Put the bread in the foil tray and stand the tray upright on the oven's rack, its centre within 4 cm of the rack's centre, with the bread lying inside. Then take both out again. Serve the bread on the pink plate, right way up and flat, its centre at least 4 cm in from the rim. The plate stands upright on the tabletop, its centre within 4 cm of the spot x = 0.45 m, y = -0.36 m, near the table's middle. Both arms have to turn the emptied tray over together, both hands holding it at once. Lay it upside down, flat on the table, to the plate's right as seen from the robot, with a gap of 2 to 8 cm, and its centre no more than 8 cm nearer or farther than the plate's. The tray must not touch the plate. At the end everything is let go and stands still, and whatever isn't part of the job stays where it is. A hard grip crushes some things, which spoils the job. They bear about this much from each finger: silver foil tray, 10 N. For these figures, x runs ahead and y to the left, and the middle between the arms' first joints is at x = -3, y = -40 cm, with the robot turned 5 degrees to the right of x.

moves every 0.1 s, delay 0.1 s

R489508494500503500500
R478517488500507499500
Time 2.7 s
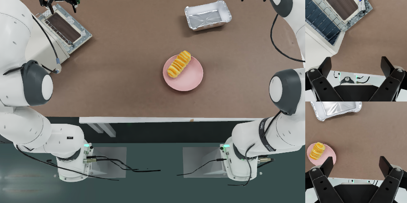C572 R595707424495600494600505501088e602652310 L404718418499598478599504510088e399654314

R468525483501510499500
R463528479502511499500
R463528475503511499500
R472520477503509499500
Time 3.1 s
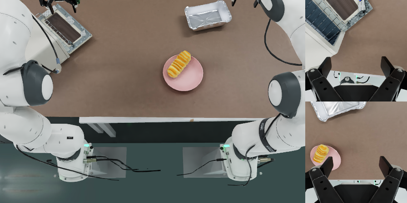C572 R587714422496600493600504493088e601652308 L404718418499598478599504510088e399654314

R473520476503510500500
R472521476503511500500
R468524476503512500500
R472520479503510501500
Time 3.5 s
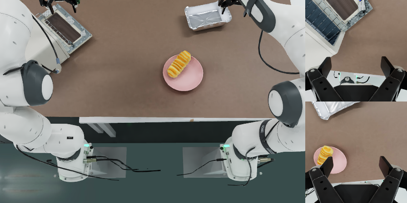C572 R578721416497600494599502484088e600651303 L404718418499598478599504510088e399654314

R470521478503510501500
R470522478503511501500
R466524476503512501500
R471520479503510501500
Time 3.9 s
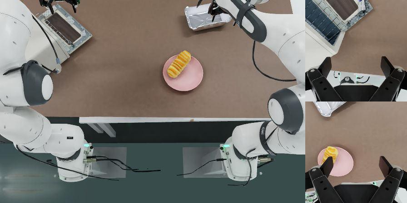C572 R569728412498600495597500475088e599651299 L404718418499598478599504510088e399654314

R471520479503510501500
R470520479503511502500
R467523477503512502500
R472519480502510502500
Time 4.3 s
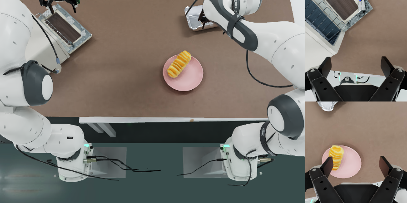C572 R560735407499600496594500467088e597650297 L404718418499598478599504510088e399654314

R472520479502510501500
R471520479503511501500
R467523478503512501500
R472519481503510501500
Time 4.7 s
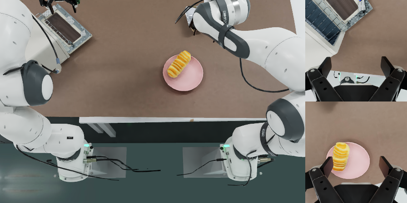C572 R551742402500600496591499458088e596650296 L404718418499598478599504510088e399654314

R472519480503510501500
R471520481502511502500
R467524480502512502500
R472520483502510502500
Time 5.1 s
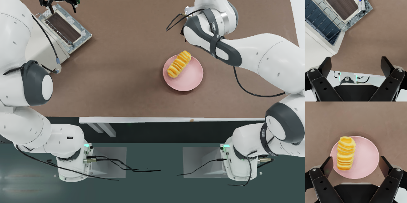C572 R542749397500600498587498450088e595651295 L404718418499598478599504510088e399654314

R474523486502510501500
R477524490501510501500
R479524493501509501500
R481523495501508501500
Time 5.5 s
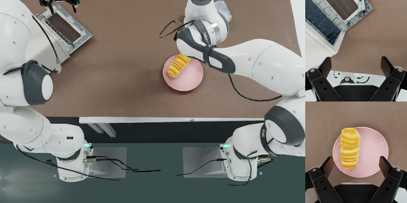C572 R535755392501600499582499442088e594651295 L404718418499598478599504510088e399654314

R484520497501506501500
R488516499501505501500
R491513500502504501500
R493512501502504500500
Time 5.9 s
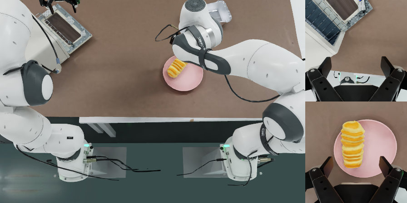C572 R531760390500600498578499438088e593651298 L404718418499598478599504510088e399654314

R494511501502504500500
R494512502502503500500
R494512502502503500500
R495511503502503499500
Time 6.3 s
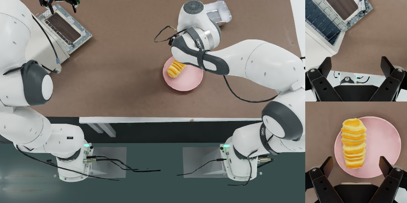C572 R529763390499600498577499436088e592651299 L404718418499598478599504510088e399654314

R496509503
R498506503
R498504504
R499503504
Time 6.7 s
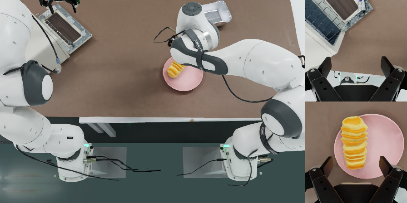C572 R529765389499600497575499434088e592651300 L404718418499598478599504510088e399654314

R499502504
R499502504
R499502503
R500502502
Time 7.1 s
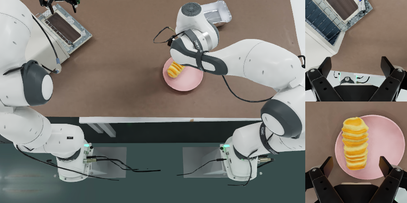C572 R528765390500600499575499434088e592651301 L404718418499598478599504510088e399654314

R500502501
hold
hold
hold
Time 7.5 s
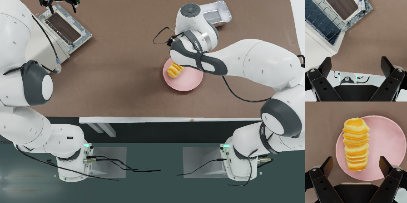C572 R528765390500600500575500434088e592652301 L404718418499598478599504510088e399654314

hold
R501508500
R501517500
R500529500
R500538499
R499540500
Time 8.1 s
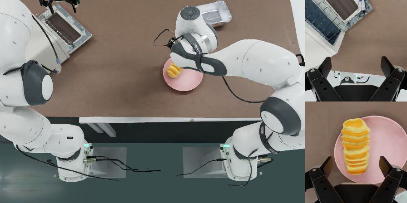C572 R529770390501600501575500434088e591652303 L404718418499598478599504510088e399654314

R499538500
R499528500
R499520501
R500510501500500501460
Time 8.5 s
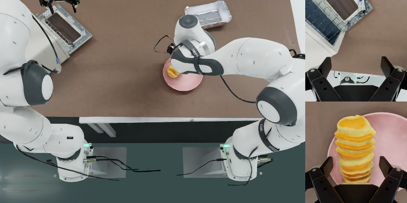C572 R528781390500600500575500434088e590653310 L404718418499598478599504510088e399654314

R500503501500500500460
R501500501500500500460
R501498501500500500467
R502499500500500500481
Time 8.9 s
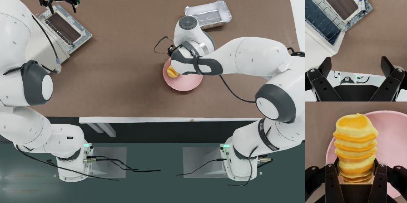C572 R528783390500600500575500434051e590654311 L404718418499598478599504510088e399654314

R502499500500500500491
R502500499
R502500499
R502500499
R502500499
R502500499
R502500499
R502500499
R502492499
R502485499
R502469499
R502453499
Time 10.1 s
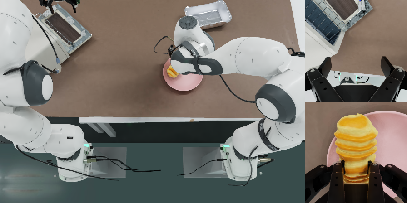C572 R528782390500600500575500434037e590654310 L404718418499598478599504510088e399654314

R501449500
R499451500
R497465499
R496479498498499502500
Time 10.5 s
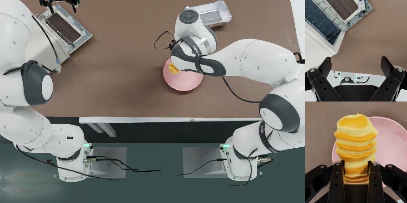C572 R529771391502600502575500434037e591652304 L404718418499598478599504510088e399654314

R495488498497499503500
R495492498497499503500
R494493498497499503500
R495493499497499503500
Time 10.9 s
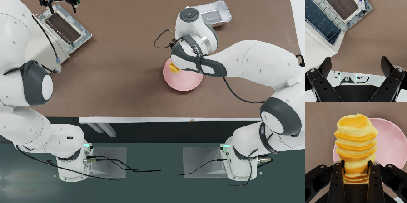C572 R530769391502600502575500434037e592652302 L404718418499598478599504510088e399654314

R495493500498499502500
R497494500
R498496500
hold
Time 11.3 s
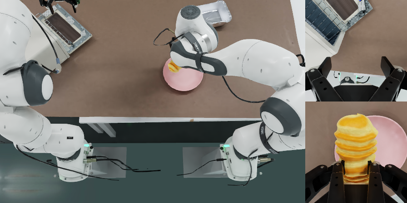C572 R528767390500600500575500434037e592652302 L404718418499598478599504510088e399654314

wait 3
R507495511500504500500
R514490523500507500500
R521487535500510500500
R523487543500512500500
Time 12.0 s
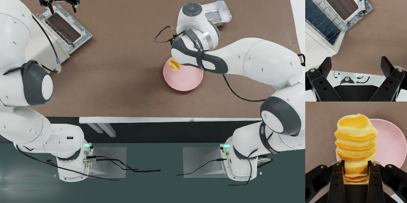C572 R530765393500600500574500432037e592652302 L404718418499598478599504510088e399654314

R523490545500512500500
R515496536499510499500
R514503537499510499500
R515507540499511498500
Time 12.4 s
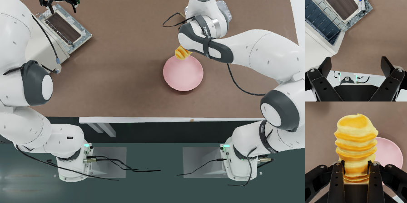C572 R538760404498600500567501425037e593652305 L404718418499598478599504510088e399654314

R519508546500512498500
R517509541500510497500
R519509543500510497500
R520510545500511496500
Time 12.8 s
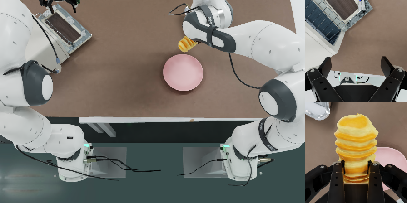C572 R543760413497600500559502420037e594653312 L404718418499598478599504510088e399654314

R523509549500512496500
R519510542500510496500
R520510544500511496500
R521511545500511496500
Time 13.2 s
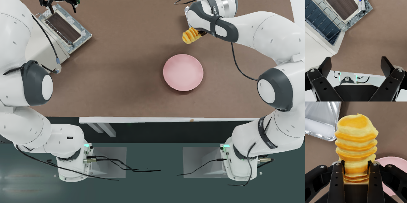C572 R548760424497600500552502414037e595656319 L404718418499598478599504510088e399654314

R523510549500512496500
R520510542500510496500
R521511544500511496500
R522512546500511496500
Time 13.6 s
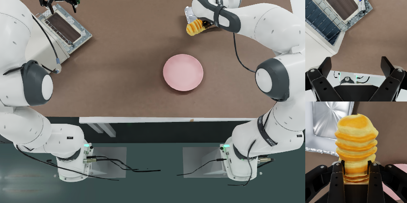C572 R554760434497600500543501410037e596659326 L404718418499598478599504510088e399654314

R524511550500512496500
R521511543500510496500
R521515545500511496500
R522518546500512496500
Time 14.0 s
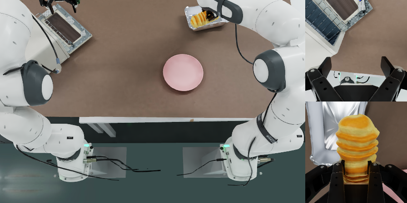C572 R560760445496600500535501406037e597663334 L404718418499598478599504510088e399654314

R522519545500512496500
R519532539500510496500
R515542531500507496500
R510541523500505495500
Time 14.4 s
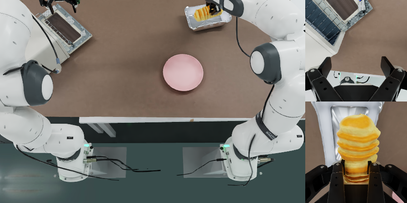C572 R566764454496600499526500404037e597668341 L404718418499598478599504510088e399654314

R506541518501504495500
R504536515502503496500
R503533513503503496500
R503530511503502496500
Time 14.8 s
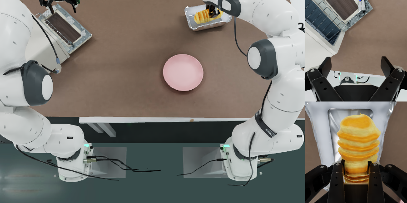C572 R567773456496600497524498403037e598672346 L404718418499598478599504510088e399654314

R503527510503502496500
R504525508503502495500
R504524508503502495500
R504524507503502495500
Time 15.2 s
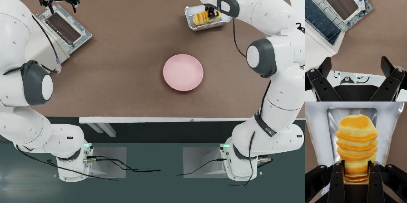C572 R567777457496600497524499403037e598674348 L404718418499598478599504510088e399654314

R503523507503502495500
R503523506503502496500
R503522506502502496500
R503519506502502496535
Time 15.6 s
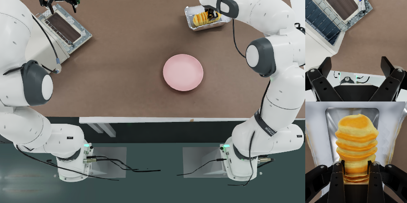C572 R567780458496600498524499403037e598675349 L404718418499598478599504510088e399654314

R503517506503502495535
R503515506503502496534
R502514506503502495521
R502514506503502495510
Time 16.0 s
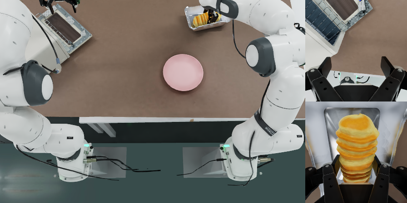C572 R567781458496600498524499403068e598675349 L404718418499598478599504510088e399654314

R503514505503502495500
R502513504502501497500
R501509503
R502504502
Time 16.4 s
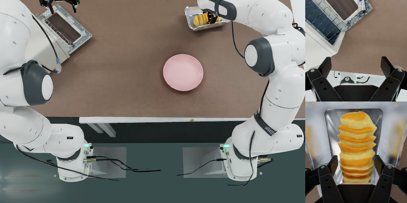C572 R567784458499600499523500403072e597676350 L404718418499598478599504510088e399654314

R502500502
R501498501
R500498501
R500498500
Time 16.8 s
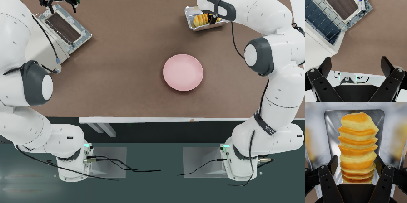C572 R568784459500600500522500403072e597676350 L404718418499598478599504510088e399654314

R500498500
R500498500
R500498500
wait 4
R500488499 L501500500
R500476499 L502500500
R500463496500499500500 L514503504501499498460
R499453491499497501500 L526506507502499496460
R498461489499497501500 L528506507502499496460
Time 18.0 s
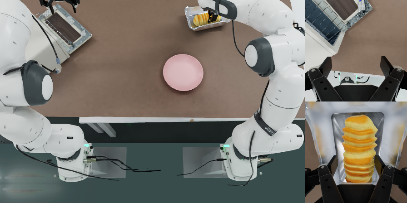C572 R568779460500600502522502403072e597675349 L405718418499598478599503510078e400654314

R496470482499493503460 L536510510502498495463
R494481476500490505460 L542512511503497493479
R494488469500487507460 L549513513503497492487
R494493470500489507471 L540512510503497494500
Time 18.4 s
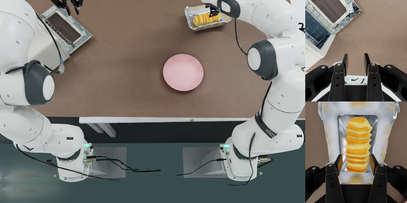C572 R568769458500600503528503404048e597671344 L414720420504598480599498510032e400655315

R495493468501488508486 L541511510503497494500
R494493466502487509500 L543511511503496493500
R493493462503485510500 L548512512503496492500
R494494467503488509500 L540511510502497493500
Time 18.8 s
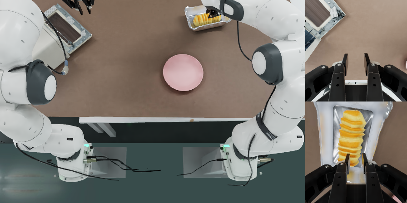C572 R566767452495600504539506408026e598666339 L426723423509598483599492512032e402655316

R495493465503487509500 L541512510502497493500
R494492464503486509500 L543512511503497492500
R494492462504485509500 L548512513503496492500
R495493468503488508500 L540510510502496493500
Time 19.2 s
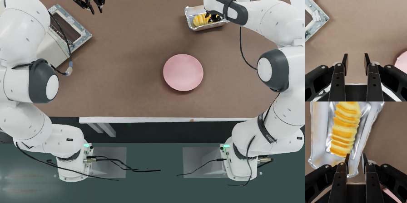C572 R565765445488599506550511414026e599661331 L438726426516598486598486513032e403656318

R496493467504488508500 L542510510502497493500
R495493466504487508500 L544510511502497493500
R495494464505485509500 L549511512503496492500
R497495468504488507500 L541509510502496493500
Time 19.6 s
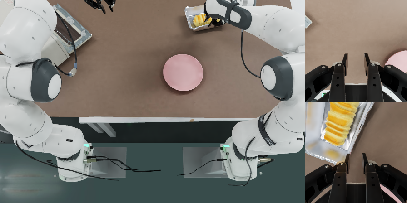C572 R563763437482598507560517422026e600657324 L449728429522597489597480514032e405657320

R498496468504488507500 L542510510502497493500
R498497467504487508500 L543510511502497492500
R497499465505485509500 L548510513503496492500
R498499470505488508500 L541509511502496493500
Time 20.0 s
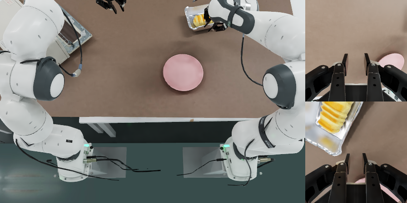C572 R563762430475597507569522431026e599654317 L461731432528596492595474514032e406658323

R499500469505488507500 L542509511502497493500
R499501468505487507500 L544509512502497492500
R499501465506486508500 L549509514503496491500
R501501471505489507500 L541507512502497493500
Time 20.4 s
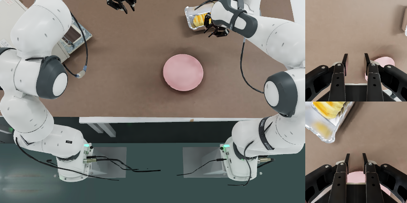C572 R562763422469595506576528442026e599653311 L472734435533594495593468515032e408660325

R502501470505489507500 L543507513502497493500
R502500469506488508500 L545507514502497492500
R501501466506486509500 L551507517502496491500
R501500471505489508500 L543506514502497492500
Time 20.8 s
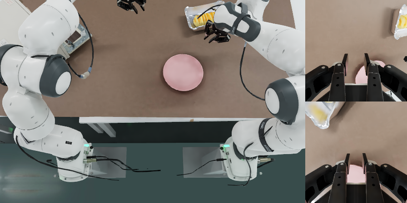C572 R562765415463593505581535453026e598651305 L483737437539592498591462516032e410661328

R500499469505488507500 L544506515502497492500
R497498467504487508500 L546506516502497491500
R495498463505485509500 L551506517502496491500
R495497468504488509500 L543505515501497492500
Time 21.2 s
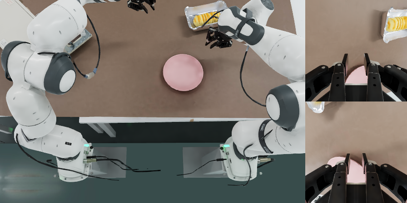C572 R563766407458591504585540465026e598651300 L495740440544590502588456516032e413664332

R495497467504488509500 L544509515501497492500
R495497466504487509500 L545511516502497491500
R494498463505485510500 L549514517502496490500
R494497470504488509500 L541512514502497492500
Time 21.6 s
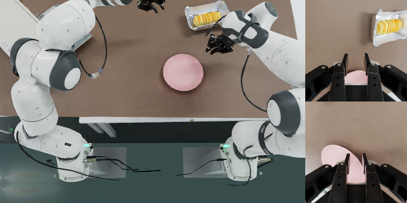C572 R563767400453588500586546478026e598650296 L506743443550587505585450516032e416667336

R494498470505488509500 L540516514501497492500
R493498470505487510500 L540519515502497491500
R493500468505485511500 L542522516502497490500
R494499474505489509500 L536519513502497492500
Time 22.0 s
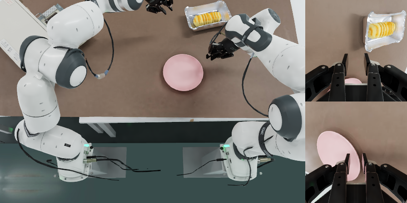C572 R563769392449586496586551491026e598650293 L516749446555583508582445517032e420672340

R494503480505489509500 L537521513502498492500
R492506484505489509500 L538521514503498491500
R492509486504488510500 L540522515503498491500
R492509489503490509500 L535519514503499492500
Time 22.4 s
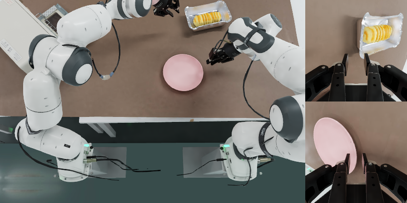C572 R564771387446584493584554503026e599650292 L525757448559580511578440518032e423677345

R492508494502493509500 L531518513503499492500
R491507497502495508500 L527514512503500493500
R491505499501497507500 L523512511503500493500
R491504499501498506500 L520509510502500494500
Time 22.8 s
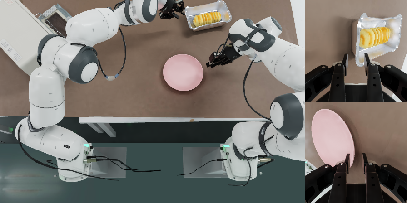C572 R564774385444582490581557511026e600650294 L532764450562577513575436517032e426683348

R491502500501498506500 L518507509502499494500
R491501501501498506500 L517505508502499495500
R492501501501499506500 L516504507502499495500
R492501502501499506500 L514502506502500495500
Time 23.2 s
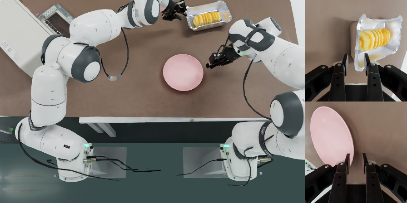C572 R564775384444582489581557513026e600650295 L535767451564575514573434517032e427686350

R492500502501500506500 L514503506502500495500
R491500502501500506500 L513503506502500496500
R491500502500500506500 L511502506502500496500
R492500502500500505500 L510501506501500496500
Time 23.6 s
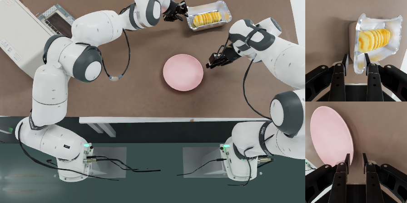C572 R563775384443581490580558513026e600650295 L537769451565574514572433517032e428687351

R494500501500500504500 L509499506501500496500
R496500501500500503500 L508497506501500497500
R497499501 L508497505501500497500
R498498501 L508497504501500497500
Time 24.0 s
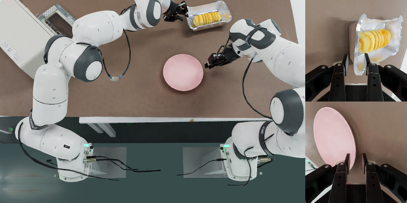C572 R562775384440579490578561513026e600650296 L537770451566574514572433517032e429688352

R499498501 L507498504
R499498501 L505499503
L503500502
hold
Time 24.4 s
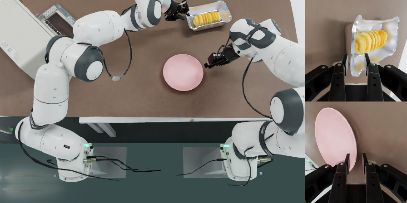C572 R562775385439579490578562513026e600650297 L539769452568572515570431516032e429689352

hold
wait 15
R497505499 L502506500
R494509499 L505512500
R489515498 L510520502
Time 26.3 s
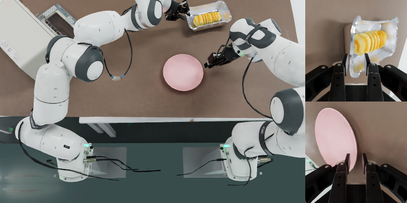C572 R561775385439579490578562513026e600650297 L540769453568572515570431516032e429690353

R486521498 L514529503
R486525499 L517533506
R487526499 L518534509
R490523500 L517529511
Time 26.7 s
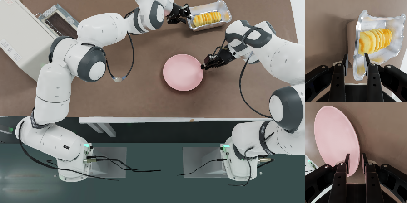C572 R557778384439578489577562512026e600651299 L542775451568572514570431517032e431693353

R494519501 L514524513
R498513501503499499500 L510516512
R500509502503499499500 L506510511
R501507502503499499474 L503507510
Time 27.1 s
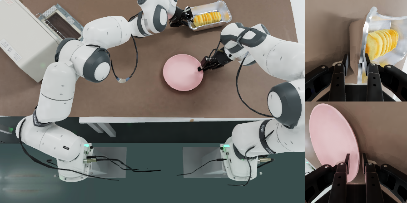C572 R555782383439578488578562511026e599651303 L546781452568572514569430518032e434698355

R501506502503499500474 L502505509
R501506502503499500476 L501505508
R501506502503499500491 L501506506
R501506502503499499495 L501505504
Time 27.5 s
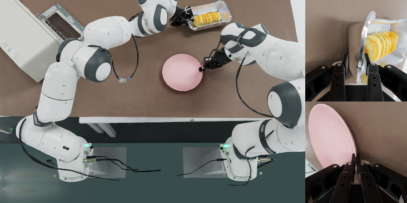C572 R554782383439578488577562511005e599651303 L546781453568571515569430517032e434700356

R502505501502499499495 L501504502
R502505501501499499495
R502504501
R502504501
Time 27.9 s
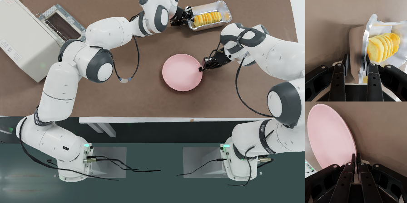C572 R554783384439578489577562513005e599651303 L547783454568572515570430515032e435702356

R502504501 L499498499
R502504500 L499499498
R502504500 L499499498499500500481
R502504500 L499499498499500500481
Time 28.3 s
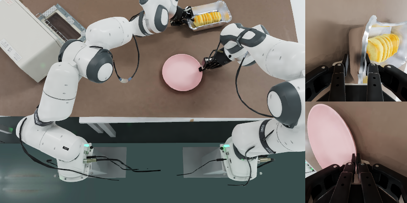C572 R554783384439578489577562513005e599651303 L547783455568572516570430516031e435702356

R502504500 L499499498500500500482
R502504500 L499500498
R502504500 L499500498
R502504500 L499500498
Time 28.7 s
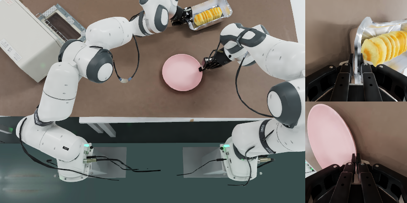C572 R554783384439578489577562513005e599651303 L547783455568572516570430516013e435702356

R502504500 L499500498
R502504500 L499500498
R502504500 L499500498
R502504500 L499500498
R502504500 L499500498
R502503500 L499500498
R502503500 L499500498
R502499500 L499496498
R502495500 L499492499
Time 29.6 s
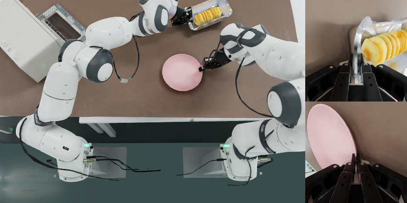C572 R554783384439578489577562513005e599651303 L547783454568572515570431516013e435701356

R502486500 L499480499499500503500
R502478500 L499471500499500505500
R502476500 L497462500498501508500
R502474500 L496457500498502510500
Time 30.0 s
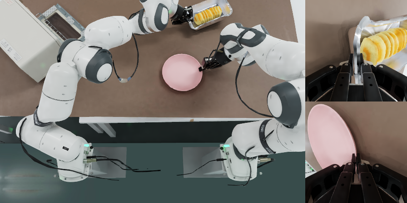C572 R554782384439578490577562514005e599651303 L547779453566574515572432516013e435699355

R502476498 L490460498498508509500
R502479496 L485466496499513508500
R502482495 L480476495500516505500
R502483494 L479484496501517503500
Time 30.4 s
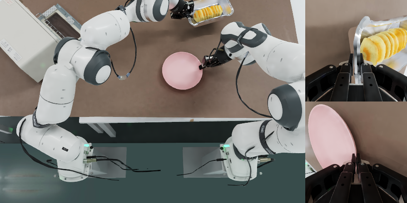C572 R554780385439579491577562515005e599651301 L543767451560580507579440512013e434693352

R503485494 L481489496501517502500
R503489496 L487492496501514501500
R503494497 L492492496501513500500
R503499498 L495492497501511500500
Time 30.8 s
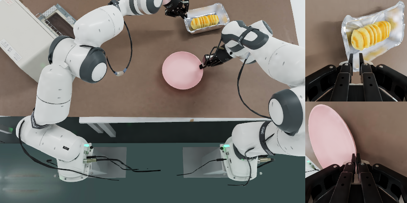C572 R554776384439579490578561514005e599650298 L537765449558582499582442500013e431691352

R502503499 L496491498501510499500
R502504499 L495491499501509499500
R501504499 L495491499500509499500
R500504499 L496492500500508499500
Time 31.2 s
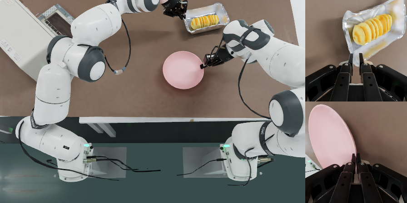C572 R555775384439579489578562513005e599650297 L534764447557582495582443494013e430691353

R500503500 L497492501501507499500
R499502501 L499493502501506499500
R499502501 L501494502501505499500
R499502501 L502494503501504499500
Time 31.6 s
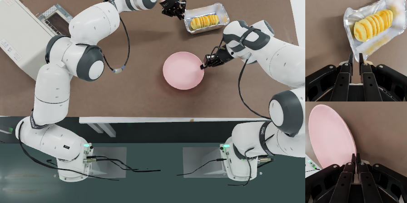C572 R555776383439579489578562513005e599650297 L533763446556582492582443490013e429690353

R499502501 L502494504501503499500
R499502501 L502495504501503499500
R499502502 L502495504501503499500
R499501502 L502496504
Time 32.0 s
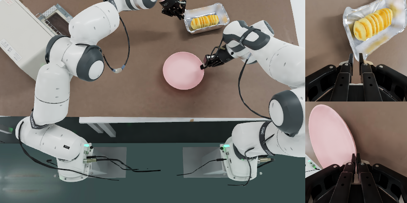C572 R555776383439579489578562513005e599650297 L533762446556583491582444488013e429691353

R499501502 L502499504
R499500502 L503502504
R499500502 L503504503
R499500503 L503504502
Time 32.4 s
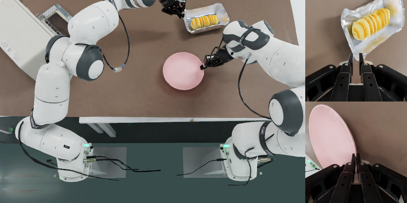C572 R555776383439579489578562513005e599650297 L533761446556582491581443487013e429691354

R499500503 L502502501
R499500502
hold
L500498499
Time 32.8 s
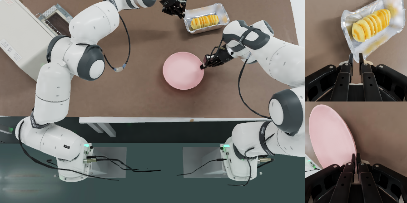C572 R555776384439579489577562513005e599650297 L533762447557582491581443487013e429693354

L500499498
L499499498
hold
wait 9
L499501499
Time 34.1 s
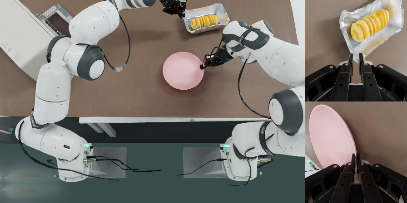C572 R555776384439579489578562514005e599650298 L533761447557582491581443486013e429692354

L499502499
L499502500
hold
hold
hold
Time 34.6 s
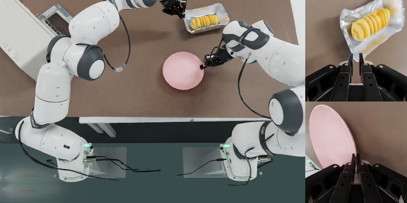C572 R555776384439579489578562514005e599650298 L533762447556582490581443487013e429692354

hold
L497503501500494499508
L496507500500489498508
L494513499500481497508
L492516496499476496500
L489518493499474495500
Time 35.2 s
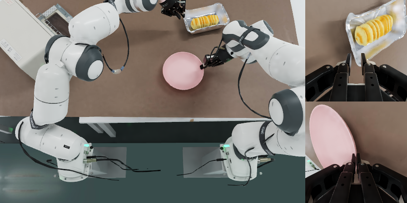C572 R555776384439579489578562514005e599650298 L533764448557582498582443494021e428689353

L487520492498474495500
L489526492498479496500
L492531493498485497500
L497524496499490497500
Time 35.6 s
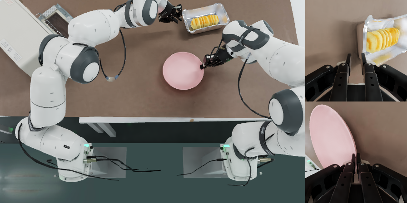C572 R555776384439579489578562514005e599650298 L529772447559580511579440512021e427683349

L501523499499494497500
L504520501499496497500
L506519502499497497500
L508516504500497496500
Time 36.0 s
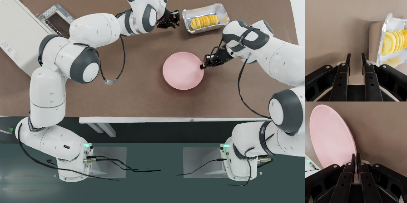C572 R555776384439579489578562514005e599650298 L527779445557581513579441517021e427683348

L509516505500498496500
L510515505500498496500
L511512505500499496500
L511511505501499496500
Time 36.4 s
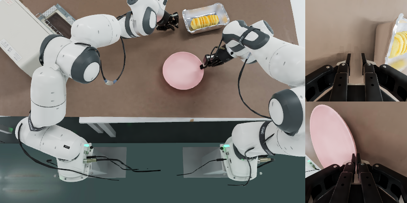C572 R555776384439579489577562514005e599650298 L526783445557581513579442518021e427684349

L512511505501499496500
L512510505501499496500
L512510504500500495500
L511510505500500495500
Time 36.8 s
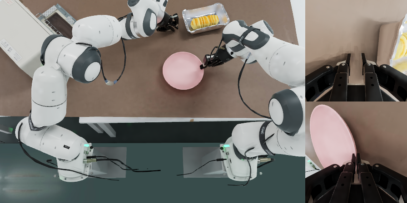C572 R555776384439579489577562514005e599650298 L526785445557581514579442518021e427685350

L511508505501500495500
L511508505501499496500
L511508505500499496500
L511508505500499496500
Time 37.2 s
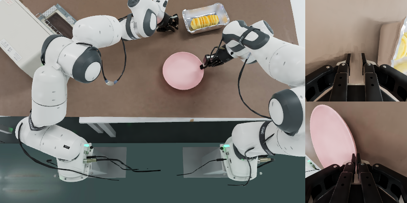C572 R555776384439579489577562513005e599650298 L526785445557581514579441518021e428685350

L511508505500499496500
L511508505500499496500
L510508504500500496500
L509508504
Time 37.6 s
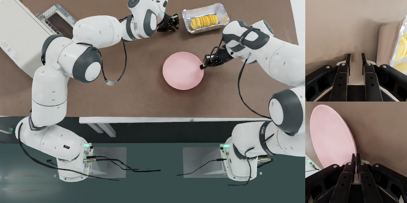C572 R555776384439579489578562513005e599650298 L527785445558580515578440519021e428686350

L506508503
L504508503
L502508502
L501508501
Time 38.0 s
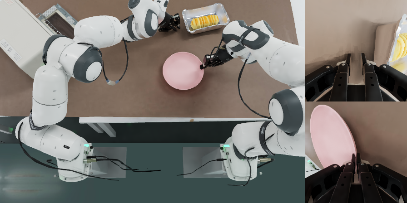C572 R555776384439579489578562513005e599650298 L529785446560579515577438518021e428687351

L500508500
L499508500
L499508500
L500500500500500499511
L500491500500500498511
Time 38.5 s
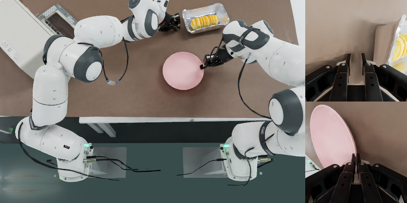C572 R555776384439579489578562513005e599650298 L529785446560579515576438518021e428687351

L501476500500501496510
L499465500500501495500
L504455502501501494500
L510448503501501494500
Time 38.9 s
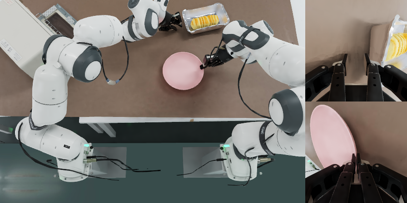C572 R555776384439579489578562513005e599650298 L531783447563576515574436518032e428687351

L516457502501501494500
L521469501500501495500
L520488500499501497500
L519503501
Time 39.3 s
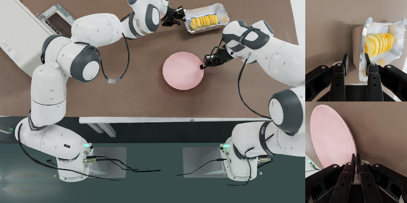C572 R555776384439579489578562513005e599650298 L535774448566573517571431517032e427686351

L519512503
L518515506
L516514508
L515511510
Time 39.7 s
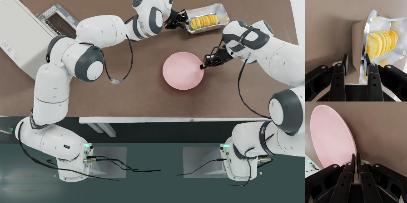C572 R555776384439579489578562513005e599650298 L540780447567572515570431517032e430691353

L511506509
L508502508
L504497508
L501495506
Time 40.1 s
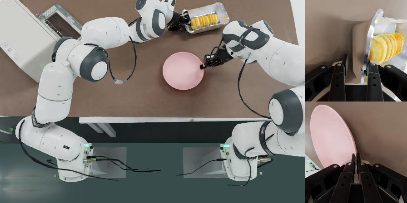C572 R555776384439579489578562513005e599650298 L543784448568571515569430518032e432695355

L499495505502500502481
L499495505502500502481
L499495505502500502483
L499495504
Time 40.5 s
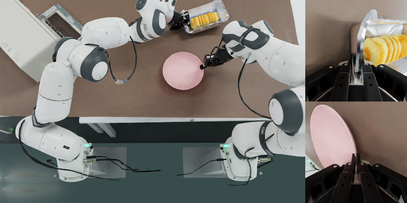C572 R555776384439579489578562513005e599650298 L544784449568571515569430518013e432696355

L500494504
L500494503
L499495501
L499496500
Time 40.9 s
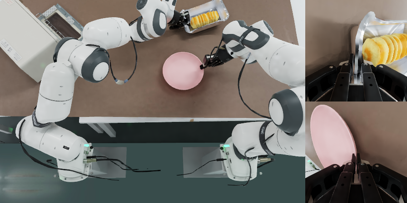C572 R555776384439579489578562513005e599650298 L544784450568572516570431516013e433696354

L499497499
L499498498
L499498498
L499498498
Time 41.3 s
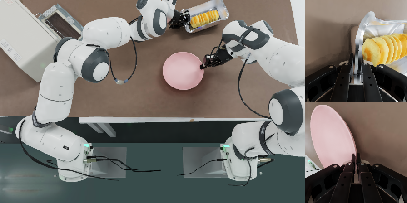C572 R555776384439579489578562513005e599650298 L544783450567572517570431517013e433696354

L499498498
L499495498
L499493498
L499486498499501503500
L498481497498501506500
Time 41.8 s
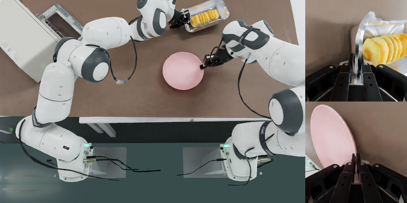C572 R555776384439579489578562513005e599650298 L544782450567572517570431517013e433695354

L498480497497501509500
L499480498497500510500
L500486498498500507500
L500493498499500504500
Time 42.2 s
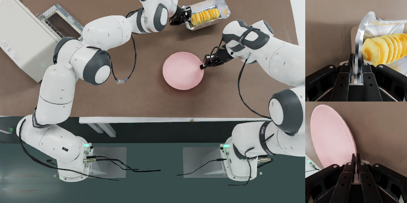C572 R555776384439579489578562513005e599650298 L543776450561577515575437518013e435693351

hold
L498504499
L498505499
L498504499
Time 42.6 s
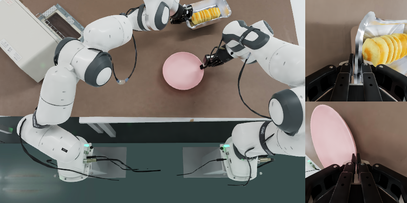C572 R555776384439579489578562513005e599650298 L543775450560579515576438519013e436692350

L499504499
L500503499
L501502500
hold
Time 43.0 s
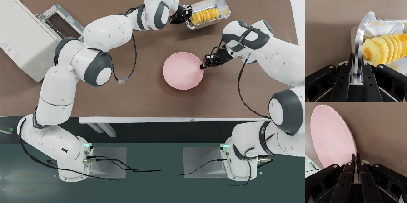C572 R555776384439579489578562513005e599650298 L543775450559579514577439519013e436692350

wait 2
L495493498500505501500
L490485496500510502500
L480474492500517503500
L471464490500522503500
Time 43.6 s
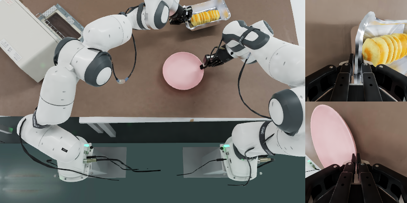C572 R555776384439579489578562513005e599650298 L542775448558580511579441515013e435692350

L474467491500518502500
L470469486500519500500
L468475480500520499500
L471481478500520499500
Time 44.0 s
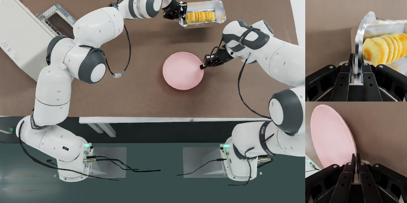C572 R555776384439579489578562513005e599650298 L534767447556583500583444501013e430688351

L466483475500520499500
L463483471500521498500
L464484470500520498500
L461483468500521498500
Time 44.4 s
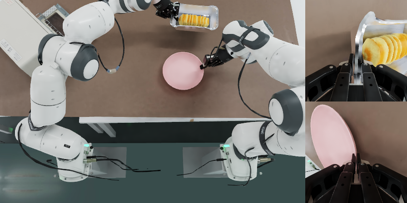C572 R555776384439579489578562513005e599650298 L524764443555583489582444485013e424685351

L460482467500521498500
L463483468500520497500
L463486466500520497500
L462488463500521497500
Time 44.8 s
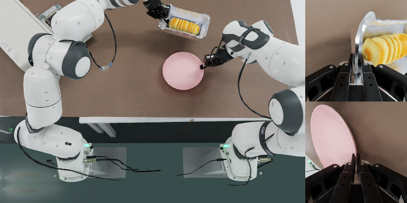C572 R555776384439579489578562513005e599650298 L512761437551583478578444470013e419680350

L464491463500520497500
L463492462501520497500
L462493460501521497500
L463493460501521498500
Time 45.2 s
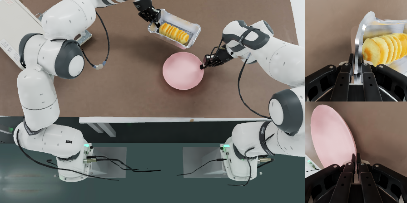C572 R555776384439579489578562513005e599650298 L501760430547582468570443457013e414677348

L461494460501523498500
L460494461501525498500
L470495468501520498500
L475495474501522498500
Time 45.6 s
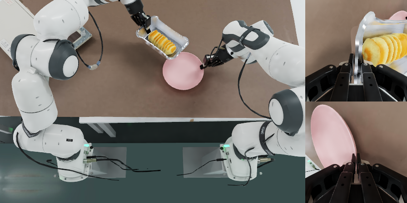C572 R555776384439579489578562514005e599650298 L489759422539582459560443443013e411673345

L479495478501525498500
L480495480501528497500
L482493484500530496500
L484494488500530496500
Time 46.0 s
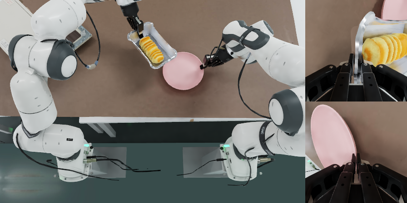C572 R555776384439579489578562514005e599650298 L480759415527583451546444431013e410673345

L485496491499530496500
L486498496499530495500
L487498499499531495500
R498499502 L486498504499531495500
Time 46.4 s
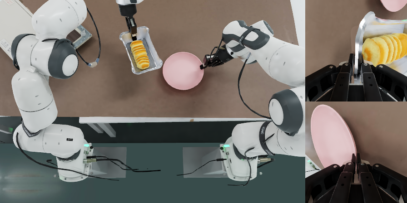C572 R555776384439579489578562514005e599650298 L472758412512583445525444421013e411675347

R496498503 L487497507499531495500
R483495510 L487497510498531496500
R471491518 L487497512498531496500
R472492518 L494498510498523495500
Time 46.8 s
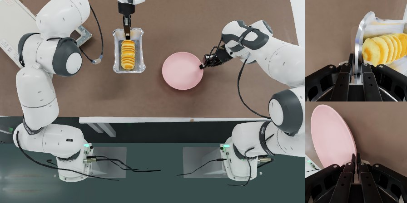C572 R553776384440579489578561513005e599650297 L465758414495583444501444417013e413679351

R466494522 L496498509498520495500
R463499526 L495498508498520495500
R461502529 L493497507498521496500
R457507532 L493497507498522496500
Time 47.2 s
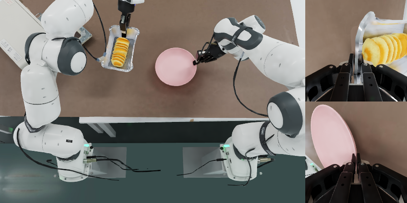C572 R544772388440580491578560514005e598651298 L460758417484582445485443419013e415683353

R454510534 L493497507498522496500
R453512534 L493498506497522496500
R452513535 L492498506497522496500
R452513536 L492498507497523496500
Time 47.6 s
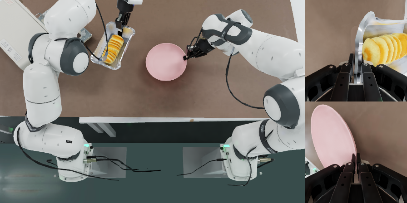C572 R532772394441580491579560514005e596652306 L456758420474582449470443424013e417685354

R453513536 L492498507497522496500
R453514536 L491498509497522496500
R453514535 L490498511497522496500
R455515535 L489499513497522496500
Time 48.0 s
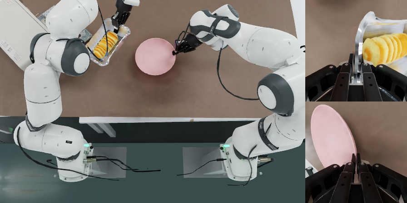C572 R519772402439579491578562513005e593655316 L451758423464582455456442431013e418685354

R455517535 L486499518497523496500
R456518536 L485500523497525496500
R462519533 L488500523498522496500
R471524528 L486502528498524495500
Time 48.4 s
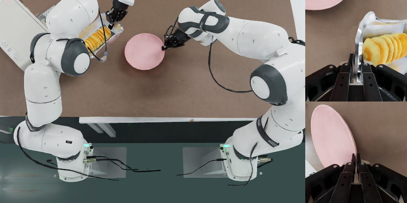C572 R506773409438578491577563513005e590659325 L444757428455581462443441442013e418685354

R478528524 L483503533498527495500
R488526519 L488503526498521495500
R493526515 L485504527497521496500
R497526512 L481504529497523496500
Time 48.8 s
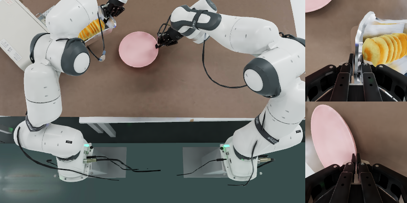C572 R500777413438578490577563512005e588663332 L438756437449581471433441455013e417686354

R499523510 L486505524497520496500
R500520509 L480506522498515496500
R499518509 L474507520498512497500
R499516509501498498495 L475507517498510497500
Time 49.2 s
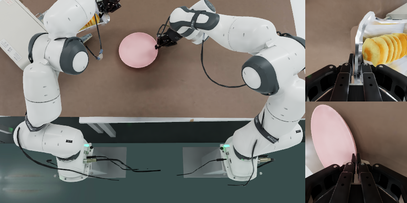C572 R499779413438578490577563511005e587664334 L431756444445581479426441466013e416686355

R499515509501498498496 L470507516498507497500
R499514508501498498495 L466507515498504497500
R499514508501498498495 L468507514498503497500
R500514508500498498516 L464508510498500497500
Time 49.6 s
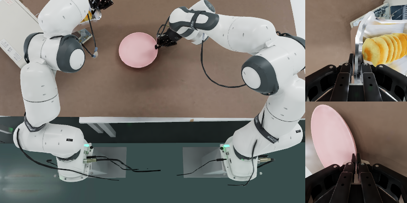C572 R499780414438578491577563511005e587664334 L421757449445581480426442467013e412686356

R500514508500497498516 L462508508498497497500
R500513507500498499517 L471507505498498497500
R500511506500499499505 L470506502498496497500
R500509504 L469506498499494496500
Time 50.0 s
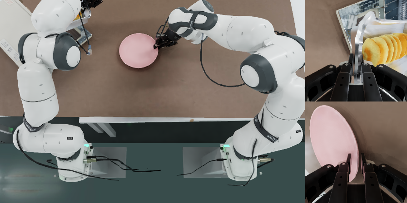C572 R499782415439579490578562513021e587666336 L408758451446581476428441463013e408686357

R501505502 L476505497499494496500
R501504500 L472505494499492495500
R502504499 L470506491499490495500
R502503498 L479506490499492495500
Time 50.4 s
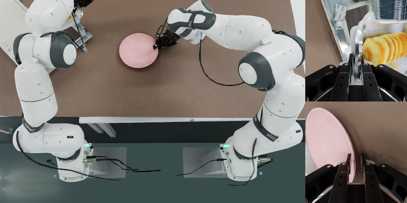C572 R499785416439579490578561513021e586667338 L397758452447580472432440458013e404686358

R502506498 L477506488499491495500
R502508498 L478506486499490494500
R502509498 L486505487499492494500
R502509498 L486505485499492495500
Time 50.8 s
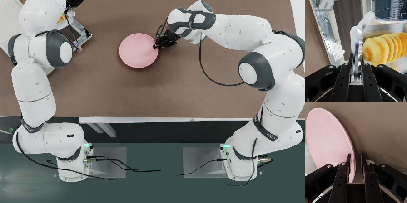C572 R499785416439579490578561513021e586667338 L387759451450580467436441451013e400687358

R502509498 L487505485499493495500
R502510498 L489505485499493495500
R502510498 L495504486498495495500
R502510498 L497504486498496495500
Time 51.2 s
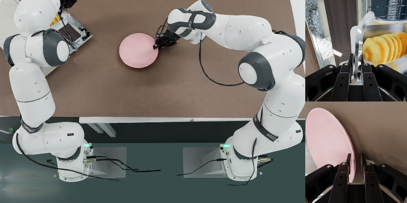C572 R499785416439579490578561513021e586667338 L380760449453581464440441446013e397687358

R502510498 L496504485498497496500
R502510498 L493505484497497497500
R502510498 L491505483497497497500
R502510498 L491507482497498497500
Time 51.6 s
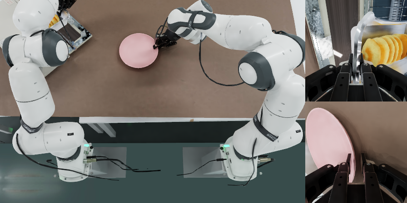C572 R499785416439579490578561513021e586667338 L380761449455581464441442444013e396687358

R502510498 L490508482496498497500
R502510498 L491508481496498497500
R502510498 L491508481496498497500
R502510498 L492508481496498497500
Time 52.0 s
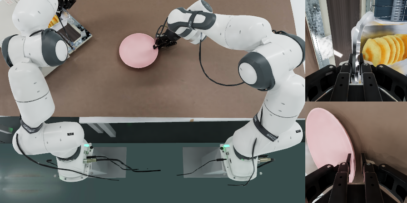C572 R499785416439579490578561513021e586667338 L379762449455582464441443443013e396687358

R502510498 L492507481496498497500
R502510498 L492505481495498497500
R502510498 L492503481495498497519
R502510498 L492503481495498497519
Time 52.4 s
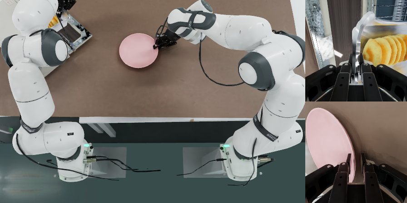C572 R499785416439579490578561513021e586667338 L379763449455582464441443443014e395687358

R502510498 L493503481496499497518
R502510498 L498502485497500496500
R502510498 L501500487497501497500
R502510498 L500498487497501497500
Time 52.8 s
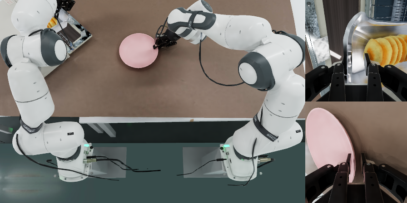C572 R499785416439579490578561513021e586667338 L377765448456581462442442443032e395687358

R502510498 L500497488498501497500
R502510498 L500497488498501497500
R502510498 L500497488498501497500
R502510498 L500497488498501497500
R502510498 L500497488498501497500
R502510498 L500497488498501497500
R502510498 L500497488498501497500
R502510498 L500497488498501497500
R502510498 L500497488498501497500
R502510498 L500497488498501497500
R502510498 L500498488498500497500
R502510498 L500498488497500497500
R502510498 L500498488497500497500
R502506498 L500498490497501498500
R501502498 L500498491496501499500
R501495498 L501498494494501501500
R501488498 L501498496492501503500
R506480499 L501498500491501504500
R511473498 L499498504491502506500
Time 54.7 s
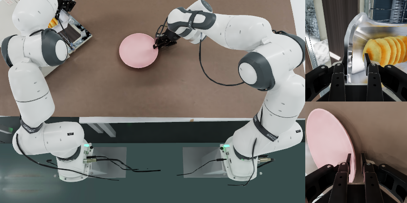C572 R499784417439579490578561513021e586667338 L378764446455580460443440444032e396688359

R521468497 L498500507493502505500
R529465495 L499501508494503503500
R533465493 L500500508496503501500
R530471490 L501499508497503500500
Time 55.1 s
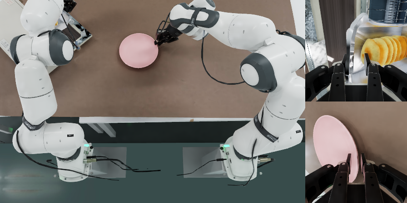C572 R501778420439579491578562514021e587665336 L377764446451575455447433447032e398694362

R527476487 L502499507498503499500
R524481485 L503499507498504499500
R522484485 L503499506498504499500
R521486485 L503500506498504499500
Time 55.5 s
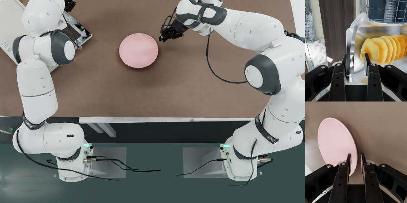C572 R506772421439579491578562514021e590663333 L377764447451574454447433448032e399696364

R520486485 L503501505499503500500
R519486485 L502502504
R519486485 L501502502
R517487485
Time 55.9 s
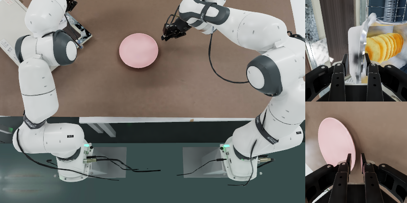C572 R509771421439579491578562513021e591662331 L378764448450574454446432450032e400698364

R515488485
R514490485
R512491484
R512492484
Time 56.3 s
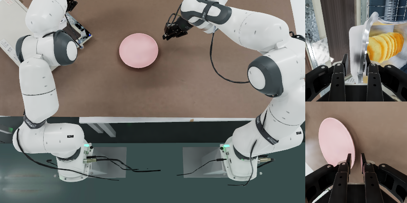C572 R511769421439579491578561513021e591661330 L378764448450573455446432450032e400698365

R511492484
R511492485
R510491487
R507492491
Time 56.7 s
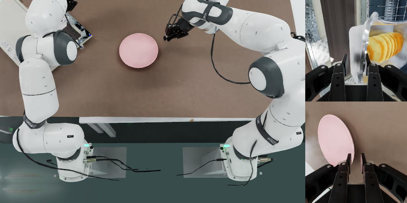C572 R512769419439579490578561513021e592661329 L378764449450573455446432450032e400698365

R504495495
R501499498
R499502501
R498503503
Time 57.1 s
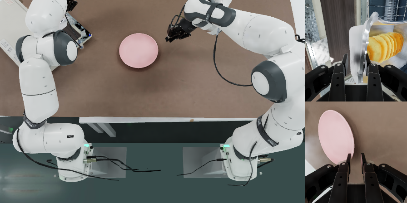C572 R514767416440579490578561513021e592659326 L378764449450573455446432450032e400698365

R497502504
R497502504
R497502504
R497502504
R497502504
R497501504
R497501504
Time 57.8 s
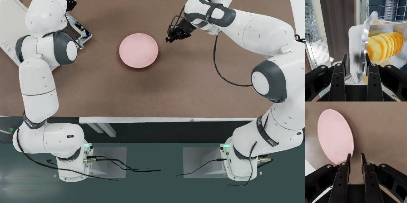C572 R514767416440579490578561513021e592659326 L378764448450574454446432450032e400698365

R497500504
R498500503
R499499501
hold
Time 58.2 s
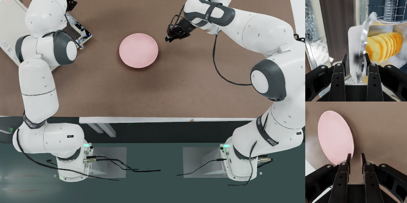C572 R514768417440579490578561514021e592659327 L378764448450573454446432450032e400698364

hold
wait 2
L501500501501500498500
L501499501502500497500
L502497501503500496500
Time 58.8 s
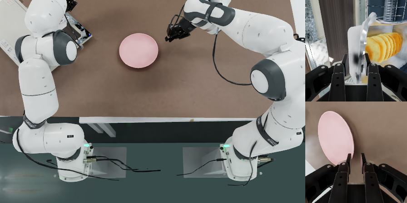C572 R514768417440579490578561514021e592659327 L378764448450574455446432450032e400697364

L503496500504500495500
L504496498503500495500
L505497497503500495500
L505499496502499496500
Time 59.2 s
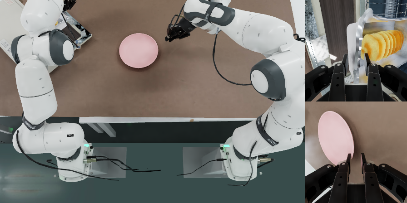C572 R514768417440579490578561514021e592659327 L377763449451576458443435449032e398694363

L505501497501499497500
L505502497
L505504498
L505504499500498498481
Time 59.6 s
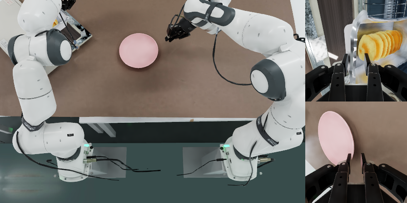C572 R514768417440579490578561513021e592659327 L377762449452577459442437449032e397691361

L504503499500498498481
L502501500500498499482
hold
hold
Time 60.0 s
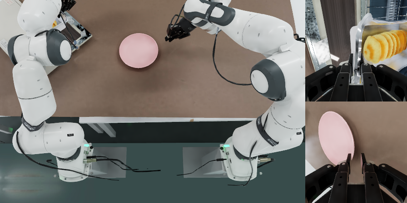C572 R513767417440579490578561513021e592659327 L378763448454578458442438448013e397691361

hold
hold
hold
hold
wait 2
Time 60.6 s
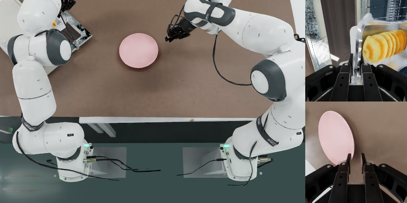C572 R514767417440579490578561513021e592659327 L378762448454578458442438448013e397691361

hold
hold
hold
L500501500
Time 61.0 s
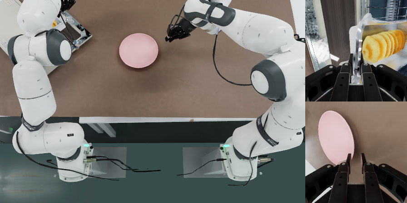C572 R514767417440579490578561513021e592659327 L378762448454578458442438447013e397691361

L500499498500500500500
L500497497
L500497493501499499500
L499497491
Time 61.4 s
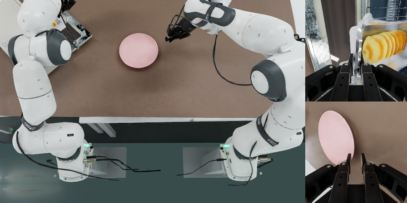C572 R514767417440579490578561513021e592659327 L378763448454578458442438447013e397692361

L499496491
L497496488
L497496486
L497498486502500499500
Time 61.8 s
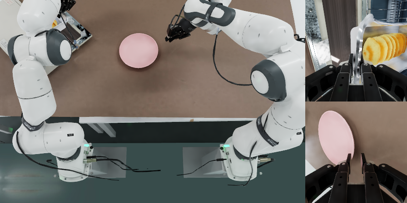C572 R514767417440579490578561513021e592659327 L379763447456579457442438447013e397691361

L497499487503500499500
L497500489503501499500
L497500490503501499500
L498500491503501499500
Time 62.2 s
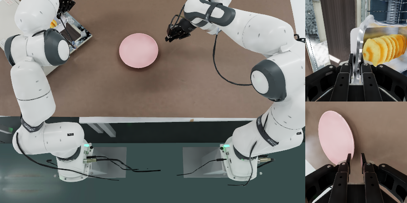C572 R514767417440579490578561513021e592659327 L379763446457580458442440446013e396689360

L498500491
L499499492
L499499492
L499499492502501500519
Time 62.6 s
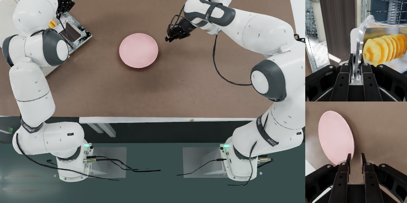C572 R514767417440579490578561513021e592659327 L378763446457580459442441445013e395687359

L500500491501501500519
L501502490499501500518
L502506490
L502510492497501500500
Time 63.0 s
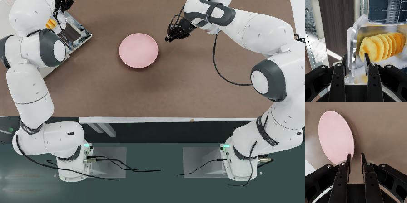C572 R514767417440579490578561513021e592659327 L378760446457582461441443443032e395684356

L501510496
L500507499
L499503501
L499500503
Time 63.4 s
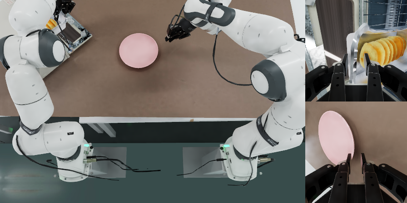C572 R514767417440579490578561513021e592659327 L378763443457581460441441445032e395683356

L499500503
L500500503
L500500504
L500500504
L500500504
L500500503
L501501502
L501501502
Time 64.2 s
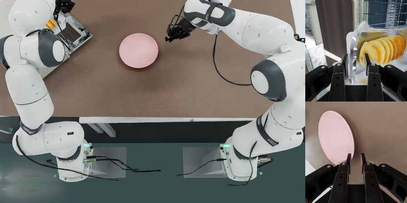C572 R514767417440579490578561513021e592659327 L378763444457581460441441444032e394683356

hold
hold
hold
L500498498
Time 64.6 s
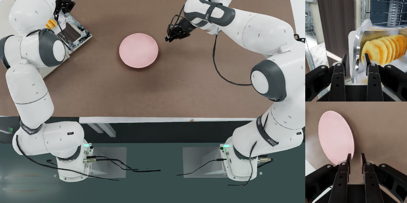C572 R514767417440579490578561513021e592659327 L378763444458581460441442444032e394684356

L500498498
L500498498
L499498498
L499498498
L499499499
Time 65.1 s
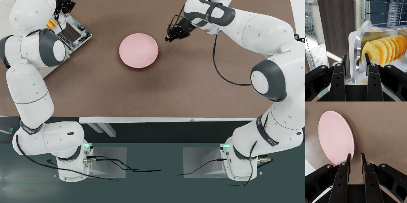C572 R514767417440579490578561513021e592659327 L378763444458581460441442444032e395684356

L499499499
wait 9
L501497502
L502495504
L505487508
L507481512
L509476517
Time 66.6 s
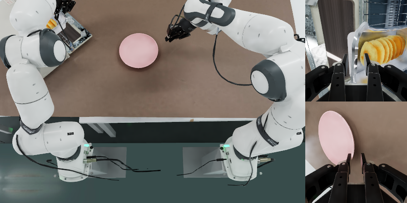C572 R514767417440579490578561513021e592659327 L379761444457581460441441445032e395685357

L509474520500499501500
L506480520
L504487520499498502500
L501497516e511536521
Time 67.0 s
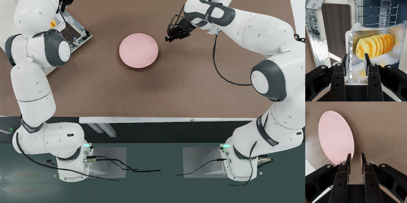C572 R514767417440579490578561513021e592659327 L383751447457581459441441445032e398688359

L499504513
L497507510
L495506508
L494504506
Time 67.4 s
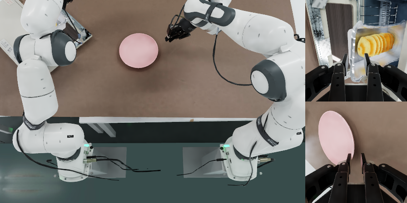C572 R514767417440579490578561513021e592659327 L384750449458580458442440445032e401694363

L496502505
L498502503
hold
hold
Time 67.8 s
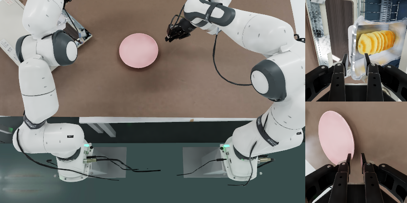C572 R514767417440579490578561513021e592659327 L382751451457580458442440444032e401697364

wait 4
L497505497498501502500
L495511495496502504500
L492520492495502505500
L491528489495502505500
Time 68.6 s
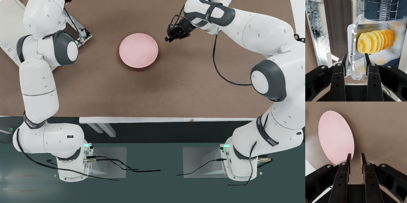C572 R514767417440579490578561513021e592659327 L381752450455579457443438446032e401697364

L490530488496501504500
L489529489498501503500
L491521491
L492515491
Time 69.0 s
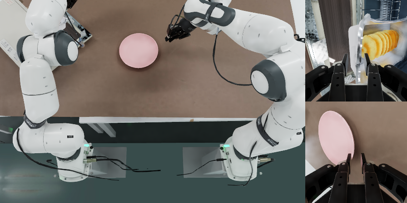C572 R514767417440579490578561513021e592659327 L379760448452574454444433451032e401698365

L494510491
L496505492503499501500
L498502493503499500500
L500500494503499500500
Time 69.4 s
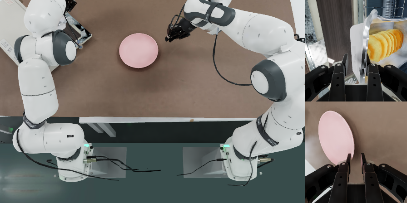C572 R514767417440579490578561513021e592659327 L377764447451574454445432451032e399697364

L501500495
L502501495503499500481
L502502495503499500481
L502503493501499500482
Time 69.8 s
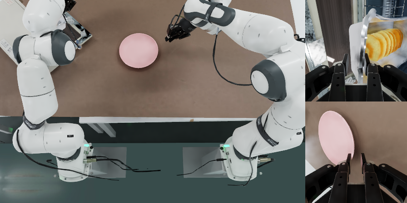C572 R514767417440579490578561513021e592659327 L377763448451574455445433450023e399695363

L502505492
L503507492
L504509494
L503508496
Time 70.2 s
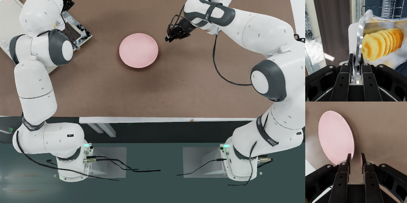C572 R514767417440579490578561513021e592659327 L377762446450575456446434449013e398692362

L502505499
L502502501
L501500502
L501500502
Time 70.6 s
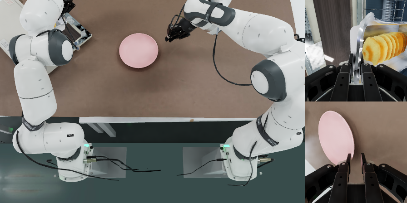C572 R514767417440579490578561513021e592659327 L377764445450574455446433450013e398692362

L501500502
L501500502
L501496502502500498500
L501493502503500497500
L501487502504500496500
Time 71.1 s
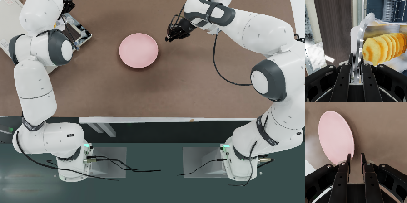C572 R514767417440579490578561513021e592659327 L377764446451575455445434449013e398692361

L500482501505500495500
L500484499504500496500
L499488497502501497500
L499494495
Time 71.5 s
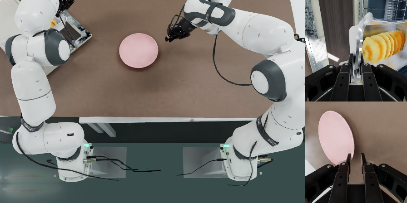C572 R514767417440579490578561513021e592659327 L378760447456580458443439445013e396689360

L499498495
L499500495
L499500496
L498499496
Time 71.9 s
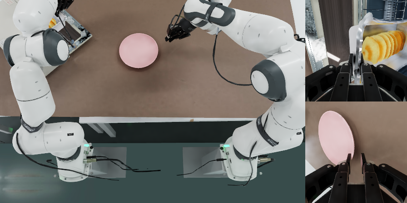C572 R514767417440579490578561513021e592659327 L378759447457580459442440445013e396688359

L498497497
L498497498
L498498499
hold
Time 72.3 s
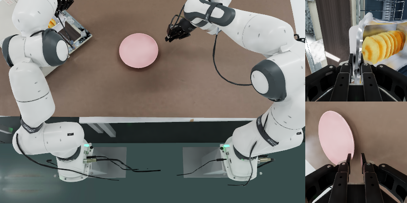C572 R514767417440579490578561513021e592659327 L378759446456580459441440446013e396687358

hold
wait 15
L504499503
L509497504500502501500
L509497504
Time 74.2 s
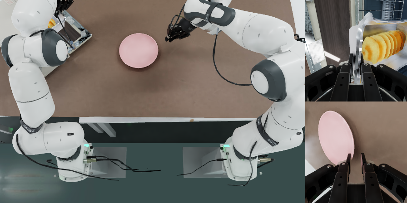C572 R514767417440579490578561513021e592659327 L378759446456580459441440446013e396686358

L511496505
L510496505
L509495505500502501500
L509495504
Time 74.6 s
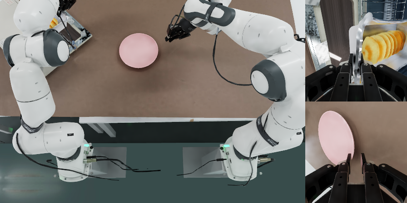C572 R514767417440579490578561513021e592659327 L381758447456580460440440447013e397687358

L508495503499502502500
L507495503499502502500
L505496502499502502500
L503496501
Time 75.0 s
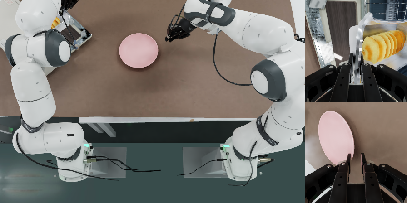C572 R514767417440579490578561513021e592659327 L383758448455581461439441447013e398687358

L500496500
L499496500
L498496500
L499496500
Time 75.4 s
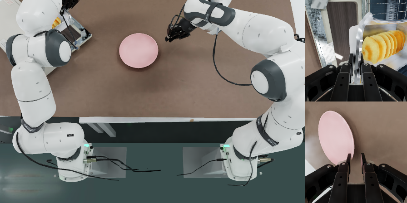C572 R514767417440579490578561513021e592659327 L384758448454580462439440448013e399687359

L500497500
hold
hold
hold
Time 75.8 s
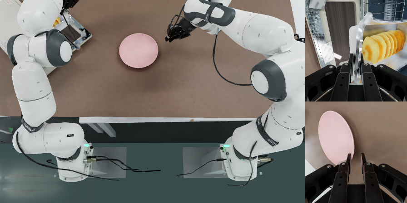C572 R514767417440579490578561513021e592659327 L384757448453579461439439449013e399688359

hold
hold
hold
R501500500 L510500501500503500500
R503500500499501500500 L519500502500505500500
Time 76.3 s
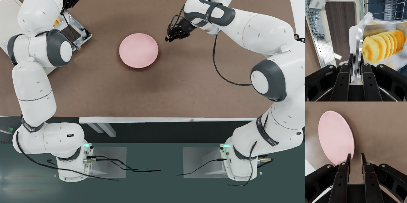C572 R514767417440579490578561513021e592659327 L384757448453579461439439449013e399688359

R515498499497506498540 L533499504500509500500
R525496498495510497540 L542499505500512500500
R526495496494511497540 L537500505500510501500
R535492492493513495538 L538500505500511501500
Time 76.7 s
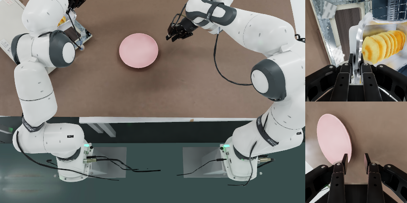C572 R517768419440579491579561508041e593659326 L393757449451580465435439454013e402688359

R543488489492516494526 L538501506500512500500
R544487487492516494514 L535501506500511500500
R548486484492516493500 L538500506500511500500
R550487482491517492500 L541500505501511500500
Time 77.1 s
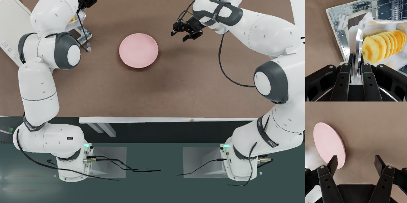C572 R526767420441581495581558492073e594657323 L405756450446579470431439462013e408688359

R549488482491515492500 L540500504501510499500
R549489482490515492500 L542500499501508499500
R549490482490515492500 L542499495501505499500
R549490482490516492500 L544498491500503500500
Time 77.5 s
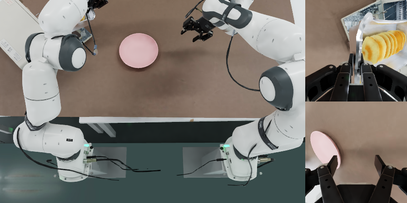C572 R538764419445583498581553475073e597655317 L418756450444579476427439469013e413689358

R537492483492511493500 L531498493
R539491483492512493500 L532500487501496500500
R543491483491514492500 L533501482502492500500
R545491483491514492500 L532502479502490499500
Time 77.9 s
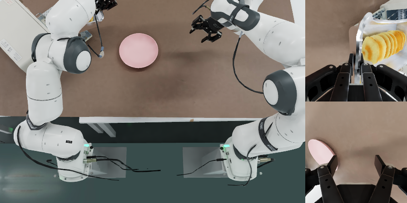C572 R548763418448586500579547460073e598653313 L428755447443579477427438472013e417690357

R550490482490516492500 L534503472501485498500
R553489482490517491500 L535505466501480497500
R549490482491516492500 L531505468501479497500
R550490482490516491500 L531506467501478497500
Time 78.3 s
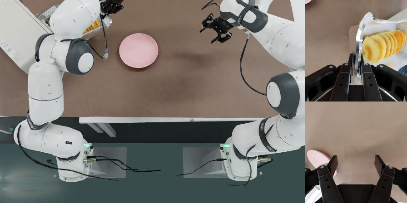C572 R560761417453588501573539444073e600652309 L436755439445578471431438462013e420690357

R551490481490517491500 L532506465501477497500
R546491482490516492500 L530505467501479497500
R548490482490517492500 L531504467501478497500
R551490482490518491500 L531503466500477497500
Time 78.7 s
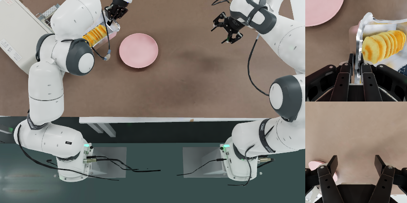C572 R573759416458591501565530430073e601651306 L444756431453580463439440449013e420690356

R547491482490516491500 L527502468500478498500
R548490483490517491500 L526501471500478499500
R550489483490517491500 L526501474500477499500
R546489485490516492500 L524500477499479499500
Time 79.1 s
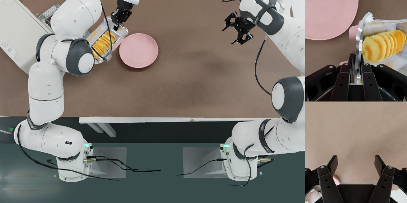C572 R586757414464593500553520418073e602651303 L452757425462581455449441437013e420690356

R548488485490517492500 L525500480499478499500
R550487486490518492500 L526500482499476499500
R546488487490516492500 L524500484499477499500
R543488487491515492500 L527501486499475498500
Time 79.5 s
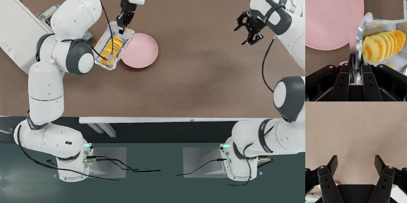C572 R598756413468595498539511409073e604651303 L459757421471581449462441429013e420690356

R541489487491514492500 L531501486499472498500
R531491488493511493500 L535502486500469498500
R522493489494507495500 L537503486500468498500
R514495490495504496500 L537504485500467499500
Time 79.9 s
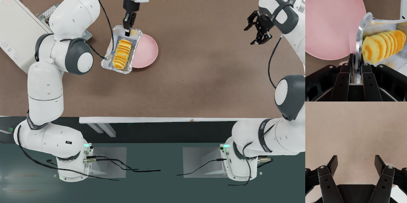C572 R607754411472596496528505404073e604651302 L467757417484581443480441422013e419690357

R510496491496502496500 L535502483500467499500
R510496491496502496500 L534500481500467500500
R509497491497501496500 L532498479500467500500
R507497493497501497500 L531497478500466500500
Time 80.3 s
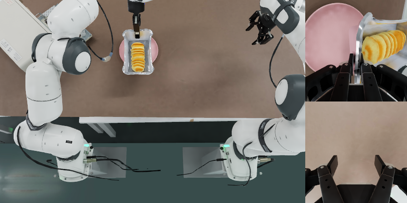C572 R609753411473596495526502404073e605651302 L478759416502581441502441419013e417687355

R504497495 L530498478499466500500
R502497497 L529500478499466501500
R500498498 L528502479499465501500
L529503480499465501500
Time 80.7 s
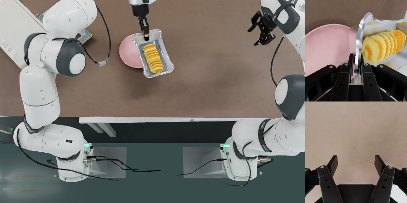C572 R611753409475596493525499403073e604651302 L490759412518581444525442423013e415680351

L528503480499465501500
L527503481499465501500
L527503482499464501500
L527503482499464501500
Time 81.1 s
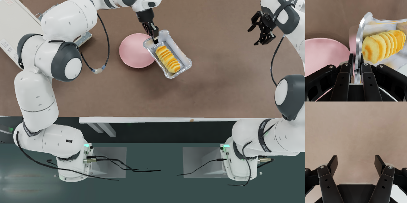C572 R610752409475597493526499403073e604651302 L500761409534581452545441433013e415674345

L527503482499464501500
L526503482499464501500
L525504483499464501500
L524505483499464501500
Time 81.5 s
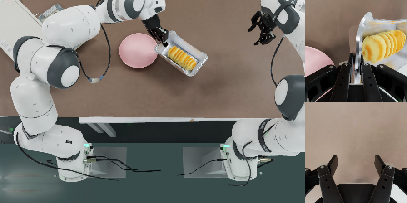C572 R610752409475597493526499403073e604651302 L512762406546581463563441449013e415668338

L523507483499463501500
L522511482499463501500
L520514480499463501500
L518517479499464501500
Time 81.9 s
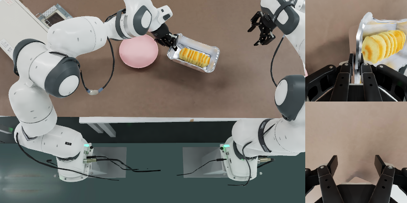C572 R610752409475597493526499403073e604651302 L524765401555581478575441469013e418665331

L517519479499464501500
L515520480499463501500
L513519482499464501500
L504513488499472501500
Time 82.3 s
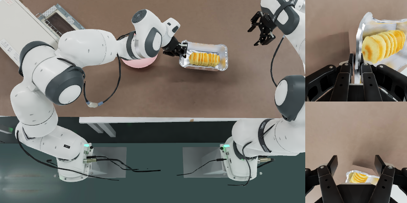C572 R610752409475597493526499403073e604651302 L535771395558581495581442492013e422664327

L500514492499475500500
L496515499499478500500
L494517503499479501500
L491515505499483501500
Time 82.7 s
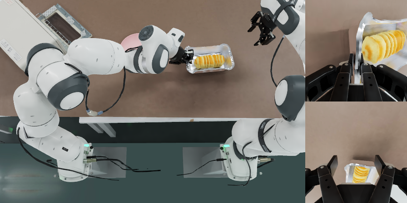C572 R610752409475597493526499403073e604651302 L541774389559581505581441507013e426664325

L488515507500487501500
L486515509500489501500
L484515510500490501500
L484515510500490501500
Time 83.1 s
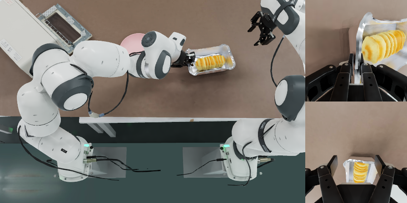C572 R610752409475597493526499403073e604651302 L543777388558581508580441512013e429666325

L485513509501491501500
L485512508501491501500
L485512508501491501500
L485510508500492501500
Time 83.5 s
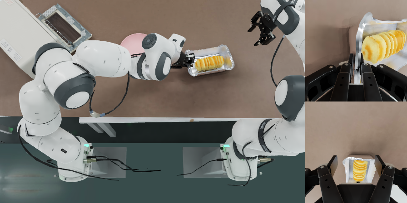C572 R610752409475597493526499403073e604651302 L543780388558581509580442513013e430667327

L484509509500492501500
L484506509500492500500
L484505509501492500519
L484504509501492500519
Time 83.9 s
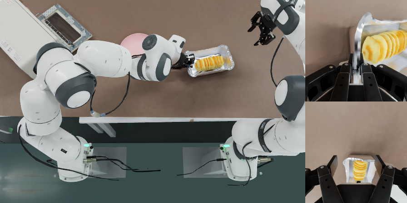C572 R610752409475597493525499403073e604651302 L543781388557581509580442513014e430667327

L484504508500492500518
L485504506499493500500
L488503504499495500500
L492500502500497500500
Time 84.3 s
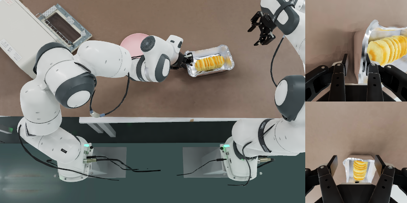C572 R610752409475597493525500403073e604651302 L540783390557581512579442517032e430667327

L496498500
L498497498
L499497497
L499497497
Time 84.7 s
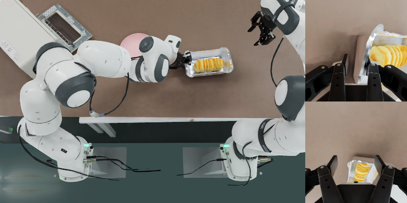C572 R610752409475597493525500403073e604651302 L539783391557581514579442519032e430667327

L500497497
L500498498
L501498498
hold
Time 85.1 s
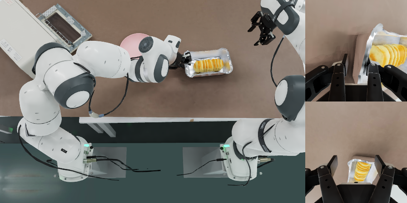C572 R610752409475597493525500403073e604651302 L539783390557581514579442519032e429667327

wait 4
R499500500 L499494500
R498501500 L498488500
R486504494500501500500 L491476498
R474507489501503500500 L483466497
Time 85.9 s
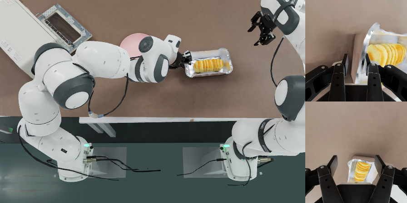C572 R610753409475597493525499403073e604651301 L539781390557581514579441519032e429666326

R461510484501504500500 L473465493500500497494
R451509480501506500500 L465468490501500494494
R447508478501507501500 L461474486503501492494
R458504481501507501500 L468484487503502495500
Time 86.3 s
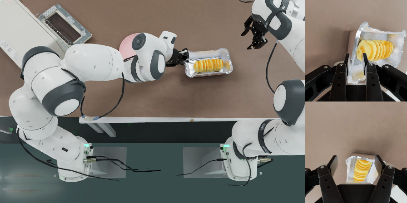C572 R602757406476597493524499403073e603650299 L534771389561578515575437521026e423661319

R460504481501507502500 L469488487504502493500
R472501487501506502500 L478491491503502494500
R467503486501507502500 L475489488504502491500
R461505485500507502500 L470486486505502488500
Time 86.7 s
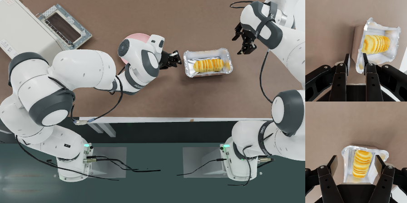C572 R592759401476597494521499402073e600650293 L526767385567573517570431520026e418657312

R464504486500507502500 L473486488505502489500
R461505484500507502500 L471483487506502489500
R462504484501507502500 L472482488506502489500
R463503485501507502500 L472483488506502489500
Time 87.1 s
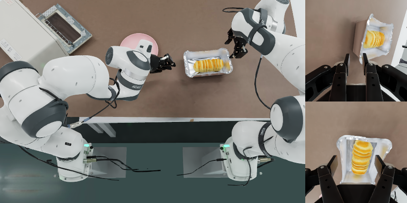C572 R583762397476597495517499401073e599650290 L519765380574564519561423518026e415654303

R467502486501506501500 L474484490505501490500
R471501488501506501500 L477486492505501492500
R478499491501505502500 L484488496504501494500
R481499492500505502500 L488490498504501495500
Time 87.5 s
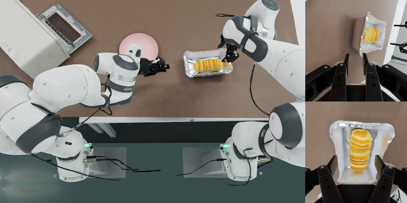C572 R575764394476597496514500401073e598650288 L512762376580557520554418517026e411652293

R483498493500504502500 L492491499504501496500
R482498494500504502500 L493492500504501496500
R482498494500504502500 L493492500504501496500
R481498494501504502500 L493492501503501496500
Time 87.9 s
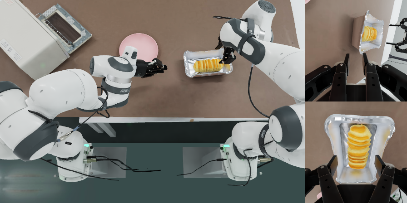C572 R573764392476597496513499401073e598650287 L509761375581554521552416516026e410652289

R482498494501505502500 L493492501503501496500
R484497494501504502500 L494492501503501496500
R486496495500504502500 L496493502503501497500
R488495496500504502500 L497493503503501498500
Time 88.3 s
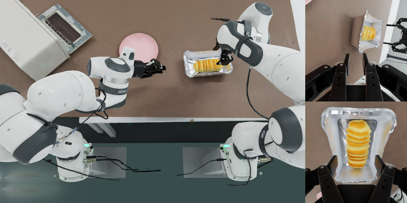C572 R570765391476597497512500401073e597650286 L508761374583552521550415516026e410652287

R490495497500504502500 L498493503503501498500
R490495498500503502500 L499494504503501498500
R490495498500503502500 L499494504503501498500
R490495498500503502500 L499495503503501499500
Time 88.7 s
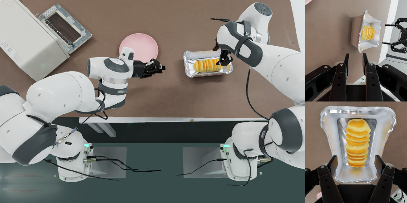C572 R570765391476597497511500401073e597650286 L508760374583551521549414515026e409652286

R492496498 L499497502
R495497498
R498499498
hold
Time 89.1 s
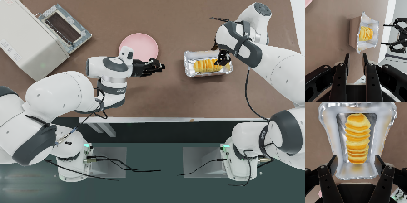C572 R568764391474597498509500400073e597650285 L507759375584550522549414513026e409652286

hold
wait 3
R503505501500498500500
R506511501500497500500
R505522501500496500500
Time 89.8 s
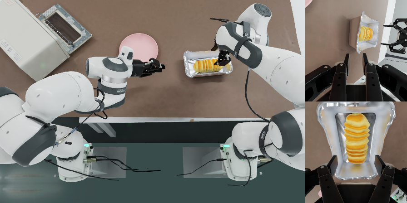C572 R568764390474597498509500400073e597651284 L507759375584550522549414512026e409652286

R503531502500496500500
R499537502500496500500
R493541503500497501500
R490541504499497501500
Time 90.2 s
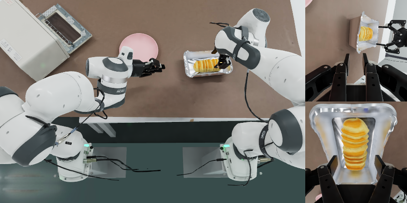C572 R569771389475597498509500400073e597650286 L507759375584550522549414512026e409652286

R489540504499497501500
R490535505499497501500
R491530505499496501500
R493522505500496501500
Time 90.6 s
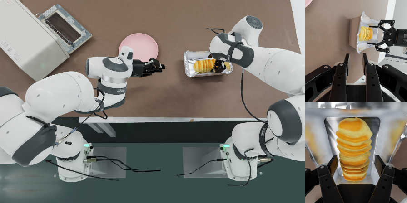C572 R567780389475597498509500400073e597650293 L507759375584550522549414512026e409652286

R495515505500497501500
R496510504500497501464
R497507504500497501464
R497506504500497501466
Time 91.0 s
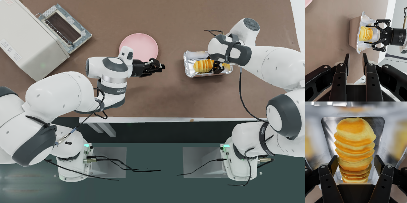C572 R566783389475597498509500400064e597650296 L507759375584550522549414512026e409652286

R497506503500497501481
R497506503
R497506502
R497506501
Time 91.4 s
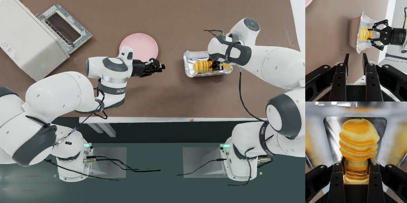C572 R566784390475597498511501401038e597650297 L507759375584550522549414512026e409652286

R497505501
R497503502
R498503502
R498502502
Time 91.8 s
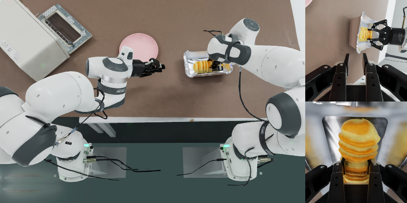C572 R566784390475597498512501401038e597651298 L507759375584550522549414512026e409652286

R498502502
R498494502
R499487502
R499470501
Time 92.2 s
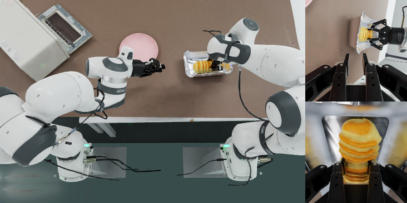C572 R565785390474597497512500401038e597651298 L507759375584550522549414512026e409652286

R499454500
R501445499
R506441497
R511453495500502498500
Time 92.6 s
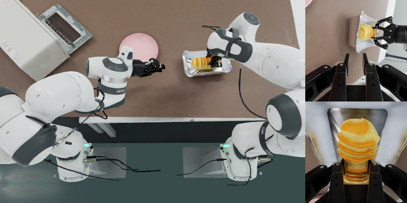C572 R562777392472596496514500401038e597650296 L507759375584550522549414512026e409652286

R514466493500502497500
R515479493500502496500
R515486494499503496500
R515489494499503495500
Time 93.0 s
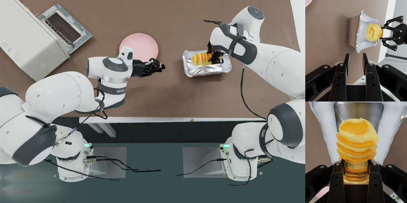C572 R561770392471596497514501401038e597650290 L507759375584550522549414512026e409652286

R515489494499503495500
R515489494499502495500
R515489494499502495500
R514489495500502496500
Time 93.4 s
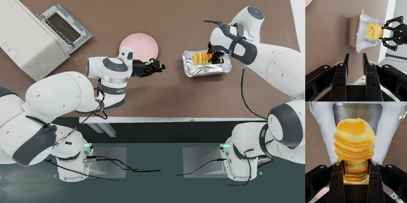C572 R562769391472596496513500401038e597650290 L507759375584550522549414512026e409652286

R510490496
R506494497
R503499497
R501503498
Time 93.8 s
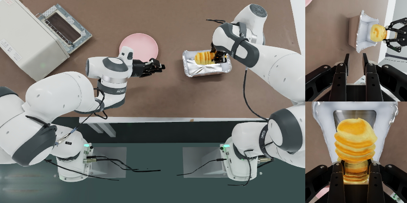C572 R565766391474597497512500401038e597650286 L507759375584550522549414512026e409652286

R501505498
R500504500
R499502501
R499501503
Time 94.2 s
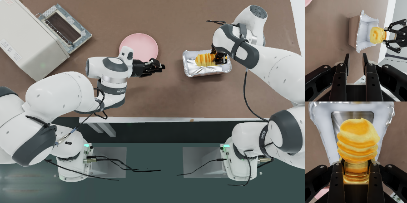C572 R565767389475597496512499401038e597650285 L507759375584550522549414512026e409652286

R499501503
R499501503
R499501503
R499501503
R499501502
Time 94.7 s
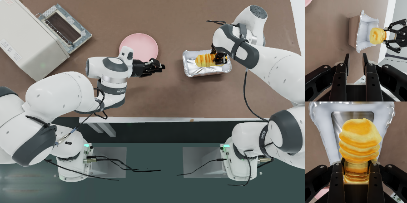C572 R565767390475597497512500401038e597650285 L507759375584550522549414512026e409652286

R499501502
R499501501
R499501501
R499501501
R499501501
R499501501
hold
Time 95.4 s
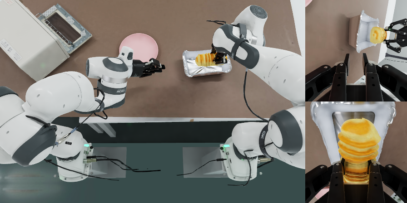C572 R565767390475597497511500401038e597650285 L507759375584550522549414513026e409652286

hold
hold
hold
hold
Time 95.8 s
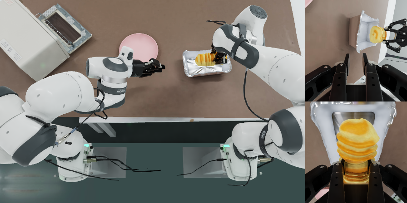C572 R565767390475597497512500401038e597650286 L507759375584550522549414513026e409652286

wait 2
R484499504
R470498506
R458498509
R450498511
R448499512
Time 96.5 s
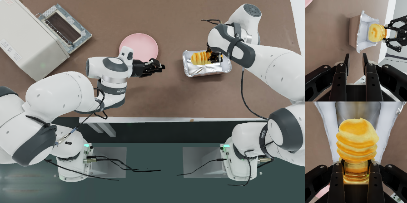C572 R558766392475597497514501401038e596650288 L507759375584550522549414513026e409652286

R460499510
R461499510498503500500
R461499511
R456498512
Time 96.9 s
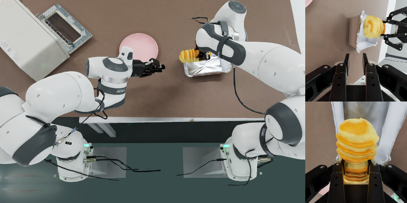C572 R545766395474597497514501401038e595651294 L507759375584550522549414513026e409652286

R463499510
R462500510
R460500511
R456499512
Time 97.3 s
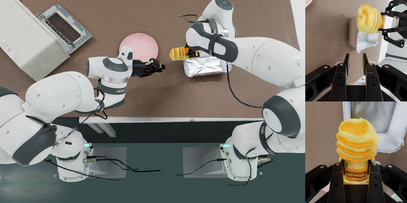C572 R534765397474597497514500401038e594651300 L507759375584550522549414513026e409652286

R463499509
R461502510
R460505511
R455506512
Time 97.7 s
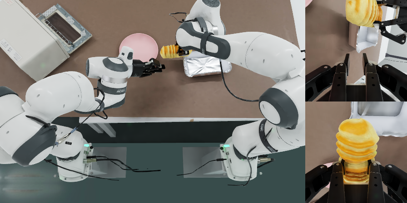C572 R522765400474597497514500401038e592653307 L507759375584550522549414512026e409652286

R462506509
R461507510
R460508511
R455509512
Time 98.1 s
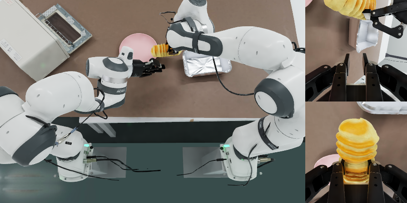C572 R511767403475597497514500401038e590655316 L507759375584550522549414512026e409652286

R462507510
R460508510
R458508511
R454508512
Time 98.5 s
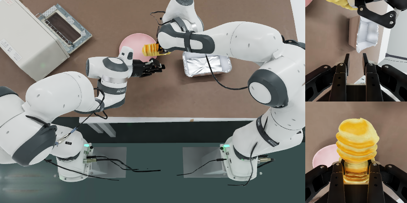C572 R500770405475597496514500401038e587659324 L507759375584550522549414512026e409652286

R461506510
R460507511
R462508513
R462508513
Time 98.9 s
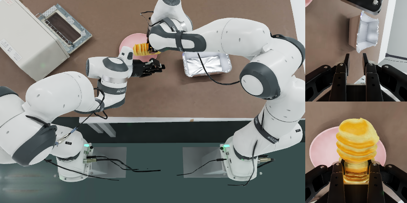C572 R488773408474597496514500401038e583664332 L507759375584550522549414513026e409652286

R469506511
R476510509
R484511507
R488511506
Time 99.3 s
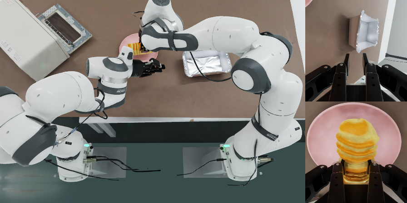C572 R479776410474596496514500401038e578669337 L507759375584550522549414513026e409652286

R492507504
R494506504
R496505503
R498505503
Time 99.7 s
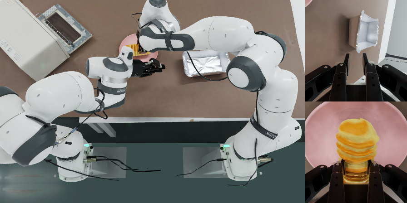C572 R477780411474597495514499401038e576672340 L507759375584550522549414513026e409652286

R498505502
R499505502
R499504502
R499504502
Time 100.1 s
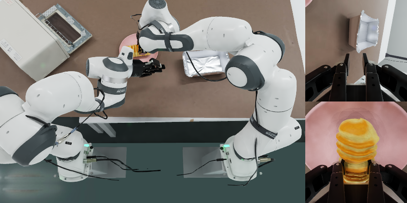C572 R477783411474597495514499401038e576673341 L507759375584550522549414513026e409652286

R499503501501502500539
R499502501501502500539
R499501501501502500537
R500500500501502499525
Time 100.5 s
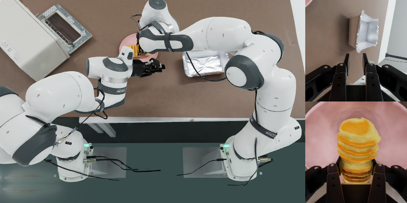C572 R477784411474596495514499401057e576674341 L507759375584550522549414513026e409652286

R500498500501502499514
R500498500
R501497500
R501498500
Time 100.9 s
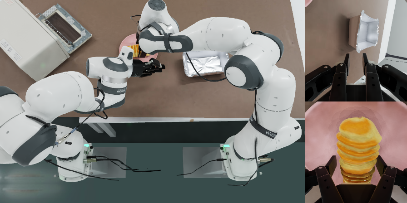C572 R476784411474597496513500401077e575674342 L507759375584550522549414513026e409652286

R502498500
R502498500
R502498500
R502498499
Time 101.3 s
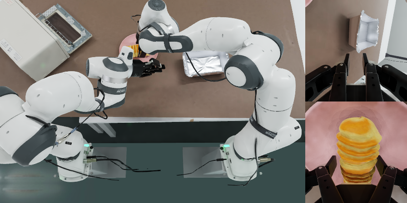C572 R476784412474597497512500401077e575674341 L507759375584550522549414513026e409652286

R501498499
R501498499
R501498499
R501499499
R502500499
R502501498
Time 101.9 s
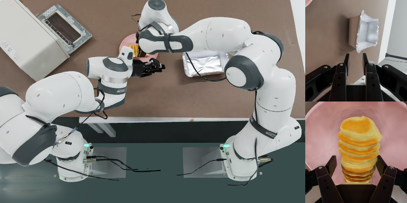C572 R476783412474597497512500401077e575674341 L507759375584550522549414513026e409652286

R502501498
R501501498
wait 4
R503488500
R505477500
R511465500500499501500
R516456498500498501500
R516460497
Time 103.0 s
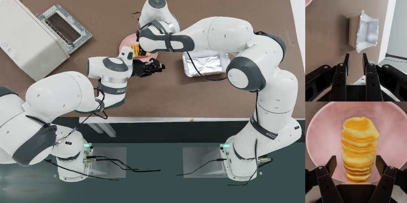C572 R478778412475597499512502401077e577671339 L507759375584550522549414513026e409652286

R524465493501494505460
R529471490503490508460
R534476489504488509460
R539478490507488510467
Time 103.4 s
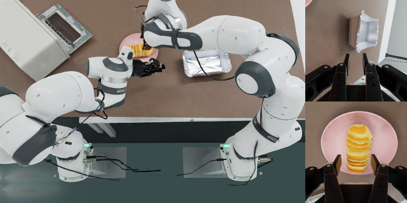C572 R484767412473596501517505402052e581665332 L507759375584550522549414513026e409652286

R541478489508487510482
R542478488510486511492
R544479488510485511500
R545480489511485511500
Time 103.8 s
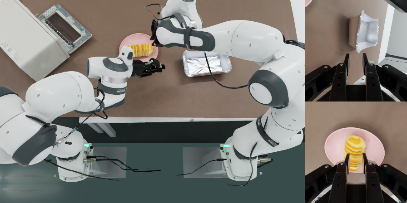C572 R497761410465594503528514405026e588658321 L507759375584550522549414513026e409652286

R545481490512486510500
R545485491512486510500
R545489491513486510500
R545492491513486510500
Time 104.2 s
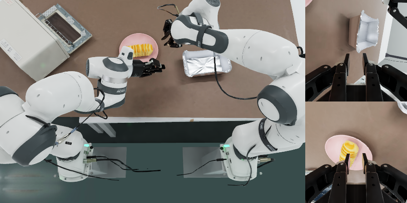C572 R511757408456589507539526412026e592653308 L507759375584550522549414513026e409652286

R546495491512486510500
R545496491512486510500
R544495490511486510500
R543494490511485511500
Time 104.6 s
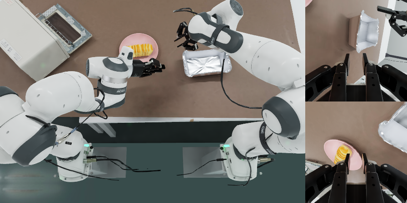C572 R526757406448585510548539421026e594651298 L507759375584550522549414513026e409652286

R542493490511485511500
R541492491512485512500 L501500501
R540492492512485512500 L504502503500501499500
R540492493512485512500 L508504505
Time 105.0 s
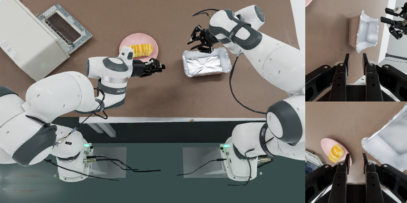C572 R541757403440579510555550433026e597650293 L507759375584550522549414513026e409652286

R539492494512485512500 L511507507500503498500
R539491495513486513500 L516510511501504498500
R539491496513486513500 L519512514501505498500
R539491496513486513500 L522514517502506497500
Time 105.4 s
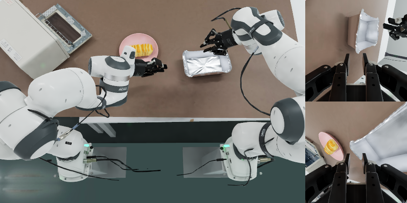C572 R556758399432573508559560446026e600650291 L511760376584550520548413513026e410652291

R540491497514486513500 L523515519502506497500
R541492498514486512500 L523515520502506497500
R543495499513485511500 L523515520502506497500
R545499499512484511500 L523514520502506497500
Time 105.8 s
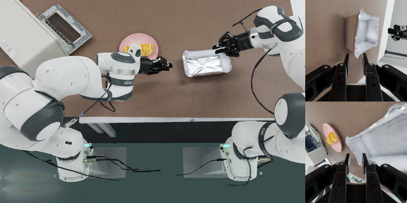C572 R569756396424564507557572461026e603650292 L517764379586548516547412511026e413653303

R546502501512484510500 L522514520502507497500
R546503504512484510500 L521513519502507498500
R544513507513483510500 L519512518502506498500
R539519509513483510500 L516510516503506498500
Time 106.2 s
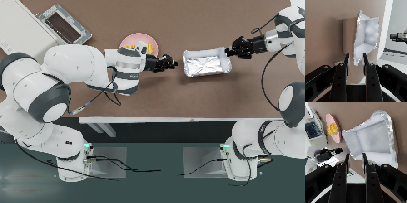C572 R582755392418557503554581477026e606650297 L524768383588546512545411509026e415656314

R533524510512484510500 L513509514503505499500
R525526512509486509500 L507506511503504499500
R518525512508488507500 L503503508503503500500
R513522512507490506500 L500501506503503500500
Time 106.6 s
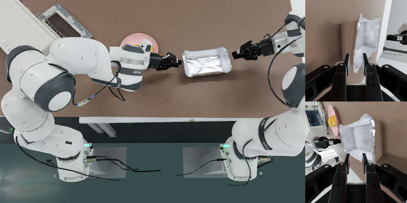C572 R590761392413550497550586491026e610652308 L528770386589544510543410508026e416659321

R510518511506491505500 L498500504503503500500
R509513510506493505500 L497499503503503500500
R509510510506494504500 L497499503503503500500
R509509509506494504500 L497499504503502500500
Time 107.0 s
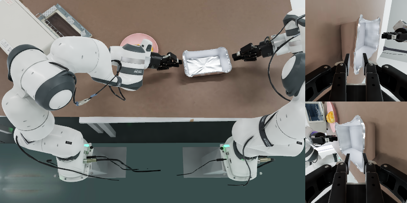C572 R592767392412547494548588497026e613655316 L529771387589544510544410507026e416660323

R508507509505495504500 L498499503
R508508508505495504500
R509509508505495504500
R508508508504495504500
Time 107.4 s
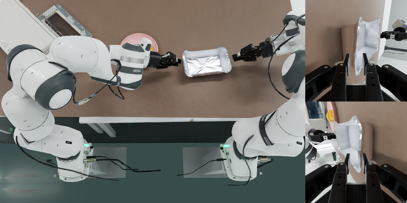C572 R593769392412546493547589500026e614656319 L528771388589544510544410504026e416660323

R507505508503496503500
R506504509503497503500
R506502509503497503500
R505501508504497503500
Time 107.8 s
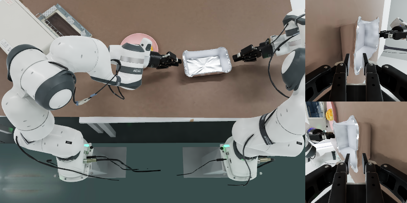C572 R593770393411546492546589500026e614657321 L528770388589544509544410504026e416660323

R505501508504497503500
R505502507503498502500
R503503505
R500503503
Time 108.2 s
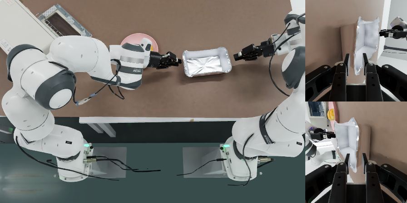C572 R595770394411544492544590504026e615657323 L528771388589544509544410504026e416660323

R498501501
R498499500
R498497500
R499497500
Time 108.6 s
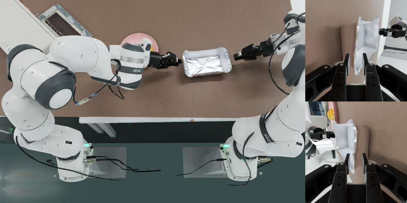C572 R595771395411544491544590505026e616658324 L528771388589544509544410504026e416660323

R500497499
R500498499
R500498499
R499498499
R499498499
R499498499
R499498499
R499498499
R499499498
R499500498
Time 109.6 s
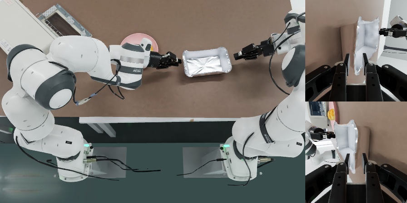C572 R595770395411544491544590505026e616658324 L528771388589544509544410504026e416660323

hold
hold
hold
hold
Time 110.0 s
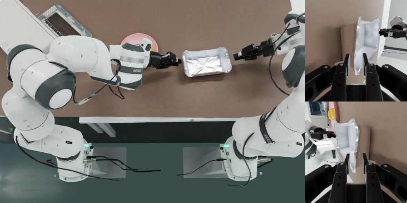C572 R595770394411544491544590505026e616658323 L528771388589544509544410504026e416660323

hold
R497502502 L504503500
R493503502 L507505500
R488505502 L513509501
R484507502500499500500 L518511502
R483509503 L521511504
R483509504 L522510506
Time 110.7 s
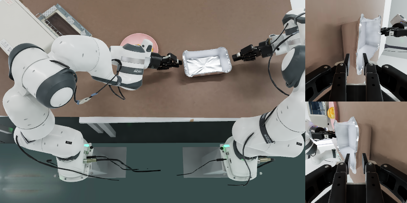C572 R593771393411544489543590505026e615658324 L529772386590544508544410503026e417661325

R486508505501501500491 L518508508499497500492
R489507506501502500491 L514506508500497501492
R490506506501502500492 L512504508500497501492
R490505506 L511503508500496501500
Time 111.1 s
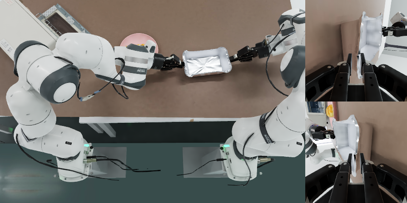C572 R590773393411544488544590505018e615658324 L533775387590543507543410503018e418663328

R489506506 L512503507500496501500
R487507506 L514505507500497501500
R489506507 L512504507500497501500
R489506507 L512505507500497501500
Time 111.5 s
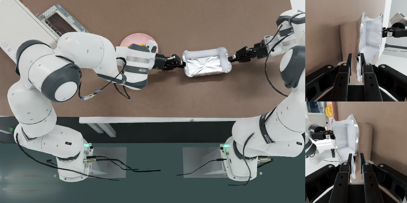C572 R588774392411544488544590504018e614658324 L535775387590543507543410503017e419664329

R490506507 L511505507500497501500
R490506507 L511505507500496501500
R490506506 L511505507500496501500
R490506506 L510504507500496501500
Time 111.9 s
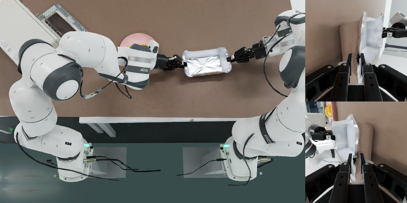C572 R587774392411544488544590504018e614658324 L536776387590543507543410503017e420665331

R491505506 L510503507500497501500
R492504507 L508502507500497501500
R493504507 L507502507500497501500
R494503507 L506502507500497501500
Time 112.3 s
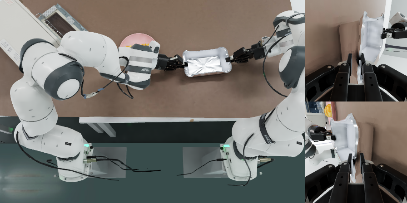C572 R586775392411544488544590504018e614658324 L537777387590543507543410503017e420666332

R494503507 L506502506500497501500
R494503507 L506501505
R495503506 L505501503
R496503503 L503501502
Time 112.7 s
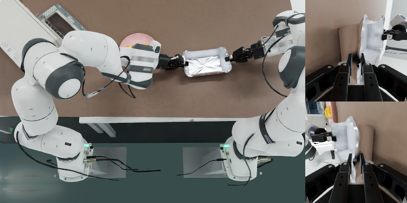C572 R585775393411544490544590504018e614658324 L538777388589544509544410504017e421666332

R497502501 L502500502
R497502500 L502500501
R497502500
R497502499
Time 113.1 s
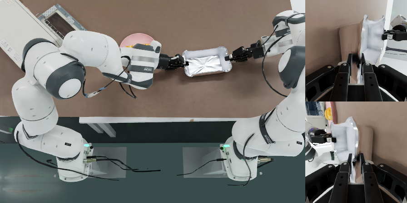C572 R585775394411545491545589504018e613658324 L538777389589544509544410504017e421667332

R497502499
R497496499 L502493501500500500500
R496490499500500499500 L503486501500500501500
R496477498500500501510 L503474501500500500510
R496465498499499503510 L505461499499500497510
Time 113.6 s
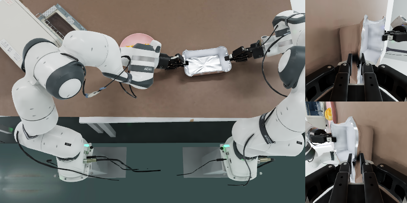C572 R585775394411545491545589505018e613658324 L538777390589545510545411504018e421666332

R496452497498499510509 L505448495500501490509
R498445496496500517500 L501441492501502484500
R498442495495499523500 L500436489501503477500
R497445494494498527500 L498435487502503472500
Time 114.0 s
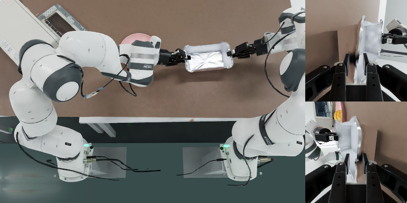C572 R586764395408538493538592506028e613657321 L539768392592538512538408504027e420664329

R496453495493497528500 L497440486503503471500
R496461496493497528500 L497445485503503472500
R496474497494496522500 L499456484503503477500
R496484498496496516500 L500464484502503483500
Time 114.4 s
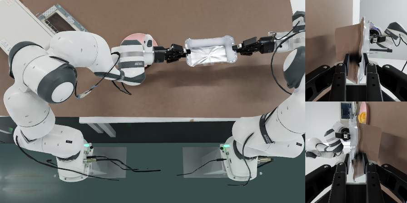C572 R586750395401515494514599503028e616658322 L538755393598513512513401502027e416662327

R496491497497495510500 L502473484501502489500
R496493497498495507500 L502479484501502493500
R496493496498495505500 L503483483501503495500
R495493496498496504500 L503484483500503496500
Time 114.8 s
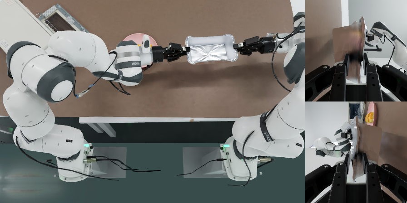C572 R586749395400507493506600501028e618660326 L538751393599504513504400501027e415662328

R495494495498496504500 L503485483500503496500
R495494495498496504500 L503485483500503497500
R495494495498496504500 L503485483500503497500
R495494495498496504500 L503485483500503497500
R494494496493496503500 L502485483495503496500
R493494497488495503500 L501485483490502496500
R492494499480494502500 L500485484482502496500
R490494500474494501500 L499485484476501496500
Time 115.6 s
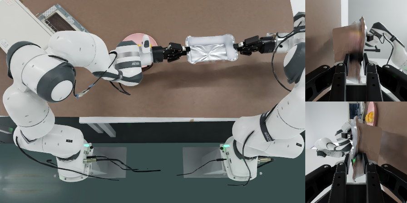C572 R586748395400506493506600497028e618660326 L538750393599503514503400505027e415662328

R489495502471493500500 L498485483473501496500
R487495502470492499500 L497485483471501496500
R487496503469492499500 L497485482471501496500
R487496502468492499500 L497486482470501496500
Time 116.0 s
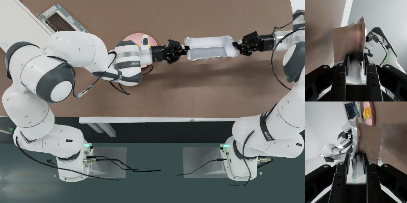C572 R585748397401506490508596473028e618661328 L537750394599503514499405530027e414661327

R487497502468492499500 L498487482470502496500
R488497501468492498500 L498487482470502497500
R488497501469492498500 L499488482471502496500
R488497501469492498500 L499488482471503496500
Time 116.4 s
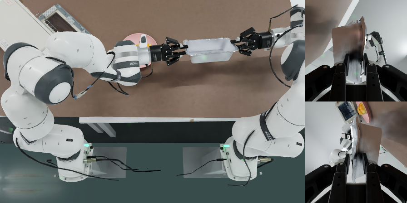C572 R584748399401506487512584447028e618662331 L535749394599503515494417556027e414661326

R487496501468492498500 L499489481471503496500
R487496501468491498500 L499489481470504496500
R487496501468491498500 L499489480471504495500
R487496500469491497500 L499489479471505495500
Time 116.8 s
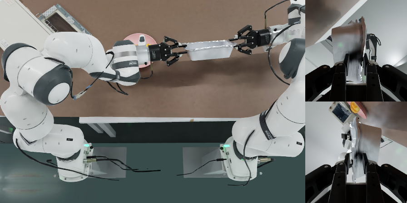C572 R582747401402505483516564425028e618664333 L534748395599504517489437577027e413660325

R487496500469492497500 L499489479471505494500
R487496500469492497500 L499488478471506493500
R486496500468492497500 L499488478471506492500
R486496500468492496500 L499488478472505492500
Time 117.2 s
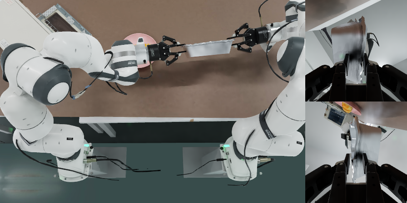C572 R581747402402504479521540411028e617665336 L533748396598502517485462591027e412660325

R486496501468492496500 L500489477472505492500
R487496502469492496500 L500489477472505492500
R487496503469492496500 L501488478471504491500
R487496504469493495500 L501488479471504490500
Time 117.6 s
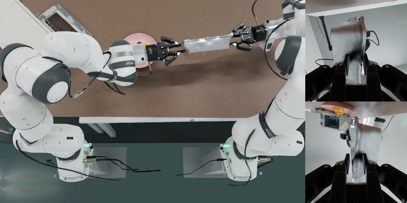C572 R579747403403503475525512404028e617667338 L531748395598500518483489598027e412660325

R488497504469493495500 L501487480471503490500
R488497504469493495500 L501487481471502490500
R488497504469493494500 L501488482471502489500
R488498504469493494500 L501487482471501489500
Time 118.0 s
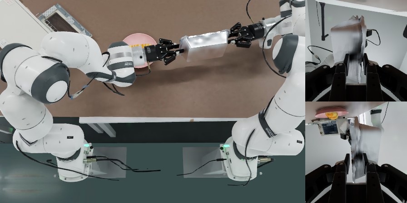C572 R577747405404502472527483405028e616669341 L530747395598497519482517597027e411660326

R488498503469493494500 L501487483471501488500
R488498503469493494500 L501488484471501488500
R488498502469493493500 L501487484471502488500
R488498502470493493500 L501487485472502488500
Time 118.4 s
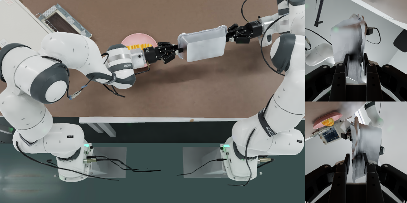C572 R575746407405500470527455415028e616670343 L528747395597494523482545588027e411660326

R489498502470493492500 L501487485472502488500
R489498502470493492500 L501487486472501488500
R489499501469493492500 L502487486472501487500
R489499501469492492500 L501487486472501487500
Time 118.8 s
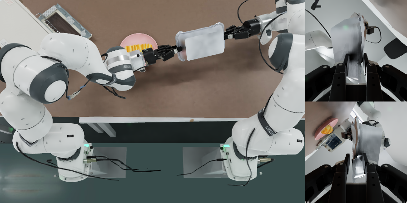C572 R574746409405499468524432431028e615672345 L527747395596491527486568572027e410660326

R488499501469492492500 L501487486472501487500
R488499501470492492500 L501487486472502487500
R488499500470492492500 L501487486472502487500
R488498500470492491500 L500487486473502486500
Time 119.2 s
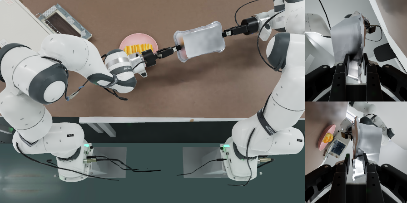C572 R572746411406498466519414453028e615674347 L526746396594488533493586550027e410660325

R488498500470492491500 L500487486473501486500
R487498500470492491500 L500487486474501487500e505492480
R488508499475493489507 L500493486476501491507
R488517499480494487507 L501498486479501496507
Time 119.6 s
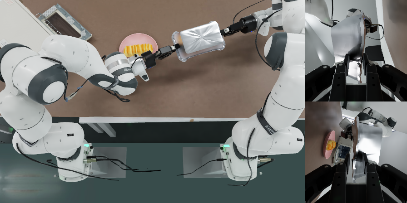C572 R571746412406497465511403478028e614675348 L525746397591487539503597526028e410660325

R490532498490495483506 L502508485482501505506
R493544497497496479500 L502518484485501513500
R495538493499495482500 L504513483489502513500
R498540490502496479500 L505517484490502516500
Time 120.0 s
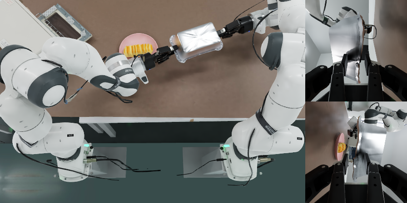C572 R569754415406507466497401486035e611676350 L523753397590498543498600509034e411659322

R500542489504496477500 L505523486490501518500
R501546487506497474500 L505532488489501521500
R502544485508497473500 L504535489488500522500
R503528483506497480500 L504524491491500515500
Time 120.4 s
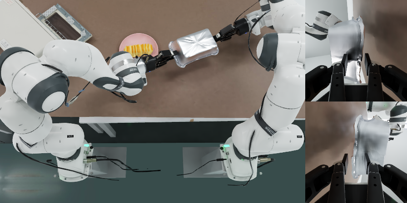C572 R568769417410529468476405481035e608675349 L523763394588522542477597499034e412658320

R504520483505497483500 L505523493491500513500
R505515483504497485500 L505524495492500511500
R505515484504497486500 L505526496492500511500
R505510484502497489500 L506518498494500507500
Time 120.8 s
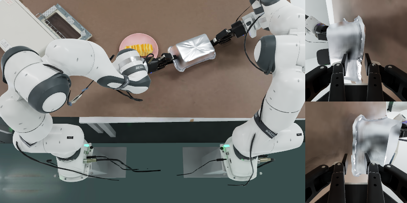C572 R568778417416546471460412475034e604671345 L522771393582540541460591491034e414658321

R505506484501496491500 L506516500495500507500
R505503485500496492500 L505513501496500507500
R504503485500496493500 L505512502497500507500
R503502486500496493500 L505510502497501506500
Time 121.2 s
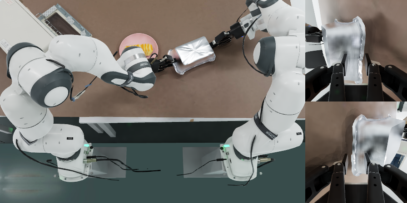C572 R569781416420554473453416473034e602669343 L522777392577550539452586485034e415661325

R503500486500497494500 L505508502498501504500e509505505
R503499486500497494500 L505507503498501504500e511504503
R503499486499497495500 L505506503499501505500
R503500485499496495500 L506503501498501504500
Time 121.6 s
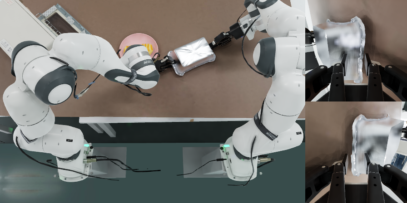C572 R569782416422557475450419471034e602668342 L521781392573557537446582482034e417662327

R503499485498496496500 L507500502498500502500
R503499486498496496500 L507497504
R503499486498496496500 L507497504
R503499486497496496500 L507496504e505500498
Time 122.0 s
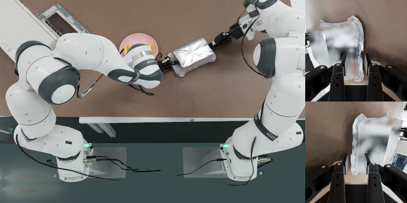C572 R569783416422558475449419471034e602668342 L521783391570561536441579481034e419663327

R503499486497496496500 L507495503e504500498
R503499486497496497500 L507494503
R503499486497496497500 L508493502
R503499486497496497500 L507492502
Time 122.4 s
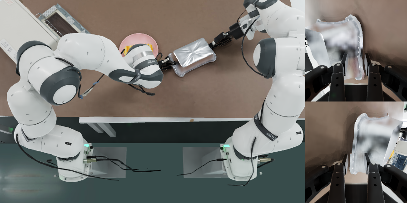C572 R569783416423558475449420470034e602668341 L521783391570562536441578481034e419663327

R503499486497496497500 L507492502
R503499486497496497500 L507492502
R506497487497496496500 L504490501500500498500
R509495489498496496500 L501488499
R515490491498497496500 L495484497
R520486494498497496500 L490479495500500499500
R527472497497497497500 L482464492501501498500
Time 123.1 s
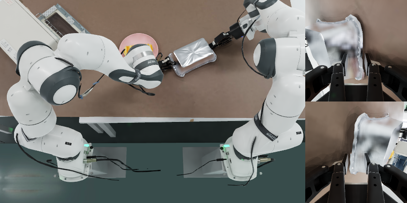C572 R570782416423559475448420470034e602667341 L521783391570562536441579480034e419663327

R533459500496497499500 L473452489502501497500
R537446504495497500500 L464441486503501497500
R540439506495498501500 L458437482504500496500
R536450504495498500500 L461449481504500497500
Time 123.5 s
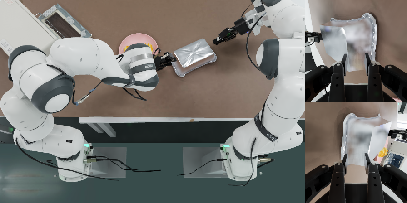C572 R574772418422557474451418469034e603666339 L520771391573559535445581480034e416658318

R531465500495498498500 L465464480504501499500
R524482497495498497500 L472482483
R519493494495498496500 L478495487
R517497493495498496500 L483502490
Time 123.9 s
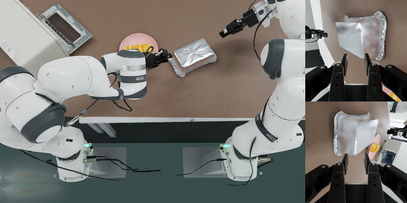C572 R578761420420554474454417469034e606665338 L514759389574555538447583482034e414653300

R517498493495498496500 L486505492
R517498493495498496500 L487504493
R517498494495498496500 L487503493
R515498496496498496500 L488502494
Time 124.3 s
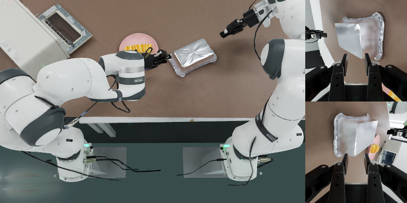C572 R579761419421554473453417470034e606665337 L514760388574555537447583483034e414653298

R511498498497499497500 L490500495
R505500500 L494498496
L498497497
R498503500 L500498499
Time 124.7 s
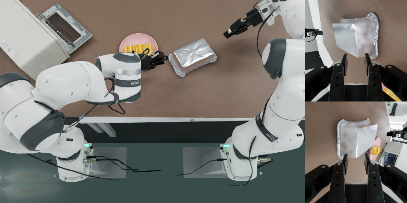C572 R583760418423556470451417473034e607665337 L510760387574556537446583483034e413653295

R498503501
R499503501 L502501502
R501502501 L502502502
L502502502
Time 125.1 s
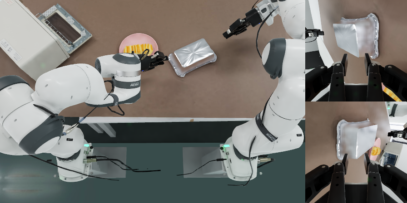C572 R582761418423556470451417473034e607665338 L510759386574556537446583483034e413653293

L502502502
L502502502
L502502502
L502502501
L502502501
L502502502
L502501502
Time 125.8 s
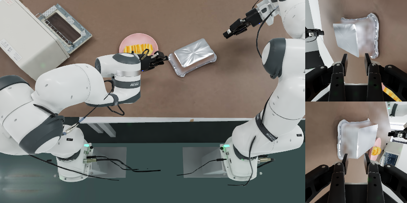C572 R582761418423556470451417473034e607665338 L510760386574556537446583483034e413653294

L502500502
L502499502
L501499502
hold
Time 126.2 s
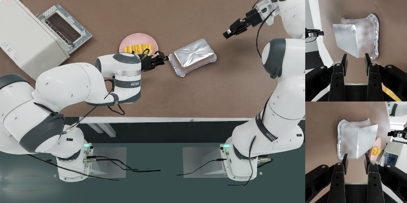C572 R582761418423556470451417473034e607665338 L511760386574556537446583483034e413653294

hold
hold
hold
hold
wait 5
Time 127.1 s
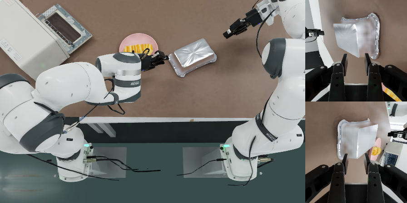C572 R582761418423556470451417473034e607665338 L511760387574556537446583483034e413653295

hold
hold
hold
hold
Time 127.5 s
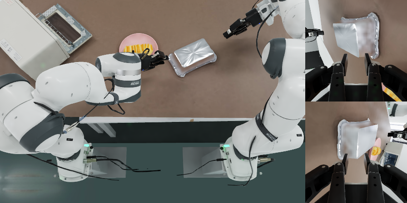C572 R582761418423556470451417473034e607665338 L511760387574556537446583483034e413653295

done
